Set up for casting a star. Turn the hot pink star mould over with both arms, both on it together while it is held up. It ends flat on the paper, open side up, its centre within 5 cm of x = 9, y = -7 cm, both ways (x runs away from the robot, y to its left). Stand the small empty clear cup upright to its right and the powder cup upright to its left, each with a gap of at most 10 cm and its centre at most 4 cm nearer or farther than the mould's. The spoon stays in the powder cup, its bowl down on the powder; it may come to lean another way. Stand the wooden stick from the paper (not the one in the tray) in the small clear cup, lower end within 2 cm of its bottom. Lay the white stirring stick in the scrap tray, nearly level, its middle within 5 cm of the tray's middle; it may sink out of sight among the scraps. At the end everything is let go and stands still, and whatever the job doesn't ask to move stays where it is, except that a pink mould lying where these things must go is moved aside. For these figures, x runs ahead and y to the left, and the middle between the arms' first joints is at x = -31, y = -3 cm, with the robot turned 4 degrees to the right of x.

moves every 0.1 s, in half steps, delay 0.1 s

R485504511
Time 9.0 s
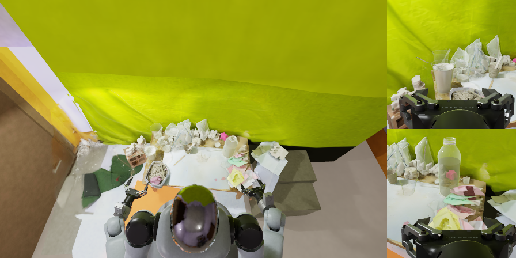C558 R588812348480556581597500524102e574774201 L424813353529527592595499470102e437771201

R468508523
R447508537498500500500e536510519
R438508544e549512525
R434508541
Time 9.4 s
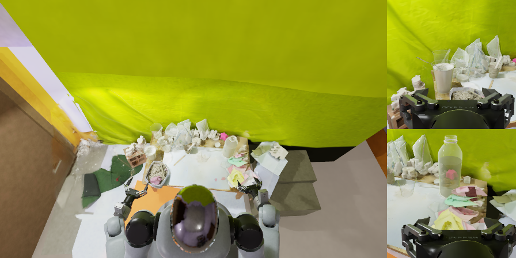C558 R581815354483557580598499522102e577777205 L424813353529527592595499470102e437771201

R436508540498496502500
R436508544
R434504549500498500500e598502553
R434508547e645478568
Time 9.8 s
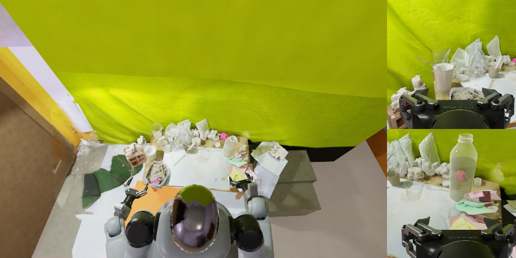C558 R571817361483558579598500521102e583782212 L424813353529527592595499470102e437771201

R429518539496494498500
R429516539496496500500
R432510543498498500500e581510607
R432512543498496498500e571510614
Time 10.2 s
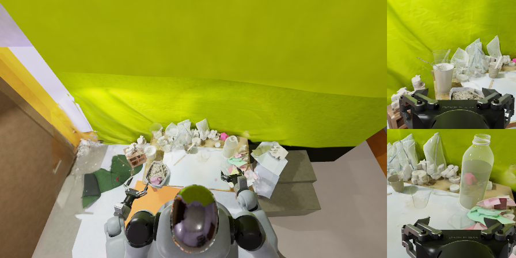C558 R558820371484560578598501520102e605782230 L424813353529527592595499470102e437771201

R434512545
R436510546498498500495
R436510546496500500495e519524613
R436506548e513520611
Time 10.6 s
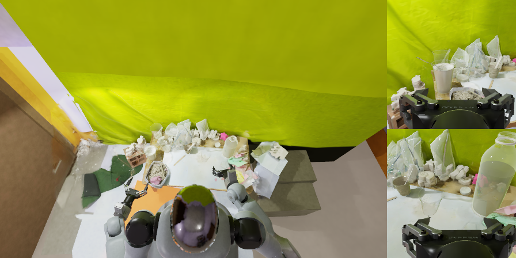C558 R548823378484562577598501520100e611786247 L424813353529527592595499470102e437771201

R442504546
R449506537
R459508528498500500500e492512565
R466506523e500502562
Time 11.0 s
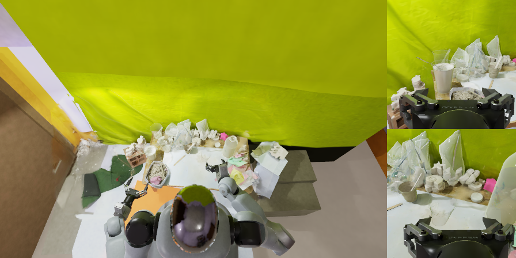C558 R538824386484563576598500521098e610791263 L424813353529527592595499470102e437771201

R472500523
R483502512
R485502508e511488535
R487502509e518482542
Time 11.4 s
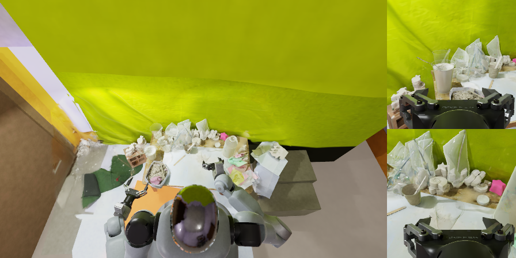C558 R533825389484563576598500521098e609792272 L424813353529527592595499470102e437771201

R489500513
R489502509
R489504507498500500500e509488535
R487502507e516480543
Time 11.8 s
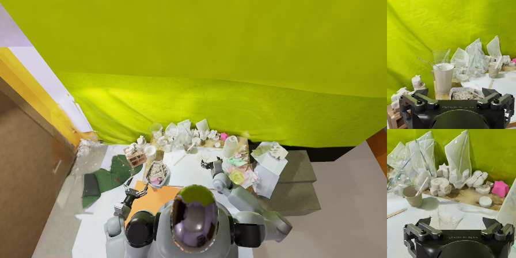C558 R530826391484564575598501520098e611790278 L424813353529527592595499470102e437771201

R491498511
R494500505
Re505494510
Re505494510
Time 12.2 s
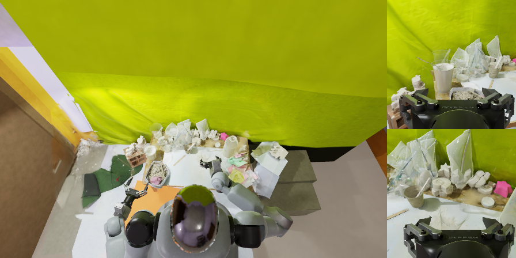C558 R529826392484564575598500521098e613788282 L424813353529527592595499470102e437771201

hold
hold
hold
R497508508
R496516517
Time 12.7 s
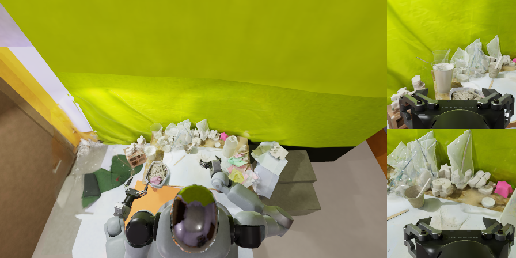C558 R529826392484564575598500521098e613787284 L424813353529527592595499470102e437771201

R493528531e504488540
R492536541e503484550
R496536547
R496534543
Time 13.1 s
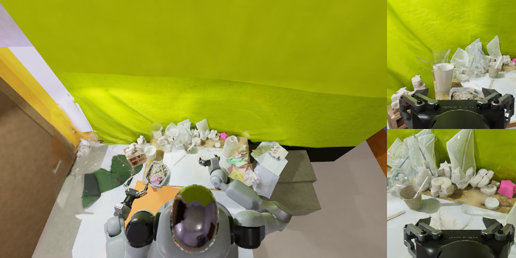C558 R528833400484564575598500521098e613786290 L424813353529527592595499470102e437771201

R493528533
R494520525e499488532
R495510513500500500494e505486526
R501500506500500498494
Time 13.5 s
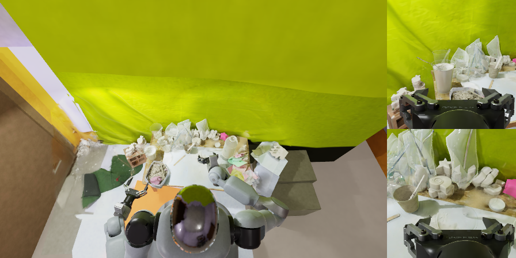C558 R527837405484564575598500521097e611786294 L424813353529527592595499470102e437771201

R502500502500500500488
R500500500500500500488
R502500500500500500488
R500500500500500500488
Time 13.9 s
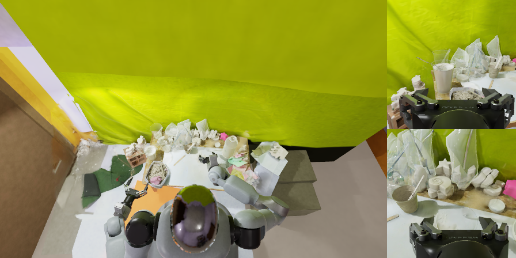C558 R527837405484564575598500521082e611785295 L424813353529527592595499470102e437771201

R500500500500500500488
R500498500500500500488
R500498500500500500488
R500500500500500500488
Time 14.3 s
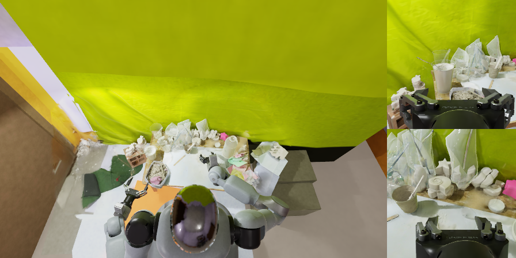C558 R527837405484564575598500521071e611785295 L424813353529527592595499470102e437771201

R500500500500500500494
R500500500500500500494
R502484496500500500494
R503470492500500500504
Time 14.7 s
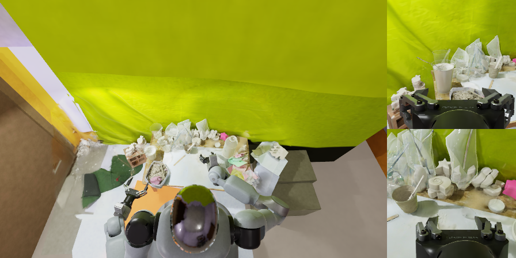C558 R527837405484564575598500521071e612785296 L424813353529527592595499470102e437771201

R505460491
R505458491e523474512
R504474496e517476514
R500486502
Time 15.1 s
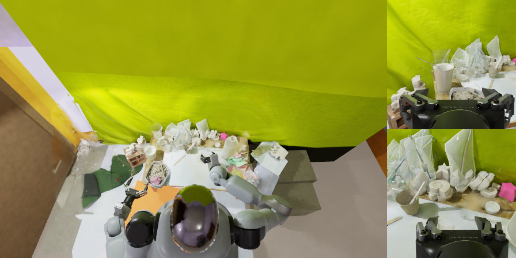C558 R528830403484564575598500521071e614782296 L424813353529527592595499470102e437771201

hold
hold
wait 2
R503500490500494500500
R506498479500486500500
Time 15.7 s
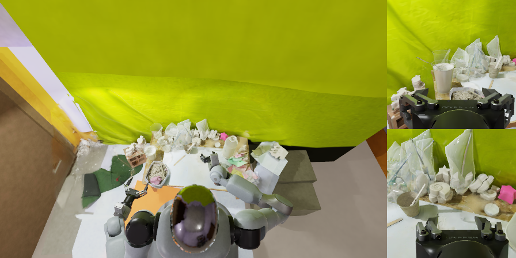C558 R528829402482564575597500523071e617778296 L424813353529527592595499470102e437771201

R516496462500476500500
R521496448500468498500e573418467
R528498441500466498500e573408463
R524494441502466498500
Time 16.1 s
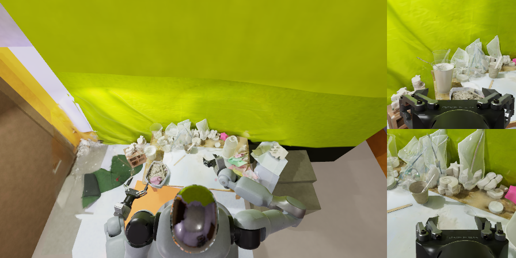C558 R530829394469564570592501540071e627768291 L424813353529527592595499470102e437771201

R527496443500466498500
R523500446500468498500
R521500470500482498500
R514514475498486500500
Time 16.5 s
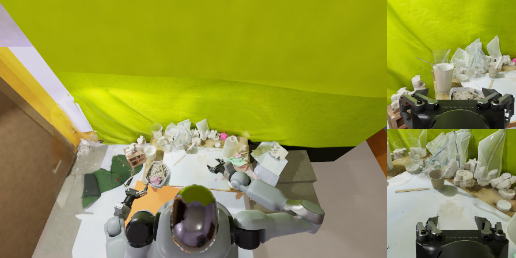C558 R535828382453564561579500561071e636753282 L424813353529527592595499470102e437771201

R508518477500484500500
R514522483500490498500
R507522491
R504524496
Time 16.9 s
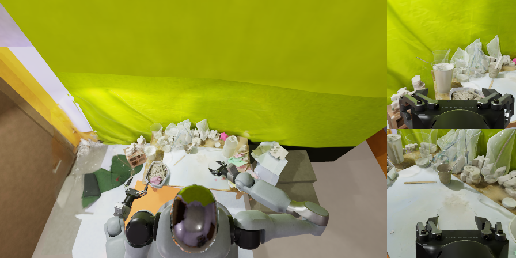C558 R536831379448564557574500567071e638750281 L424813353529527592595499470102e437771201

R500524496
R498516496
R498514496
R498514498
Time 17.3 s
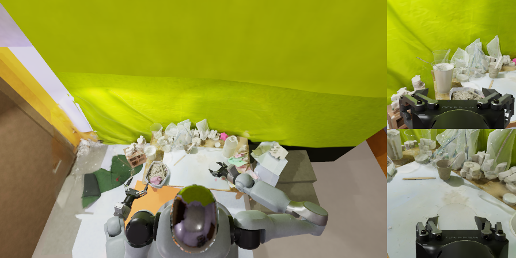C558 R537834379449564557574500567071e637750281 L424813353529527592595499470102e437771201

R496516498
R498516498
R498514496
R498508496500500500520
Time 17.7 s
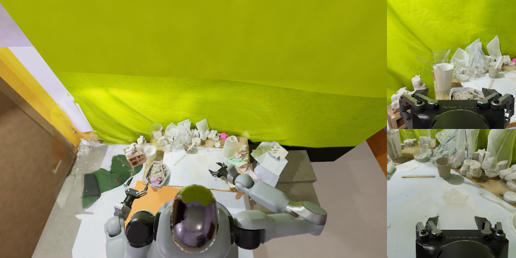C558 R537836379449564557574500567071e637751281 L424813353529527592595499470102e437771201

R496504498500500500520
R496502498500500500515
R496502498498500500505
R498502498
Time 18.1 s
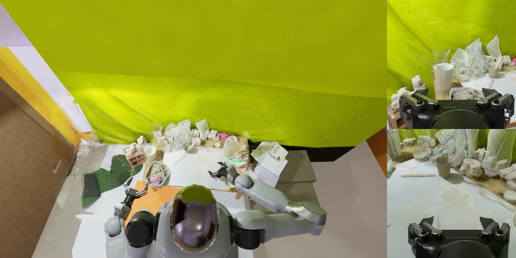C558 R537837379449564557575500567089e637752281 L424813353529527592595499470102e437771201

R498500498
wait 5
R509490491 L515506511494504505495
R518478480 L530512523489508507495
R531466471502500500506 L548510538485512510485e420494520
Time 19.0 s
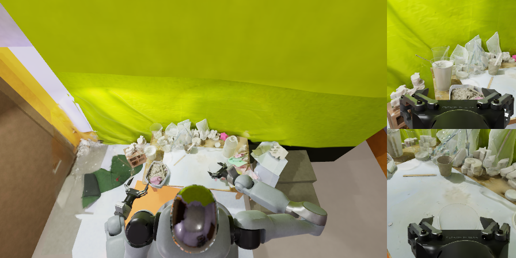C558 R537836378449564557574500567089e638750280 L426815354530531590595499469100e434771202

R537458462502500500506 L556514543481512512487e405498531
R537462462 L560512536483514512491
R537460464 L558510539483514510486
R543458464 L558514543481514512488
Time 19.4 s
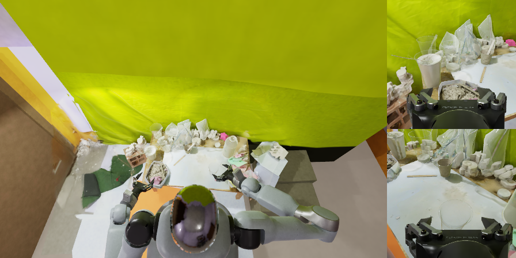C558 R544828371449564557575500567095e641737273 L435819361534546582592502461085e419773209

R545462466 L557508545485514511492
R547462465 L556508543485514510486
R549460465 L557512545481514512488
R549464467 L557510545483514512491e378486626
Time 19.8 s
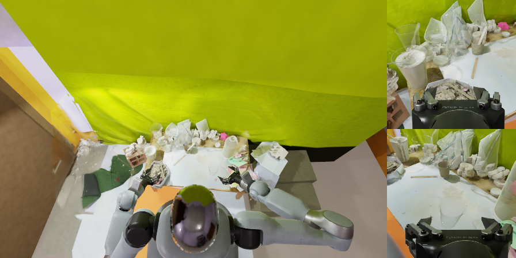C558 R553819364448564557574500567095e642721265 L446823369536560571588503453069e405778226

R547466467 L557510545485514511486e312402673
R547466465 L554526537479516516488
R547468467 L549526533479516516492
R536476474e480434482 L548522538481516516486e443412694
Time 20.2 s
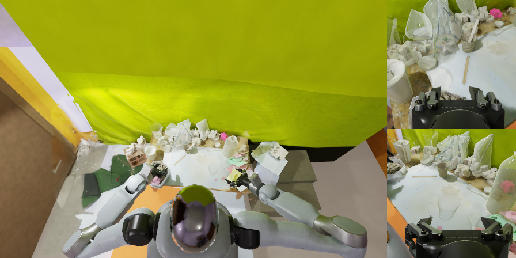C558 R563811356448564557574500567095e639704257 L459826379537573557583502444053e377765264

R526482481e483448490 L546522544482516518487e473412696
R521486484 L544522544481514516491e496414687
R513492493 L541520548480514518486e512402688
R506498497 L531520549480512520488e527400676
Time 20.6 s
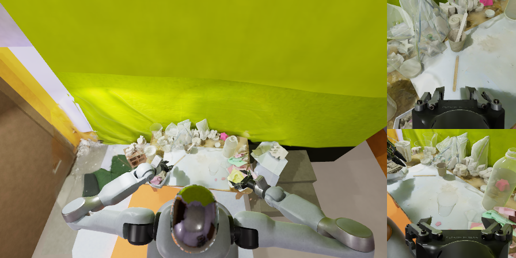C558 R566808354449564557574500567095e637696255 L469830383537580546578500437040e372753292

L525516550484510520492e535406655
L513512547488510517500e538416623
L506506538493506513500e532440581
L500504520497502506500
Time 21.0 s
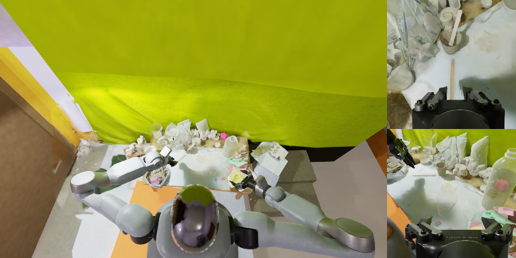C558 R567808354449564557574500567095e637695255 L475833390533588534573499432030e378740317

L505504512498502504494
L507506509496502504494
L511504509e519470534
L507502511496502502500e517466530
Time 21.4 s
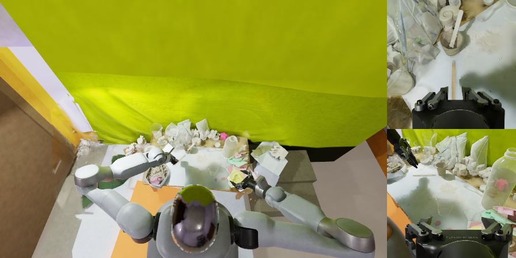C558 R567808354449564557575500567095e637695254 L477834392531590532572500431026e381736323

L505504510496504502500
L505504512496502504500
L505504508496502504500e519472528
L505500508e514472519
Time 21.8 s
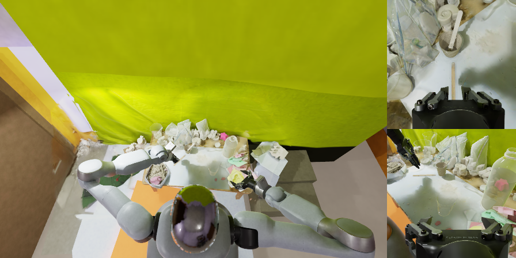C558 R567808354449564557575500567095e637695254 L478835394530591528571499430025e384732328

L497500506
hold
hold
hold
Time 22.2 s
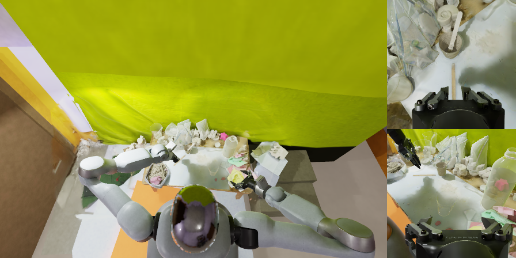C558 R567808354449564557575500567095e637695254 L478835394529591528571499429025e386729331

L509508511
L520516522
L527530530
L525534530e544486544
L521532526e544476544
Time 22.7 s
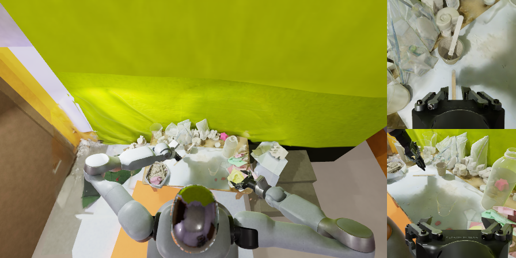C558 R567808354449564557575500567095e637695254 L483839399530591528571499429025e390730335

L510524523
L506524518
L507522509
L504520504e526478522
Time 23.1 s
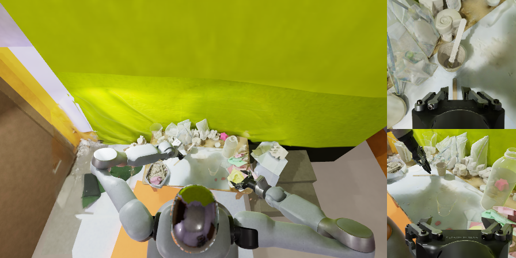C558 R567808354449564557575500567095e637695254 L486843403529591528571499429025e397728342

L504516504e528470523
L497510508
L496510504
L500510500
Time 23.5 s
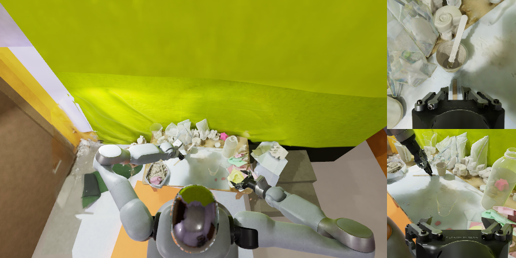C558 R567808354449564557575500567095e637695254 L487846404529591528571499429025e401725345

L500510498e515482511
L498508498e519476512
L496508500
L496510500
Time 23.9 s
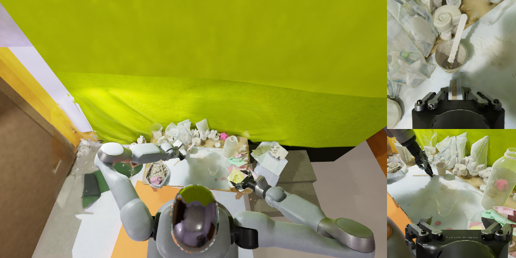C558 R567808354449564557575500567095e637695254 L488847404530591528571499429025e403723346

L496508496
L495508494
L495508494
L495508494
L495508494
L495508494
L495508494
L495508494
L495508494
L495508494
L495508494
L495508494
L495508494
L495508494498500500492
L495508494498500500492
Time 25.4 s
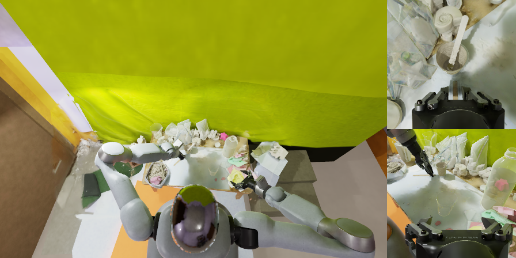C558 R567808354449564557575500567095e637695254 L488847404530591529571499429024e404722347

L493508495498500502494
L491508495
L494508497
L492506497
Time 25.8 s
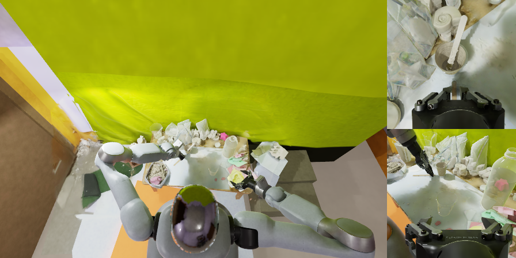C558 R567808354449564557575500567095e637695254 L488847404530591528570498429017e404722347

L492506497
L491508495500498502483
L491508495500500502483
L495506494498500500491
L495506494498500500494
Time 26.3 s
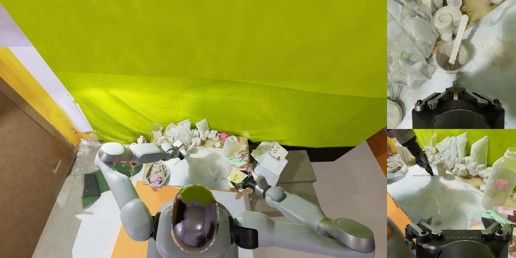C558 R567808354449564557575500567095e637695254 L488848405530591529571500429008e404723346

L495506494498500500493
L495506494498500500493
L489488491
L483472490
L481444490
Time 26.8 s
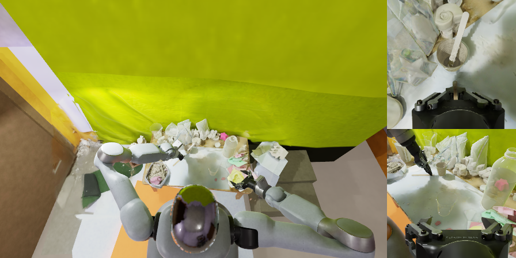C558 R567808354449564557575500567095e637695254 L486847403529591528571499429008e402721345

L481422494
L485430495e480442478
L491444495e492446485
L496468496
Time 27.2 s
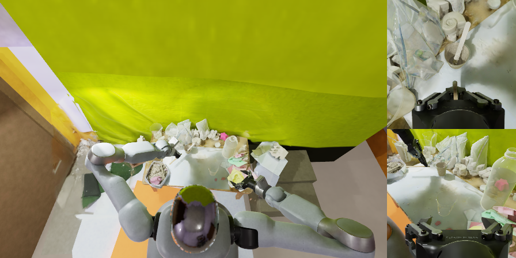C558 R567808354449564557575500567095e637695254 L481835402529591528571499430008e398713341

L500486500
L504496500
L504496500
L504496500
L504496500
L502496500
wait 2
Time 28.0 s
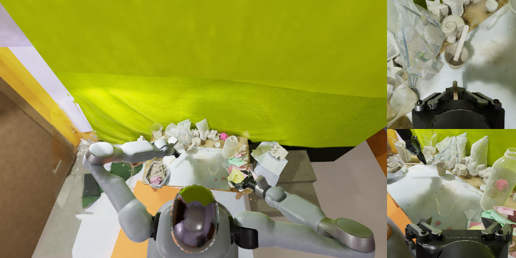C558 R567808354449564557575500567095e637695254 L481833401529591528571499429008e397710340

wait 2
L514492497501504494493
L525486492503510490493
L543476484506516481493
L556468478507520473493
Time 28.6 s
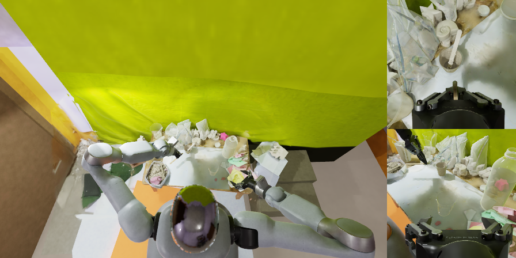C558 R567808354449564557575500567095e637695254 L485830400536589528567496426008e396710339

L535480485504514483493e491494491
L535480485504514483493e493500493
L552470479508520477493
L535482485504512483493
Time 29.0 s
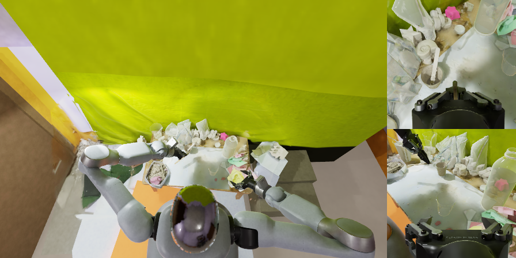C558 R567808354449564557575500567095e637695254 L495824397553581526555490417008e393710336

L538484482504514482493
L554472479508520475493
L535484485504514483493
L537484486504514483493
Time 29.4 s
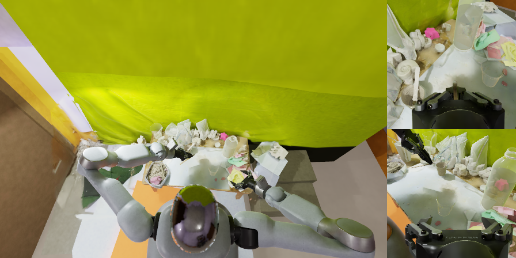C558 R567808354449564557575500567095e637695254 L505819392567571522543486411008e391713335

L553476483508520475493e496536500
L537486486504514483493e496532500
L537490486502512484493
L554478481508520475493
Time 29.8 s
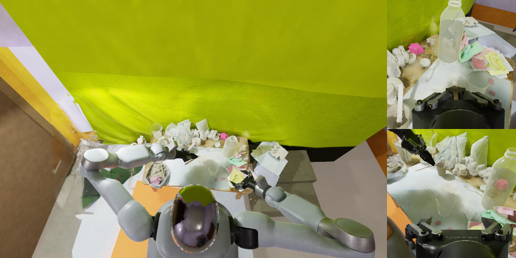C558 R567808354449564557575500567095e637695254 L513815389579560515530485406008e391718336

L539490484504514483493
L537494486504512483493
L556484480508520475493
L540496482504514483493
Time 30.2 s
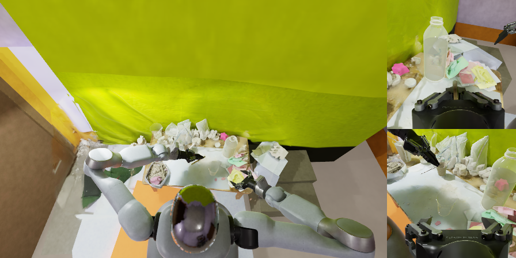C558 R567808354449564557575500567095e637695254 L524811385588546507516486402008e394723338

L539498486504514483493e515544513
L556490480508520477493e526556518
L543498486504512483493
L543498486504514483493
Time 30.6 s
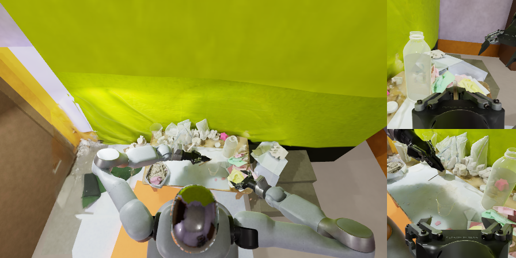C558 R567808354449564557575500567095e637695254 L533809380594533498502488401008e399731342

L550494481506518477493
L543500486504514483493
L533504491505510487493
L533498491505510485493
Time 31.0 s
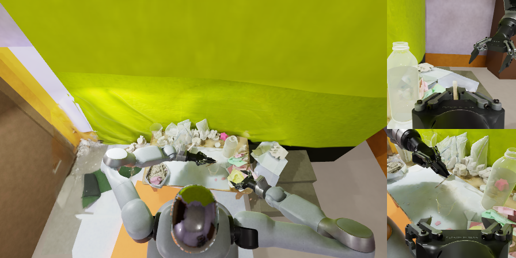C558 R567808354449564557575500567095e637695254 L542807377597521488490492401008e405739346

L533500487503510488493e525544506
L524500494503508490493e518542500
L520498496503506490493
L512502499502504496493
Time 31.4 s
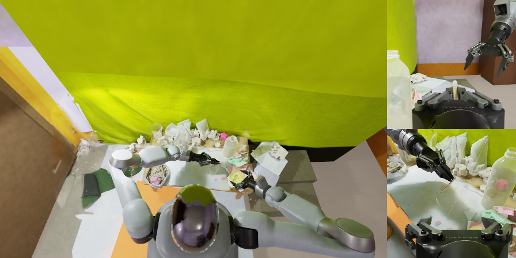C558 R567808354449564557575500567095e637695254 L549806374597512481481497402008e410745347

L510502497502502498493
L512500497502504496493
L516500494501504494493e512532495
L516500496501504494493e509536493
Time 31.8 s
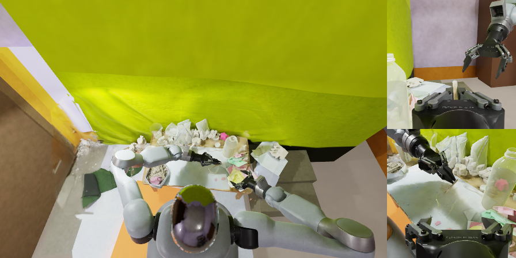C558 R567808354449564557575500567095e637695254 L550806373597510479479498402008e412748348

L514500497499504494493
L508500499
hold
hold
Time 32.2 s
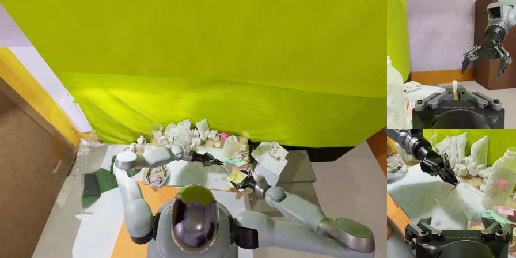C558 R567808354449564557575500567095e637695254 L553806372597507476476499403008e414752347

hold
L498516500
L494530501
L492546501
L490552501e504548482
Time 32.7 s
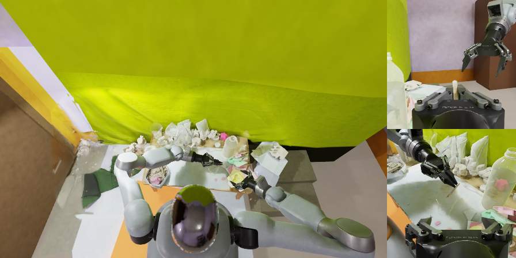C558 R567808354449564557575500567095e637695254 L552809373597507477477499403008e415754347

L492538501e500542480
L494528505
L494526505
L494530501
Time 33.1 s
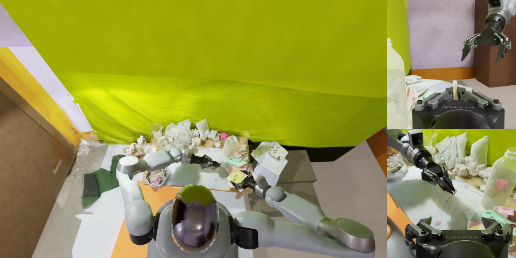C558 R567808354449564557575500567095e637695254 L550816373597507477477499403008e416761344

L496524498e503530486
L498516500e498528484
L498510502
L496514504
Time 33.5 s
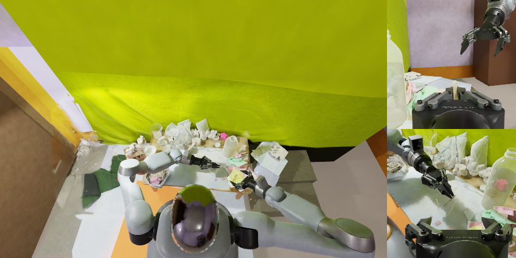C558 R567808354449564557575500567095e637695254 L549820373597507476476499403008e416765342

L498518500
L498516500
L498514498e500524484
L500510498500500500519e499522486
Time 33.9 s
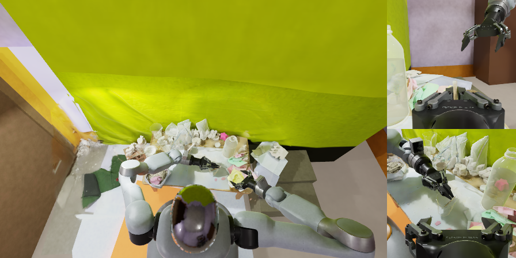C558 R567808354449564557575500567095e637695254 L549824373597508476476499403008e417767341

L500502502500498498519
L500500502500500500515
L500500500500500500505
hold
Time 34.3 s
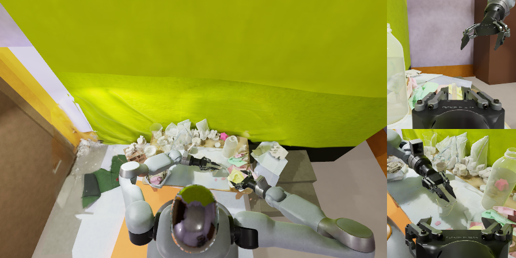C558 R567808354449564557575500567095e637695254 L549824373597507476476499403025e416769340

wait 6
L480494504
L463488510
L445476515500496504500
L441464514501494506500e435478472
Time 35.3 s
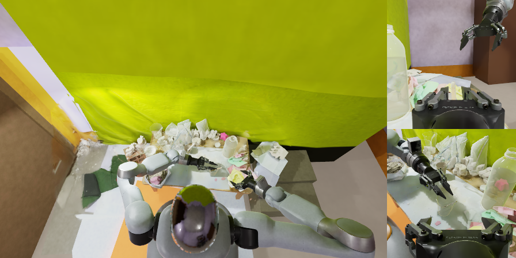C558 R567808354449564557575500567095e637695254 L543823374597508477477499403025e413768338

L441460510501494506500e432478466
L433446511501486510500
L421436514500480518500
L426448523502482516500
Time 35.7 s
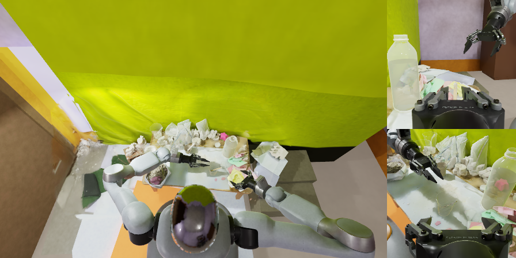C558 R567808354449564557575500567095e637695254 L526813379598518489489496401025e397759331

L442470528501488514500
L447488533500486516500
L466490525501490508500e478490480
L470500527501492508505e489500485
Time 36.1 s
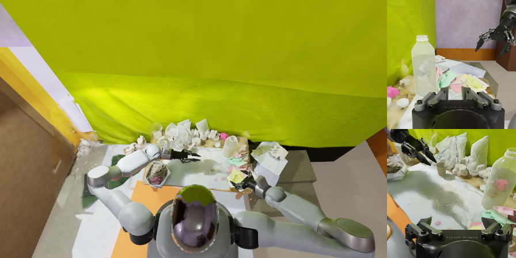C558 R567808354449564557575500567095e637695254 L516810384596526497498496400025e387751326

L462512540499488512505
L449510555501486514500
L467504537501492508500
L470508539501490508500
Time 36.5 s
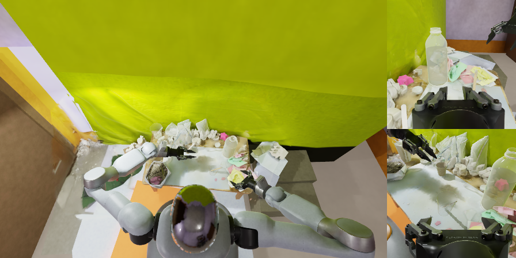C558 R567808354449564557575500567095e637695254 L508812393594534505506497400030e385750323

L460518548499488512500
L451520557501486514500
L467510537501490508500
L471512533499492506500e500506496
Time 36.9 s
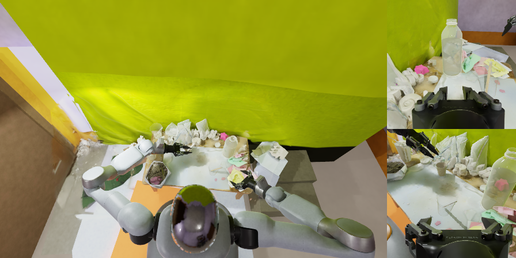C558 R567808354449564557575500567095e637695254 L502814401591540511514497401030e384748323

L469514537499492508500e502508498
L470512539501490508500
L477510530501492508500
L480510524501494506500
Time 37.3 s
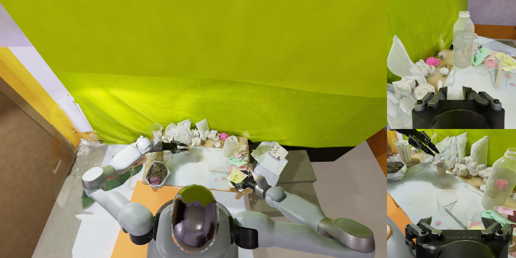C558 R567808354449564557575500567095e637695254 L496817407588545516520498402030e384749323

L486504517
L489504515500498502500
L491504513498498504500
L491504513498496504500
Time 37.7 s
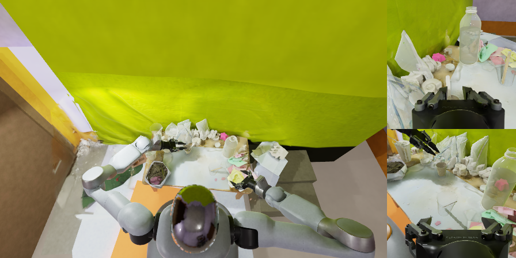C558 R567808354449564557575500567095e637695254 L493818411586548519522498403030e384749323

L491502513
L489504511500498502500
L489504513500498504500
L493504509
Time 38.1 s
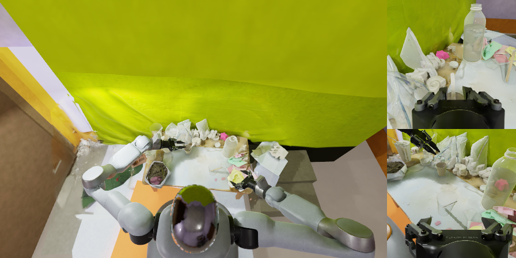C558 R567808354449564557575500567095e637695254 L491819413585549520524499403030e384748324

L497500506
hold
hold
hold
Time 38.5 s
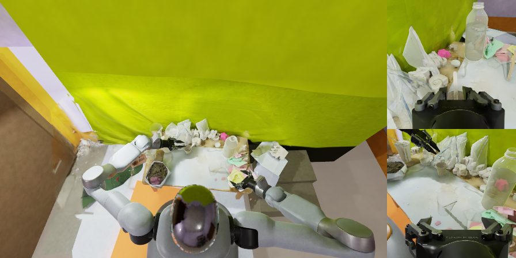C558 R567808354449564557575500567095e637695254 L491819414584550521525499403030e385748324

hold
L512508501500496500500
L526514503500494500500
L546524500498494498500
L557528505500494498500
L551528503
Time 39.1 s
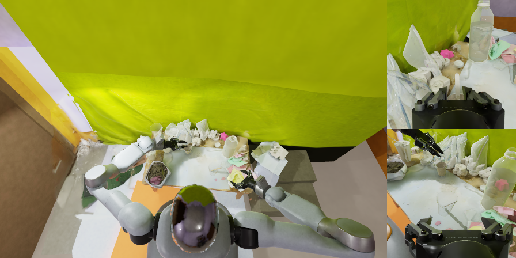C558 R567808354449564557575500567095e637695254 L497822416583550525529499404030e387750326

L543526506
L531524511
L527522509
L513514505498498502477
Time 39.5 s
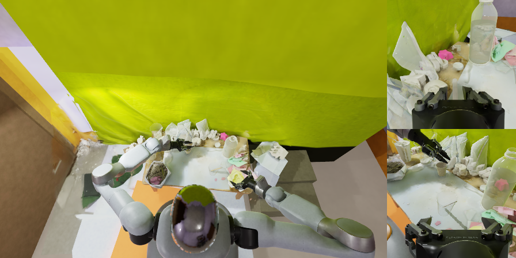C558 R567808354449564557575500567095e637695254 L506827417583549525529499404030e392754330

L502506502498498502477e504512498
L498502500500500500485e499512494
hold
hold
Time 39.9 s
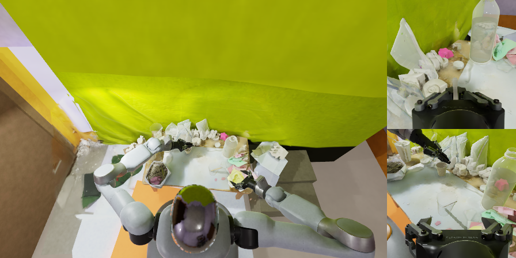C558 R567808354449564557575500567095e637695254 L506828418583550525530499405009e393756330

hold
L502482500
L502464500
L500438502
L500424504
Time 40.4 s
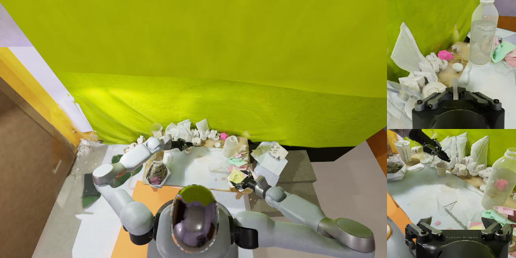C558 R567808354449564557575500567095e637695254 L506823417582551525530498405009e392754329

L500432502
L502446500
L500474498
L502488500e500508496
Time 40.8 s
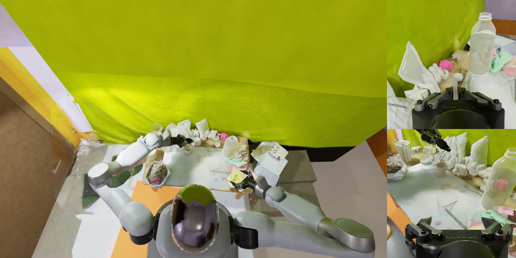C558 R567808354449564557575500567095e637695254 L506813418583550526530499405009e389750329

Le500510496
hold
hold
hold
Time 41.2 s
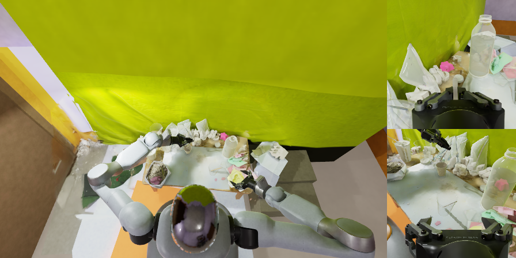C558 R567808354449564557575500567095e637695254 L506812418583550526530499405009e389751328

L487504489497496506500
L472508481493494511500
L455510470488490517500
L444512463486486523500
L461504470492492517500
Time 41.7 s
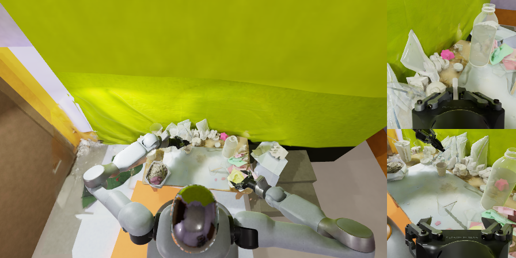C558 R567808354449564557575500567095e637695254 L497815412573563527538495408009e385748324

L463506467490492517500
L448514463486486523500
L457506470490490517500
L461506468490492517500
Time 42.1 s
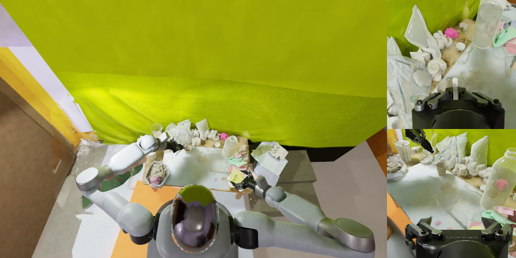C558 R567808354449564557575500567095e637695254 L489817406563573526545493411009e381743321

L446512465486488523500
L457506470490490517500e488448499
L457506470492490519500
L442514463488488525500
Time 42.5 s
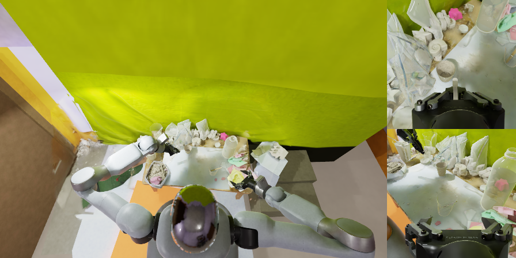C558 R567808354449564557575500567095e637695254 L479820399550584524554491416009e379733320

L451510471490492521500
L447512471490492521500
L440516464486488525500
L449510473490490521500e528410521
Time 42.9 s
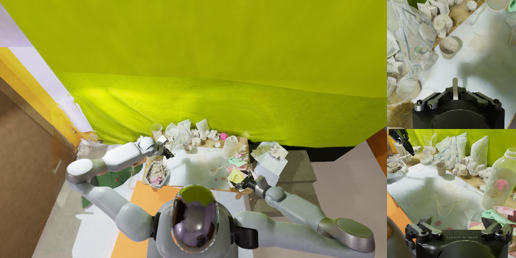C558 R567808354449564557575500567095e637695254 L470822392536591519561492421009e381717323

L447510473490490521500
L438514464486488525500
L451510471488492521500e542428520
L453516474490492519500e542444522
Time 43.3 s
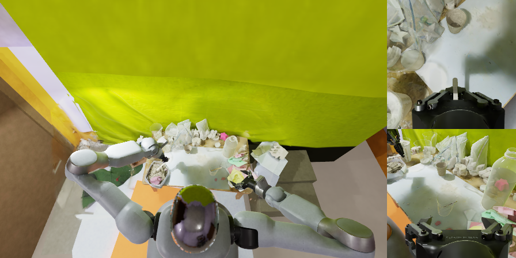C558 R567808354449564557575500567095e637695254 L460825385521597512568495427009e387701327

L451524475490490519500
L458522478492492517500
L475526488495494511500e534478523
L486528497e537480525
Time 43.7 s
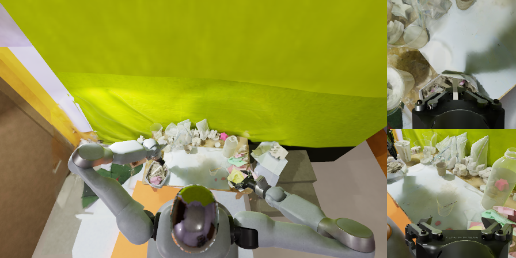C558 R567808354449564557575500567095e637695254 L453829380509599506573498432009e394694331

L488526499
L490520499
L494518499e536482521
L498516500e549472525
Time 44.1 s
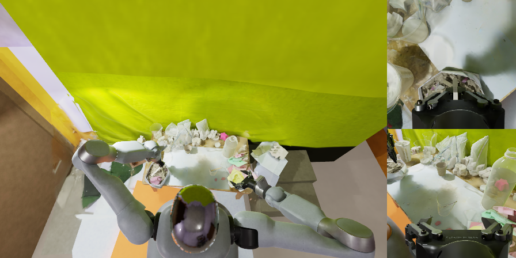C558 R567808354449564557575500567095e637695254 L451834379508600506573498432009e399692335

L492514503
L492514505
L498516502e536488521
L500512502e546480522
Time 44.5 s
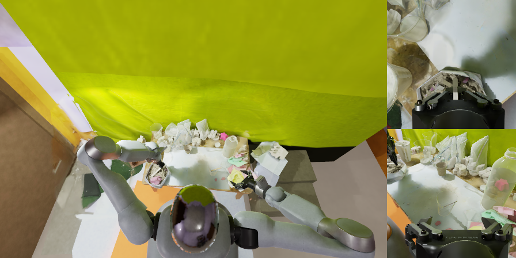C558 R567808354449564557575500567095e637695254 L451837379508600506574498432009e405689338

L492504503500500504514
L492500505500500502514
L498498504500500500511
L498498504
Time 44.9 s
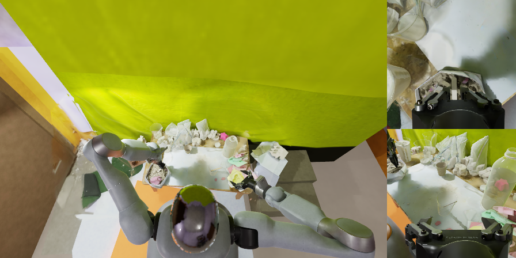C558 R567808354449564557575500567095e637695254 L451838379507600505573499432020e410687340

hold
hold
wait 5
L500480500
L500462500
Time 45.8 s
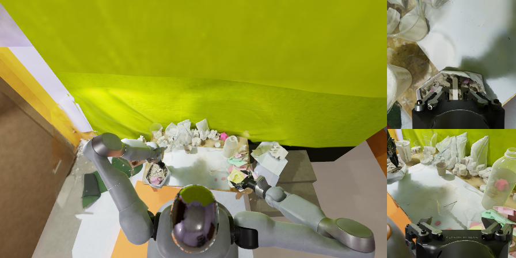C558 R567808354449564557575500567095e637695254 L450837379507600505574499432022e409685338

L494450503512494497507e495452464
L488448501521488492507e477452448
L479464494525486490512
L481482494527484487509
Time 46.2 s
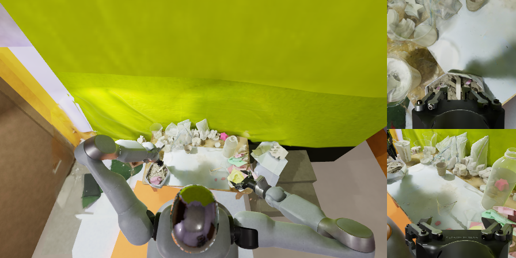C558 R567808354449564557575500567095e637695254 L449828381510598517577503437029e406679332

L481494490527484487514
L483494492529484487510
L483498492529482487514
L483500490527482487510
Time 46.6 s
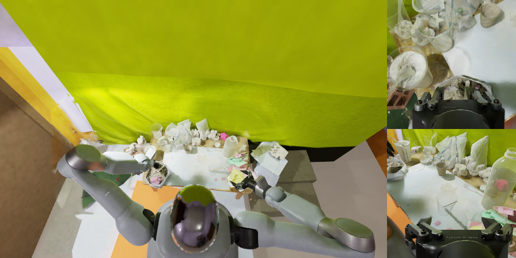C558 R567808354449564557575500567095e637695254 L445825382515590540585509448044e393682322

L483502490527484487514e437552456
L483502492527484487510e438562458
L483506490527482485514
L483506490527482485510
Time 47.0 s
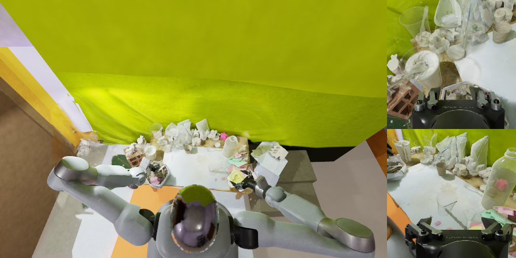C558 R567808354449564557575500567095e637695254 L441824383517577561591511461059e382692313

L481508488527482487514
L481508490527482487510e463578473
L481510490525482486514e465586467
L479506494527482485510
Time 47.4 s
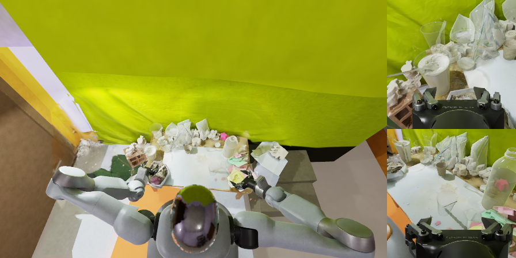C558 R567808354449564557575500567095e637695254 L437823383515560579596510475075e375706309

L480506498527482487514
L481510494523484490510e489576491
L489510493515490492507e486562477
L483508496515488492510
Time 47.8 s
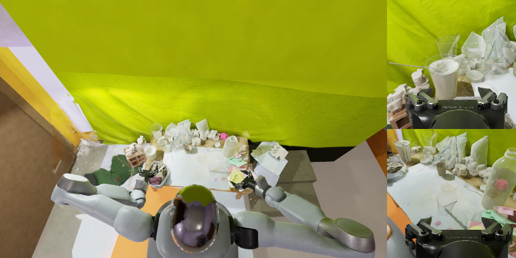C558 R567808354449564557575500567095e637695254 L433823383510543590599505487089e372720307

L486502501519488492508
L490508497515490492506e502550500
L490508497513492493506e492552475
L486504497514490495500
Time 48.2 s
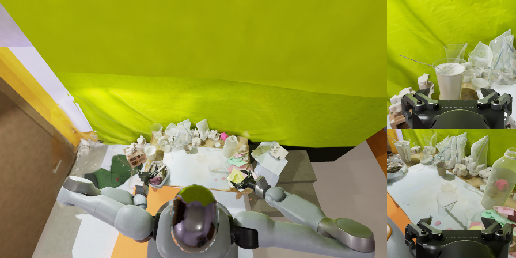C558 R567808354449564557575500567095e637695254 L431823384505530595600501494098e372730308

L492504499506494497500
L498506498e494510484
L498500500e495504486
hold
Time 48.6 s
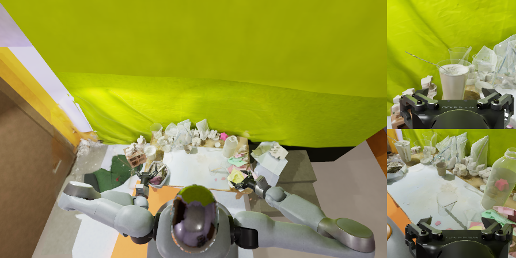C558 R567808354449564557575500567095e637695254 L430823384502526596600499498101e371735304

hold
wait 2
L500504516
L499508532
L504506558e504516502
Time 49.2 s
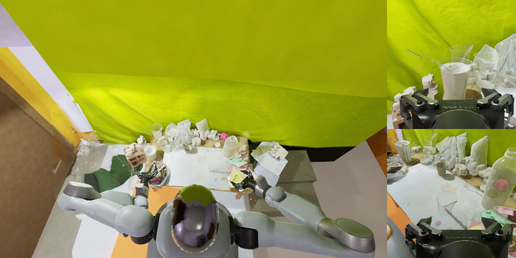C558 R567808354449564557575500567095e637695254 L429825385502527596600499498101e371736304

L503506570e504522500
L498504560
L502508560
L502510564
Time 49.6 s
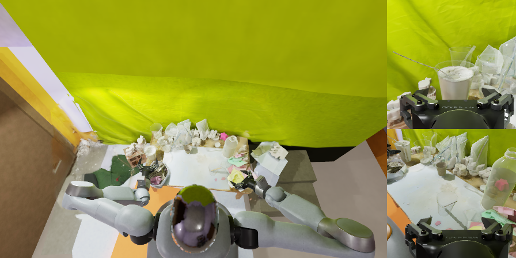C558 R567808354449564557575500567095e637695254 L430827397502527596600499498101e372739306

L501502552e504524496
L500500540e498526482
L495506535
L498502524
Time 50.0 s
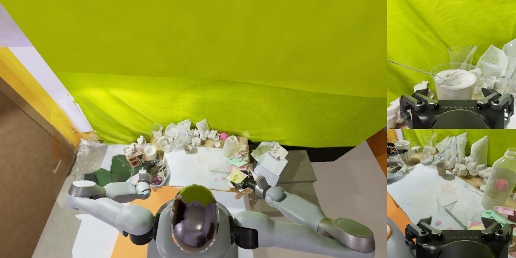C558 R567808354449564557575500567095e637695254 L430829408502527596600499498101e373742307

L501500510502502500487
L500500502502502500487e497508492
L500500500500500500490e497506492
hold
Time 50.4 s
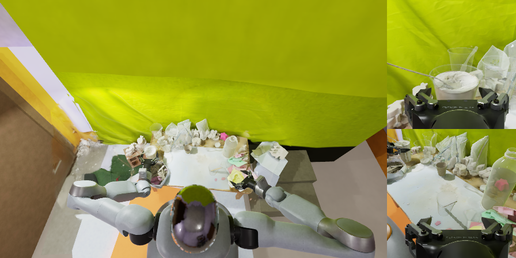C558 R567808354449564557575500567095e637695254 L430829409503526596600499497089e374743307

hold
hold
hold
L500498500500500500492
L500500500500500500492
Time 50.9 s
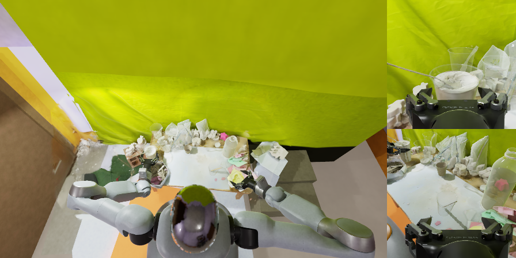C558 R567808354449564557575500567095e637695254 L430829409503526596600499498088e374744307

L500500500500500500494
hold
hold
hold
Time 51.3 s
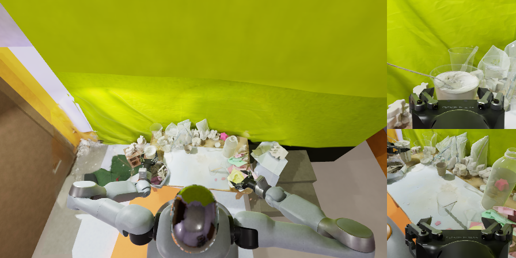C558 R567808354449564557575500567095e637695254 L430829409502526596600499498081e374744307

hold
L500500500500500500484
L500500500500500500484
L500500500500500500489
L500500500500500500489
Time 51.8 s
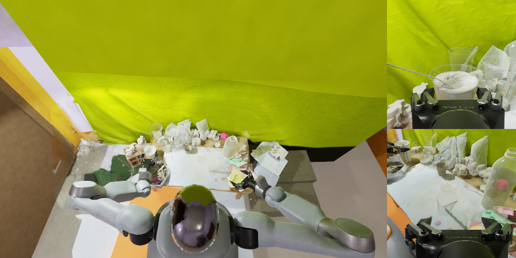C558 R567808354449564557575500567095e637695254 L430829409503526597600499498078e373743307

L500500500500500500489
L504486498
L508470495
L512458497
L516452498e489496473
L512466501e492502479
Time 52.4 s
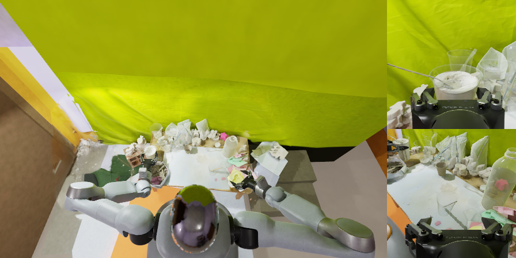C558 R567808354449564557575500567095e637695254 L431823407502527596600500497078e372742304

L504484502
L502494504
L500494504
L500494504
L500494504
L500494504
L500496502
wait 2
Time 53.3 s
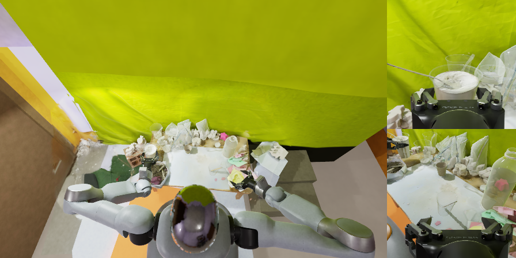C558 R567808354449564557575500567095e637695254 L432822407503527596600499498078e371741302

hold
L504486498500504500490
L510476495500510500490
L521460488500518500490
L532450481500524500490
L545462471500526500490
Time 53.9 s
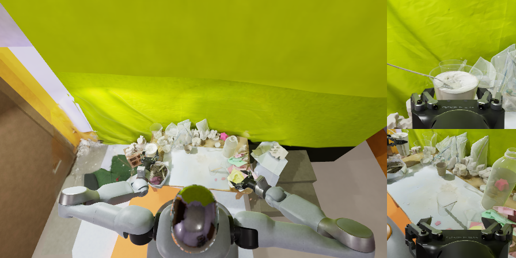C558 R567808354449564557575500567095e637695254 L436814405515526595599499485078e369737296

L559478466500526500490
L549492471498520500490
L549498471498518498490e496504482
L559504466500522500490e499508488
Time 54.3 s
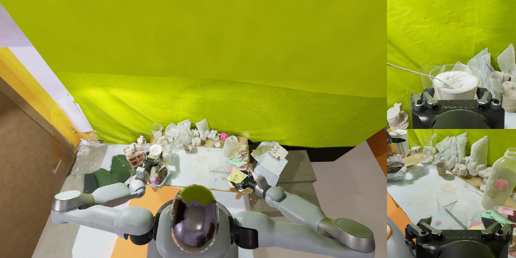C558 R567808354449564557575500567095e637695254 L447810400530526592595499469078e367733291

L555508469498518500490
L553508469498518500490
L565506464500522498490
L555508467498518498490
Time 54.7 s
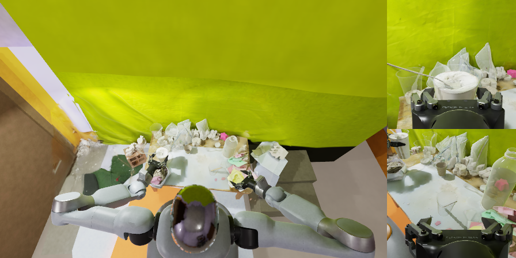C558 R567808354449564557575500567095e637695254 L457811395542525587590500457078e367734290

L555506469498518500490
L565506464498522500490
L559506468498520498490
L555508469498518500490
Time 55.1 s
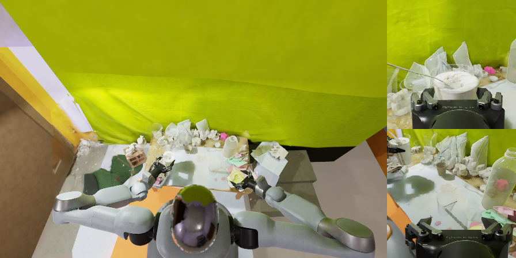C558 R567808354449564557575500567095e637695254 L470812387555526579582499443078e368736292

L561512466500520500490e505520506
L549510471500516498490e504520504
L540522476498512500490
L544532476498510500490
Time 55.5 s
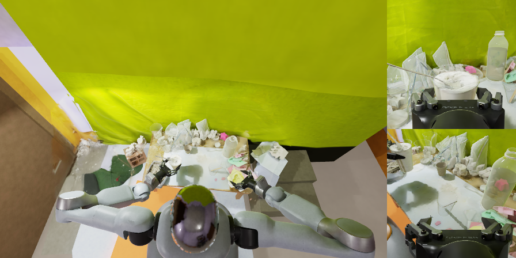C558 R567808354449564557575500567095e637695254 L480814382564526573575500434078e369739294

L534524479498508498490
L519532484
L513538489
L517538486
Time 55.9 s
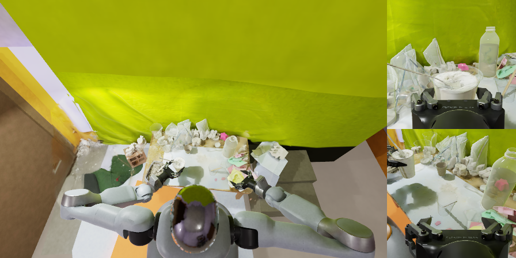C558 R567808354449564557575500567095e637695254 L486819379567525570573499431078e370743297

L509532491
L505526493
L503524494
L503520494e504518496
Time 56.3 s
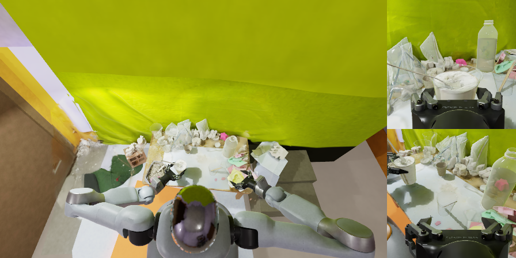C558 R567808354449564557575500567095e637695254 L487824379567526570573499431078e372747299

L502518496e503516494
L502518496
L504516498
L504514498
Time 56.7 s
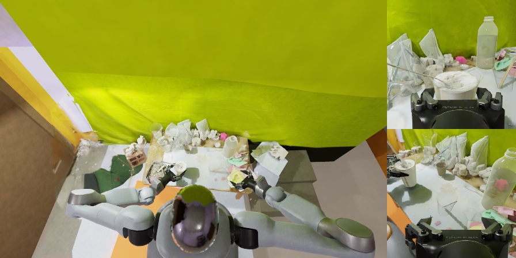C558 R567808354449564557575500567095e637695254 L487827378566526570573499431078e372749299

L502508498500500500514
L502504496500500500510
L502504496498500500507
L502506496
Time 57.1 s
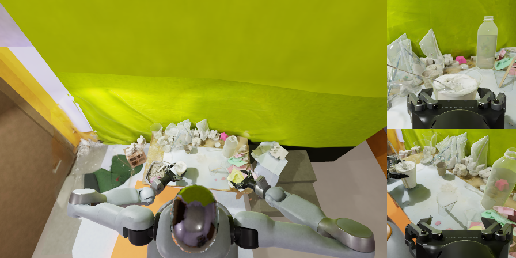C558 R567808354449564557575500567095e637695254 L487828379567525570573500431086e373750300

L502506496
L502508496
L500506496498500500516
L500504496498500500516
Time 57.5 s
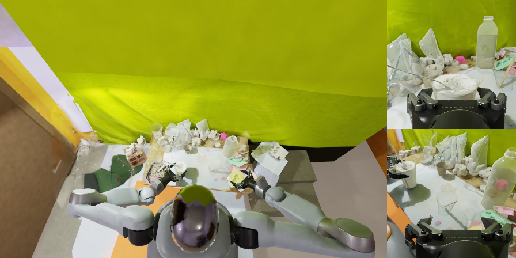C558 R567808354449564557575500567095e637695254 L487828379567525570573499431090e373750300

L500504496500500500511
L500504498
hold
hold
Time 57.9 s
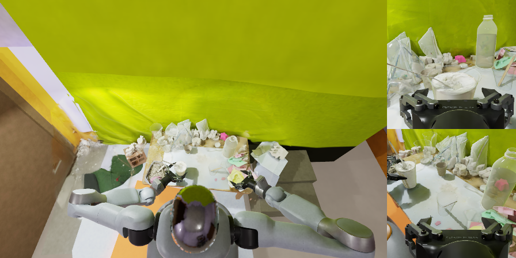C558 R567808354449564557575500567095e637695254 L487828378567526570573499431101e373750299

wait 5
R515500511498498500500 L487496485
R530500521 L475492472
R550500541500498496496 L462490458
R557500547498496496500 L457486448
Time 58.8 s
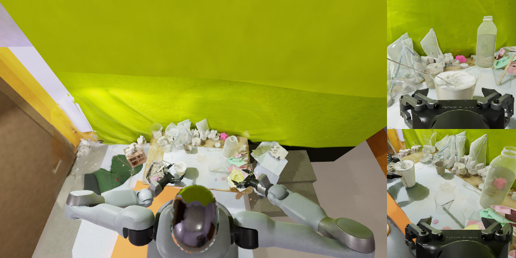C558 R571808355448565555573501568095e637696255 L484827375566525570573500431101e371747296

R559496549 L455488448
R557498553500498496494 L461480454498504500500
R555502553498496496494 L466470455500510500500
R554500559500498496500 L466466461502510500500
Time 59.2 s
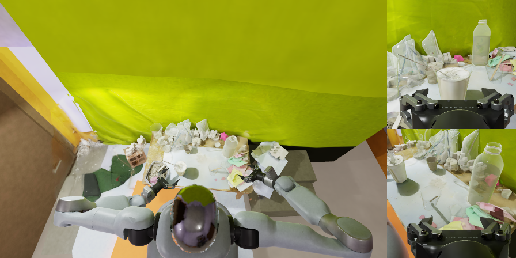C558 R582809365447568551571501571088e639702257 L474823363569525568570499429101e367737287

R548504564498498496494 L486458483504516502495
R539504569498496496495 L506450501504522502495
R537502573 L510444517506522499500
R529504574500498498494 L512448519506522499494
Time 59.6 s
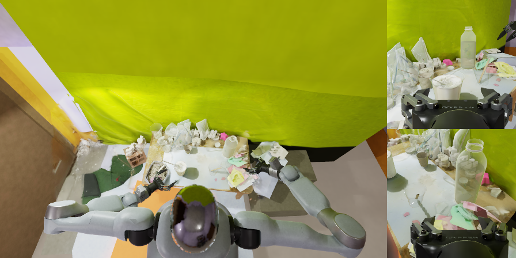C558 R590811375448570549569501572083e641712261 L474815360577525559561500421098e365730281

R523508574498496498495 L514452523506522501494
R518504579500498498500 L514452523508522501500
R516506579500498498494 L516456525508522501494
R510506579500498500495 L521462528506522501495
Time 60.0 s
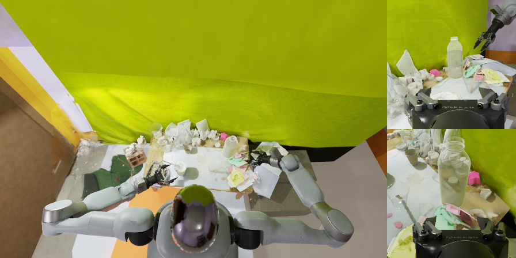C558 R595814388449573545567501574078e642729269 L478806363586523546546503411091e365728281

R508506580500498500500 L523462530506522501500
R506508580498498498494e476584567 L525466532506524501494
R502508580498498498495e471576573 L527470534506524499495
R498506579 L529472533506522499500e509540535
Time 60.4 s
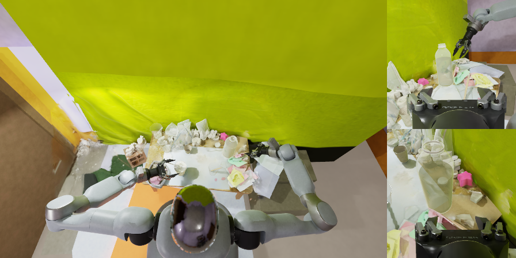C558 R596817404449576541564502576071e638746284 L484799368594521528527506404084e366732287

R495510577500498500494 L530476535506522501494e512544539
R489516573496496498494 L532478537506522499495
R483516574496496498500 L532480539506522499500
R475516569498498498494 L532480539506522501494
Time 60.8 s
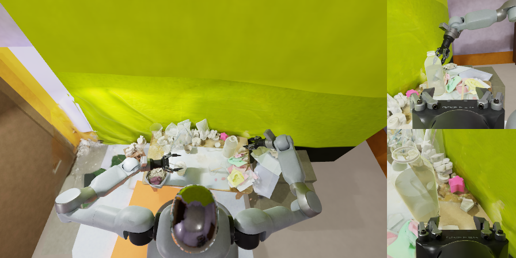C558 R595820417449577539563502578066e632754297 L491795373597521514512509401080e369739296

R466520564498498498495 L534480539506522501495
R461524558496496498500 L532480539506520499500
R461522550498496498495 L521484532504514500500
R462516540498498498495 L512490523502508500500
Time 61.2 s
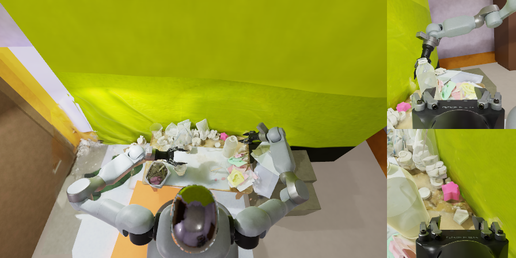C558 R589825429450579536561503579060e624757311 L498792379598521499496513401075e374745308

R467516529 L508492515502506500500
R472512523498498498500 L507494511
R480512518 L505494510500504500500
R485506513 L503496506
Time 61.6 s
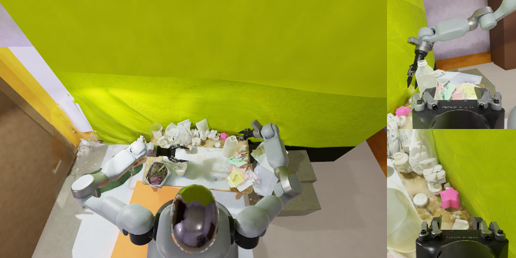C558 R583828434450580534560503580057e619758318 L500791381598520495492513401075e377747312

R489506509 L501496506
R489506511500498498500 L500496502
R487506511 L500496500
R485502510 L500496502
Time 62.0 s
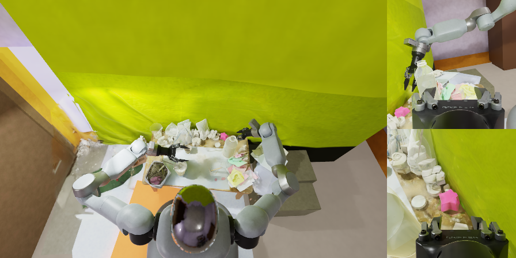C558 R580830437451580533559503580057e617759321 L500791382598521494491513401075e378747313

R489504507
R489506509
R491504509
R492502505
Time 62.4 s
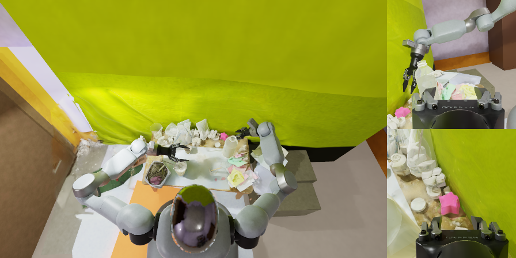C558 R578831438450580533559504580057e615759323 L500791382598521494491513401075e378747314

R496500502
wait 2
R488512503498498498500
R478524506
R467534509498496498500
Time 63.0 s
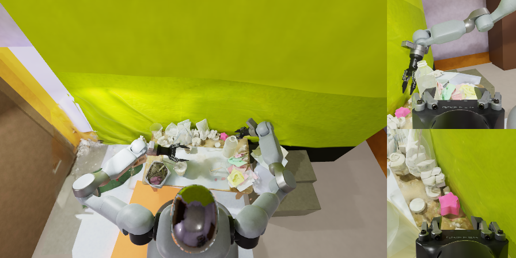C558 R577832438451581532559503581057e614759324 L500791382598521494491513401075e378747314

R465542511498496496500
R469540511
R473534511
R483530508
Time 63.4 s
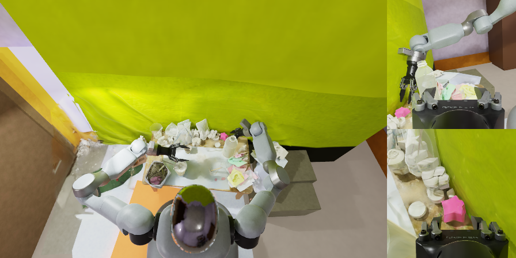C558 R571839441452582531557503582057e608761328 L500791382598521494491513401075e378747314

R482530504
R484530504
R484528504
R492518501498500498494
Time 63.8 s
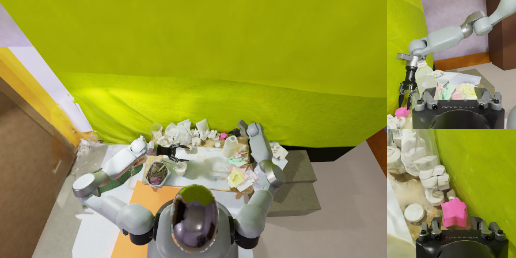C558 R567844442452582531557503582057e604763330 L500791382598521494491513401075e378747314

R498508498498500498494
R500502500498500500488
R500500500500500500488
R500500500500500500488
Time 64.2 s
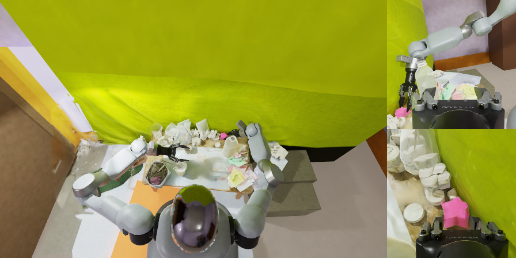C558 R566846442452583530557504582045e603763331 L500791382598521494491513401075e378747314

R500500500500500500488
R502502500500500500488
R502502500500500500494
R500500500500500500494
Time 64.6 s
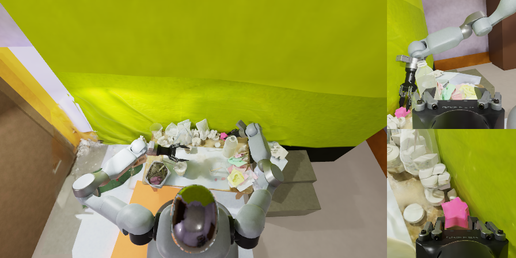C558 R566846442452583530557504582043e603763331 L500791382598521494491513401075e378747314

R510484495500500500494
R519468492500500500504
R525440492
R520416496
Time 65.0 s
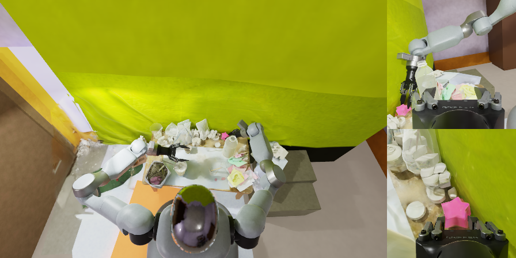C558 R570841440453583529557504582043e606762329 L500791382598521494491513401075e378747314

R508416503
R500432504
R498464502
R500486504
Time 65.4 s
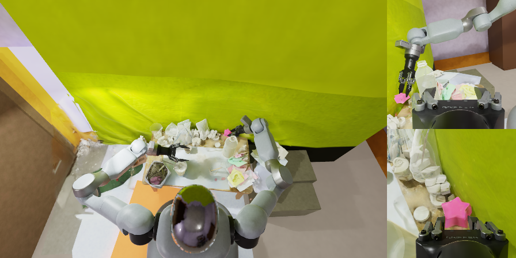C558 R571829440452583530557504582043e611758328 L500791382598521494491513401075e378747314

hold
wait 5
R494476499498502504500
R488456497495504509500
R480420498493506515500
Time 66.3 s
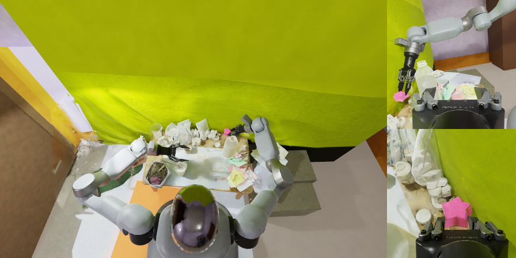C558 R570826440451582529558506581043e612757328 L500791382598521494491513401075e378747314

R472396497492510517500
R472382499492510519500
R468380497492508521500
R469384495492510521500
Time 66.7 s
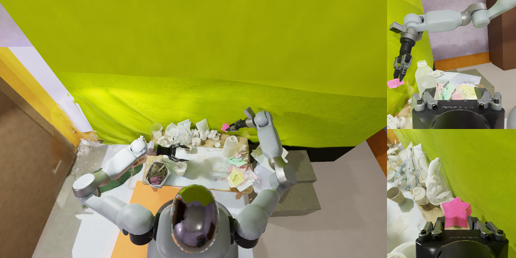C558 R562805438440576527561521577043e614749328 L500791382598521494491513401075e378747314

R485394487487512513500e542330498
R482408476484514518500e529348489
R479420468482516522500e522376482
R478452458482514524500
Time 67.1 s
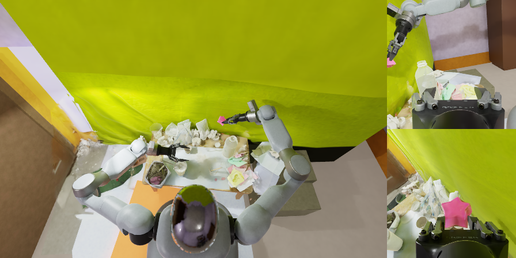C558 R553783436429565526561540568043e621725327 L500791382598521494491513401075e378747314

R473474452482514524500
R467494447481514528500e527486463
R465502445483512528500
R464516443481512530500
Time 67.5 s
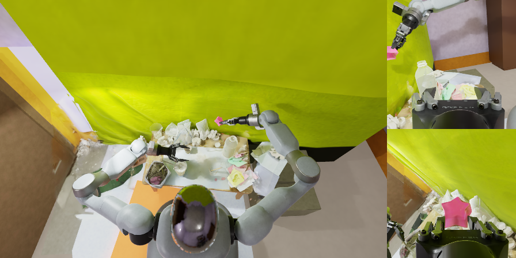C558 R546775426418550528557562554042e627717319 L500791382598521494491513401075e378747314

R460522440481514532500
R460530440481514530500e524516461
R458532436481512530500e521512466
R460536436481512530500
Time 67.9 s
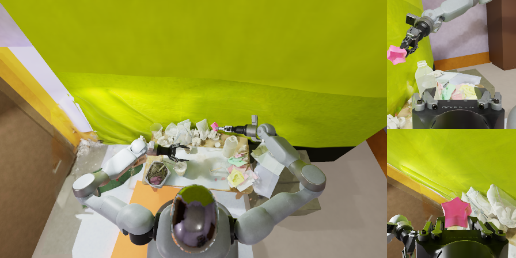C558 R538777417412535532546579541042e632721312 L500791382598521494491513401075e378747314

R462536435481514530500
R461540433479514530500
R459538432479512532500
R459538434481512532500
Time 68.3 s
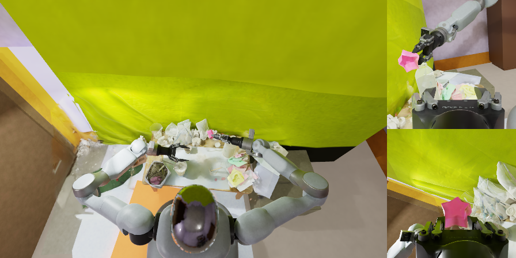C558 R530782405409516539527593525042e635727305 L500791382598521494491513401075e378747314

R457538434481512532500
R457536432479512532500
R457536432479512532500
R459536434479512530500
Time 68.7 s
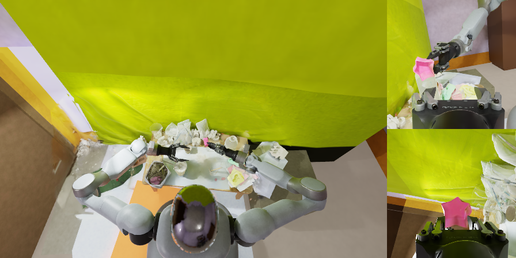C558 R523786396412501547508599513042e636732303 L500791382598521494491513401075e378747314

R462534439481512528500
R469524455488506519500e497538492
R474522460489504515500e497538490
R479516470489506515500
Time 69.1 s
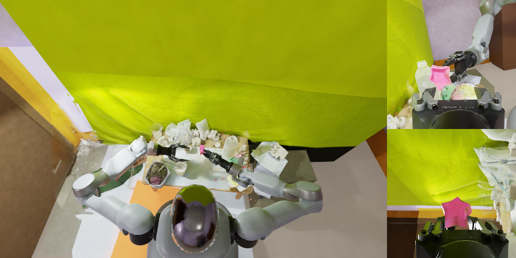C558 R517791386416492554492600503042e635739302 L500791382598521494491513401075e378747314

R477516468489504515500
R481512474493504513500
R484512479493504509500
R489508485494502505500
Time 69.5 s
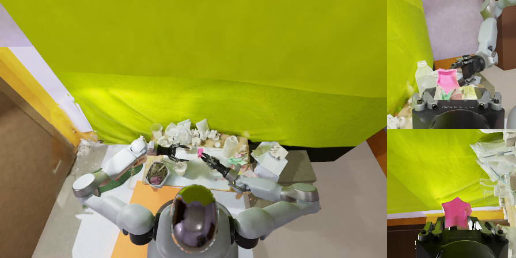C558 R514793382420487558483598498042e634744302 L500791382598521494491513401075e378747314

R491506487496500504500e499520488
R491506487497500506500e499522488
R492508485495502507500
R491508487497502506500
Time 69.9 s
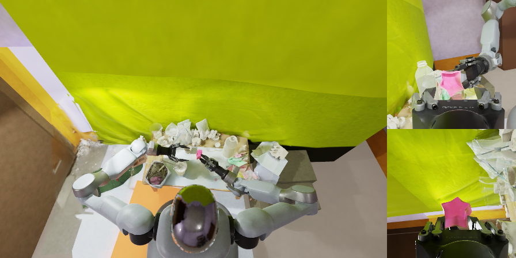C558 R513794380421485560479598496042e634747300 L500791382598521494491513401075e378747314

R489506487497502506500
R491506489
R495502492e499512490
R496502496e501510490
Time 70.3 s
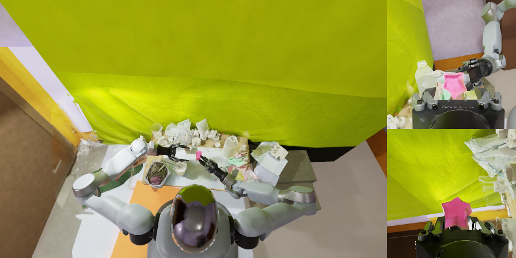C558 R511794379422484561476597495042e633749300 L500791382598521494491513401075e378747314

R500502496
R500502496
R500502496
hold
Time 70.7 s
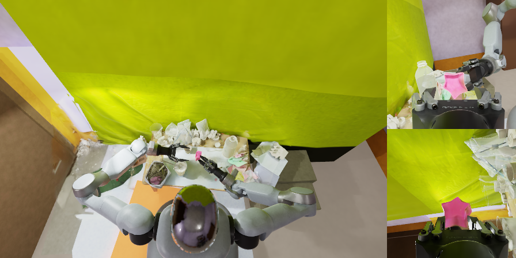C558 R511794378422484561476597495042e633750299 L500791382598521494491513401075e378747314

hold
L516502498502498502500
L532506495
L541506490
L537510492
L532510495
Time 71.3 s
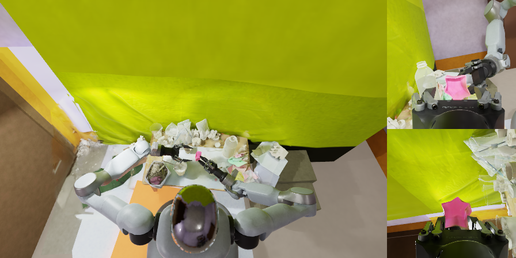C558 R511795378422484561476597495042e633750299 L506791382598521495492515401075e379748315

L524508496
L516506496
L514508497
L514508497
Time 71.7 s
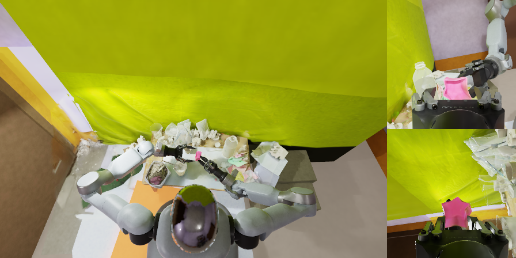C558 R511794378422484561476597495042e633750299 L510792381598521495492514401075e381749317

L516506496
L514506497
L514506497e504514500
L508506497498498500494e502512496
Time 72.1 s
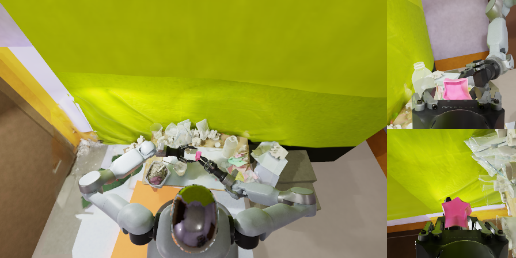C558 R511794378422484561476597495042e633750299 L514793381598522495492514401075e382751318

L504502498500498500494
L500502498500500500488
L498500500500500500488
L498500502500500500488
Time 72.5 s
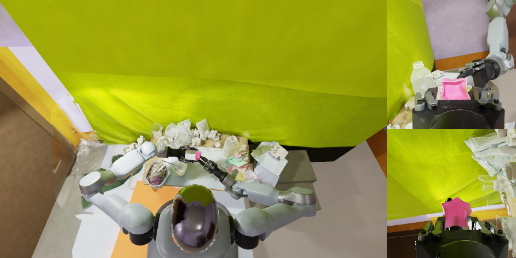C558 R511794378422484561476597495042e633750299 L514793381598521495492514401065e382752318

L500500500500500500488
L500502500500500500488
L500500500500500500488
L500500500500500500488
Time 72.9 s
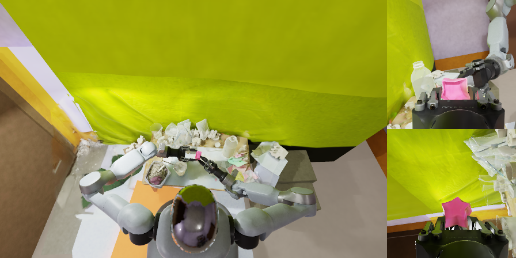C558 R511794378422484561476597495042e633750299 L514794381598521495492514401050e382752318

L500500500500500500488
L500500500500500500488
L500500500500500500494
L500500500500500500494
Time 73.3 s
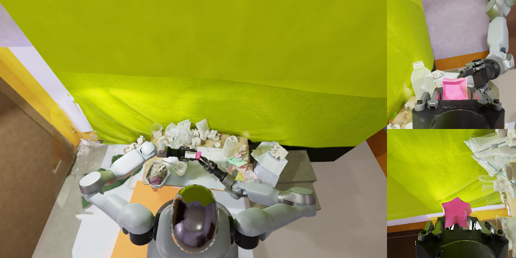C558 R511794378422484561476597495041e633750299 L514794381598521495492514401045e382752318

L500500500500500500494
L500500500500500500504
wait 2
R500500500500500502525
R500500500500500502525
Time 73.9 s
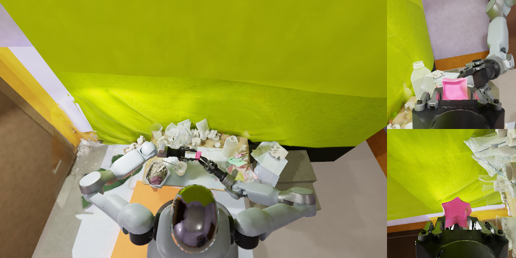C558 R511794378422483561475597495047e633750299 L514794381598521495492514401045e382752318

R500502500500500500518
R500500502500500500505
hold
hold
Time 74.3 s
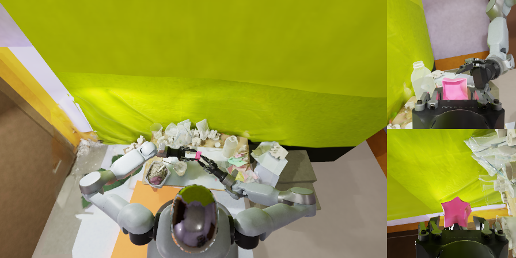C558 R511795378422484561475597495065e633750299 L514794381598521495492514401045e382752318

hold
R513502489
R528506477
R549508465 L496500500500500504500
R558506458 L490500501503502510500
R558504460 L488496501503504510500
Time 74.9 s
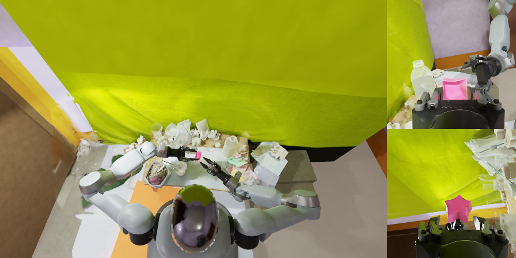C558 R518795373422483560475597495065e636747294 L514794381597523495492514401045e382751318

R559500462e520472442 L488496499503504514500
R561494462e520468438 L484502500506506522500
R565490464 L484500500508506521500
R563488464 L492508499508506521500
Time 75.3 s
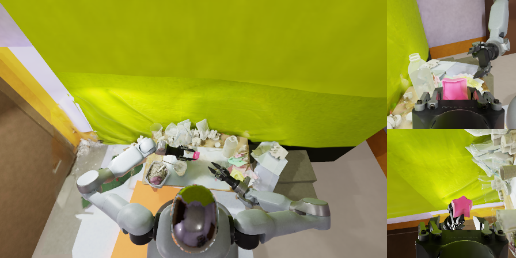C558 R531793364422483560475597495065e640740282 L510794381593537493486516402044e381747319

R563490464 L497518494506508524500
R559492464 L501516494506508522500
R549494469 L505522493506508525500
R542494474 L505534493509510531500
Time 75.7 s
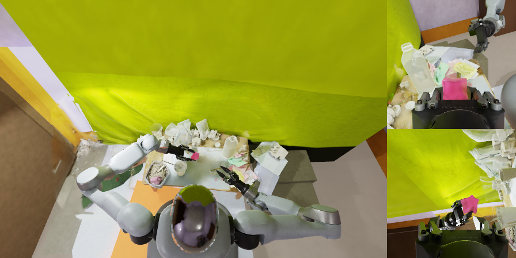C558 R541791358422483560475597495065e642733275 L509799380585551491479517404044e382744322

R523498484 L511532491509512533500
R510502495 L509534491509512533500e530496539
L509534491509512533500e532498539
L509532491509510533500
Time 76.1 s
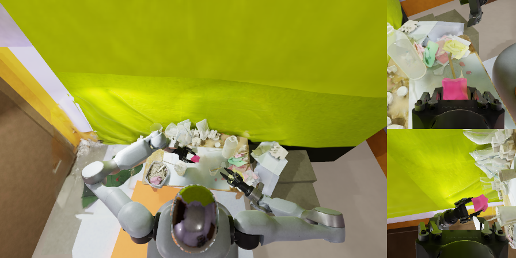C558 R545790356422483561475597495065e642730272 L510807379569572489468517407044e388742330

L509532493509510533500
L507534491509512533500
L507536491509512533500
L507534491509512533500
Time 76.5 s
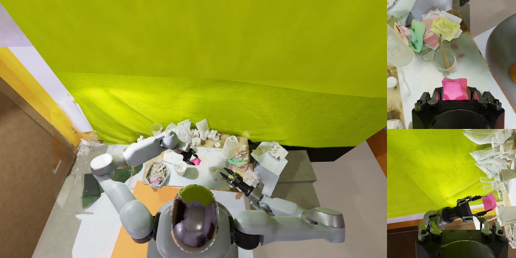C558 R545790356422483561475597495065e642730272 L511816378545589491456513411044e398739340

L505536491509510533500
L503538494509510535500
L503540494507510535500
L506540495509510535500
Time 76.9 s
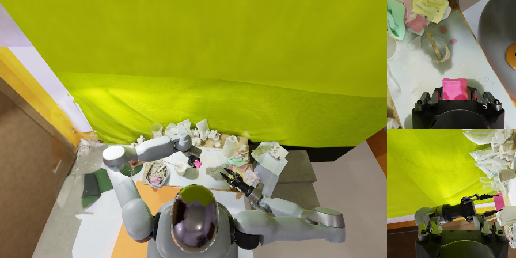C558 R545790356422483561475597495065e642730272 L512823376524597493448507415044e409735349

L502554498509510535500
L502558496507510531500
L498542498504506520500
L496532504503502508500
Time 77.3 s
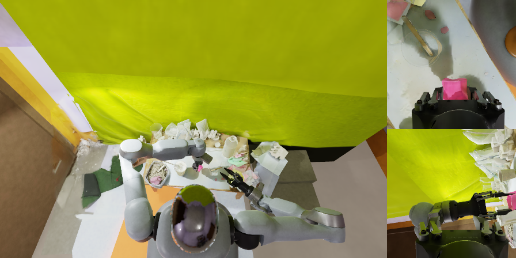C558 R545790356422483561475597495065e642730272 L513833375502600498441500419044e425732357

L495532507
L496534500e510506503
L498528498e510502503
L498520500
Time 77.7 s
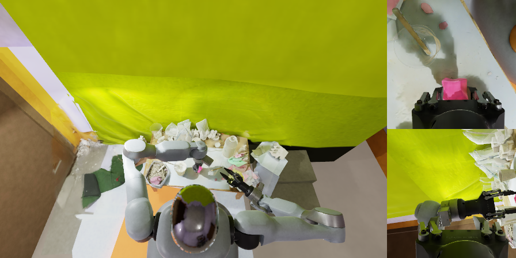C558 R545790356422483561475597495065e642730272 L513839375500600499441499419044e428734357

L500516502
L500516500
L498514500
L498514500
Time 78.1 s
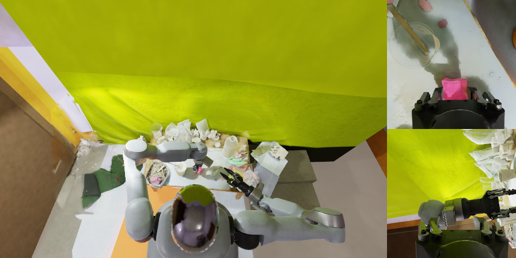C558 R545790356422483561475597495065e642730272 L513842375500600499441499419044e429735357

L500514500
L500512500
L500506502
hold
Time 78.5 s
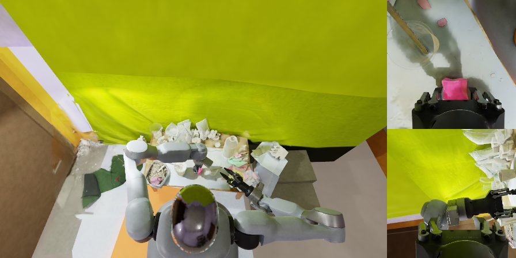C558 R545790356422483561475597495065e642730272 L513844375500600499441499419044e430736357

hold
hold
hold
L498500500500500502518
L498500500500500502518
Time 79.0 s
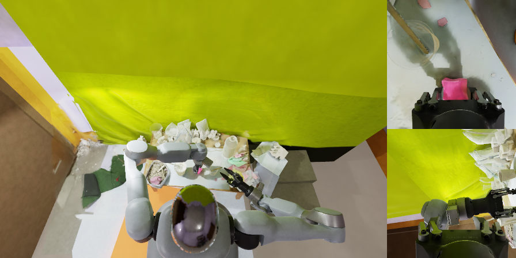C558 R545790356422483561475597495065e642730272 L513845375500600499441499419046e430736357

L500500500500500500513
hold
hold
hold
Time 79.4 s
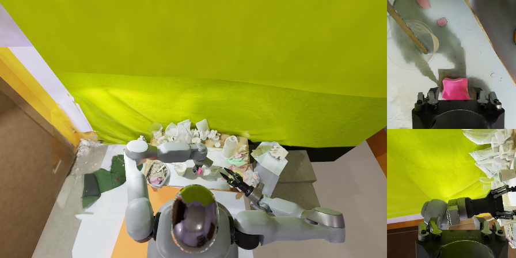C558 R545790356422483561475597495065e642730272 L513845375499600499441499419061e430735358

hold
L500482500
L500464500
L502430502
L502408500
L502396504
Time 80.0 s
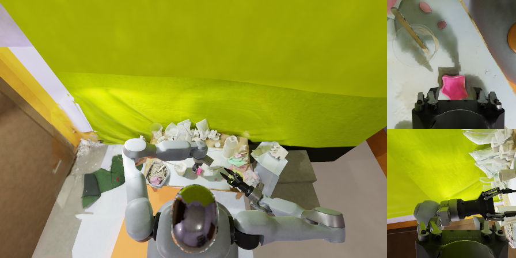C558 R545790356422483561475597495065e642730272 L512833375499600498441498419061e428729358

L502396502
L502420502
L504444504e504440498
L500474500e506458499
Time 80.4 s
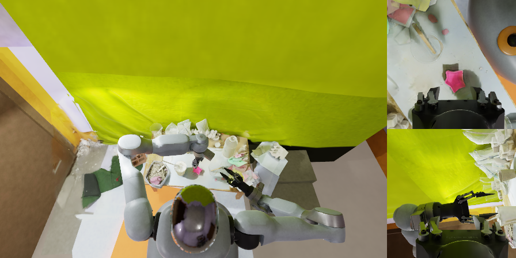C558 R545790356422483561475597495065e642730272 L513817375500600498442498419061e427720357

L496490504
L498502496
hold
hold
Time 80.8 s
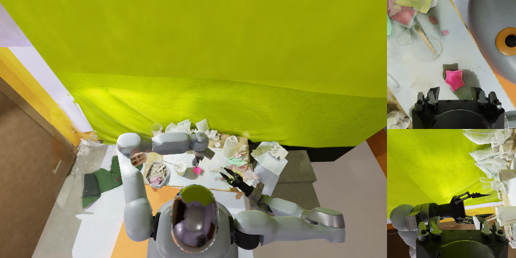C558 R545790356422483561475597495065e642730272 L513815375500600499441499419061e427716357

hold
hold
hold
hold
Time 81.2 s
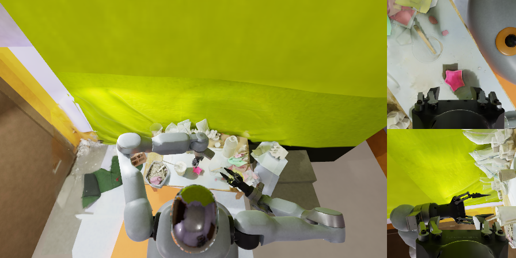C558 R545790356422483561475597495065e642730272 L513815375500600499441499419061e427716357

hold
hold
hold
hold
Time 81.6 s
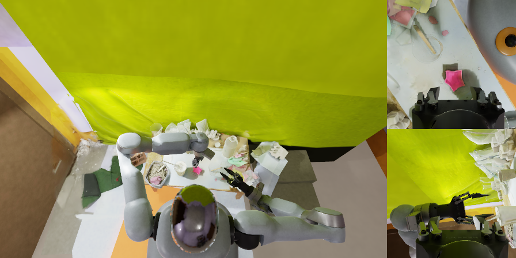C558 R545790356422483561475597495065e642730272 L513815375500600499441499419061e427716357

hold
hold
hold
hold
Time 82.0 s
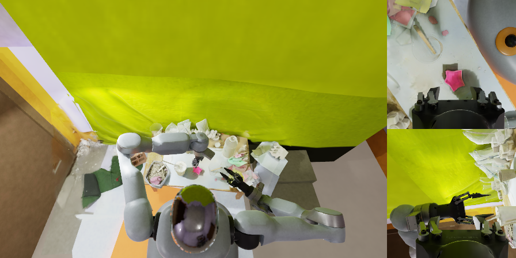C558 R545790356422483561475597495065e642730272 L513815375500600499441499419061e427716357

done
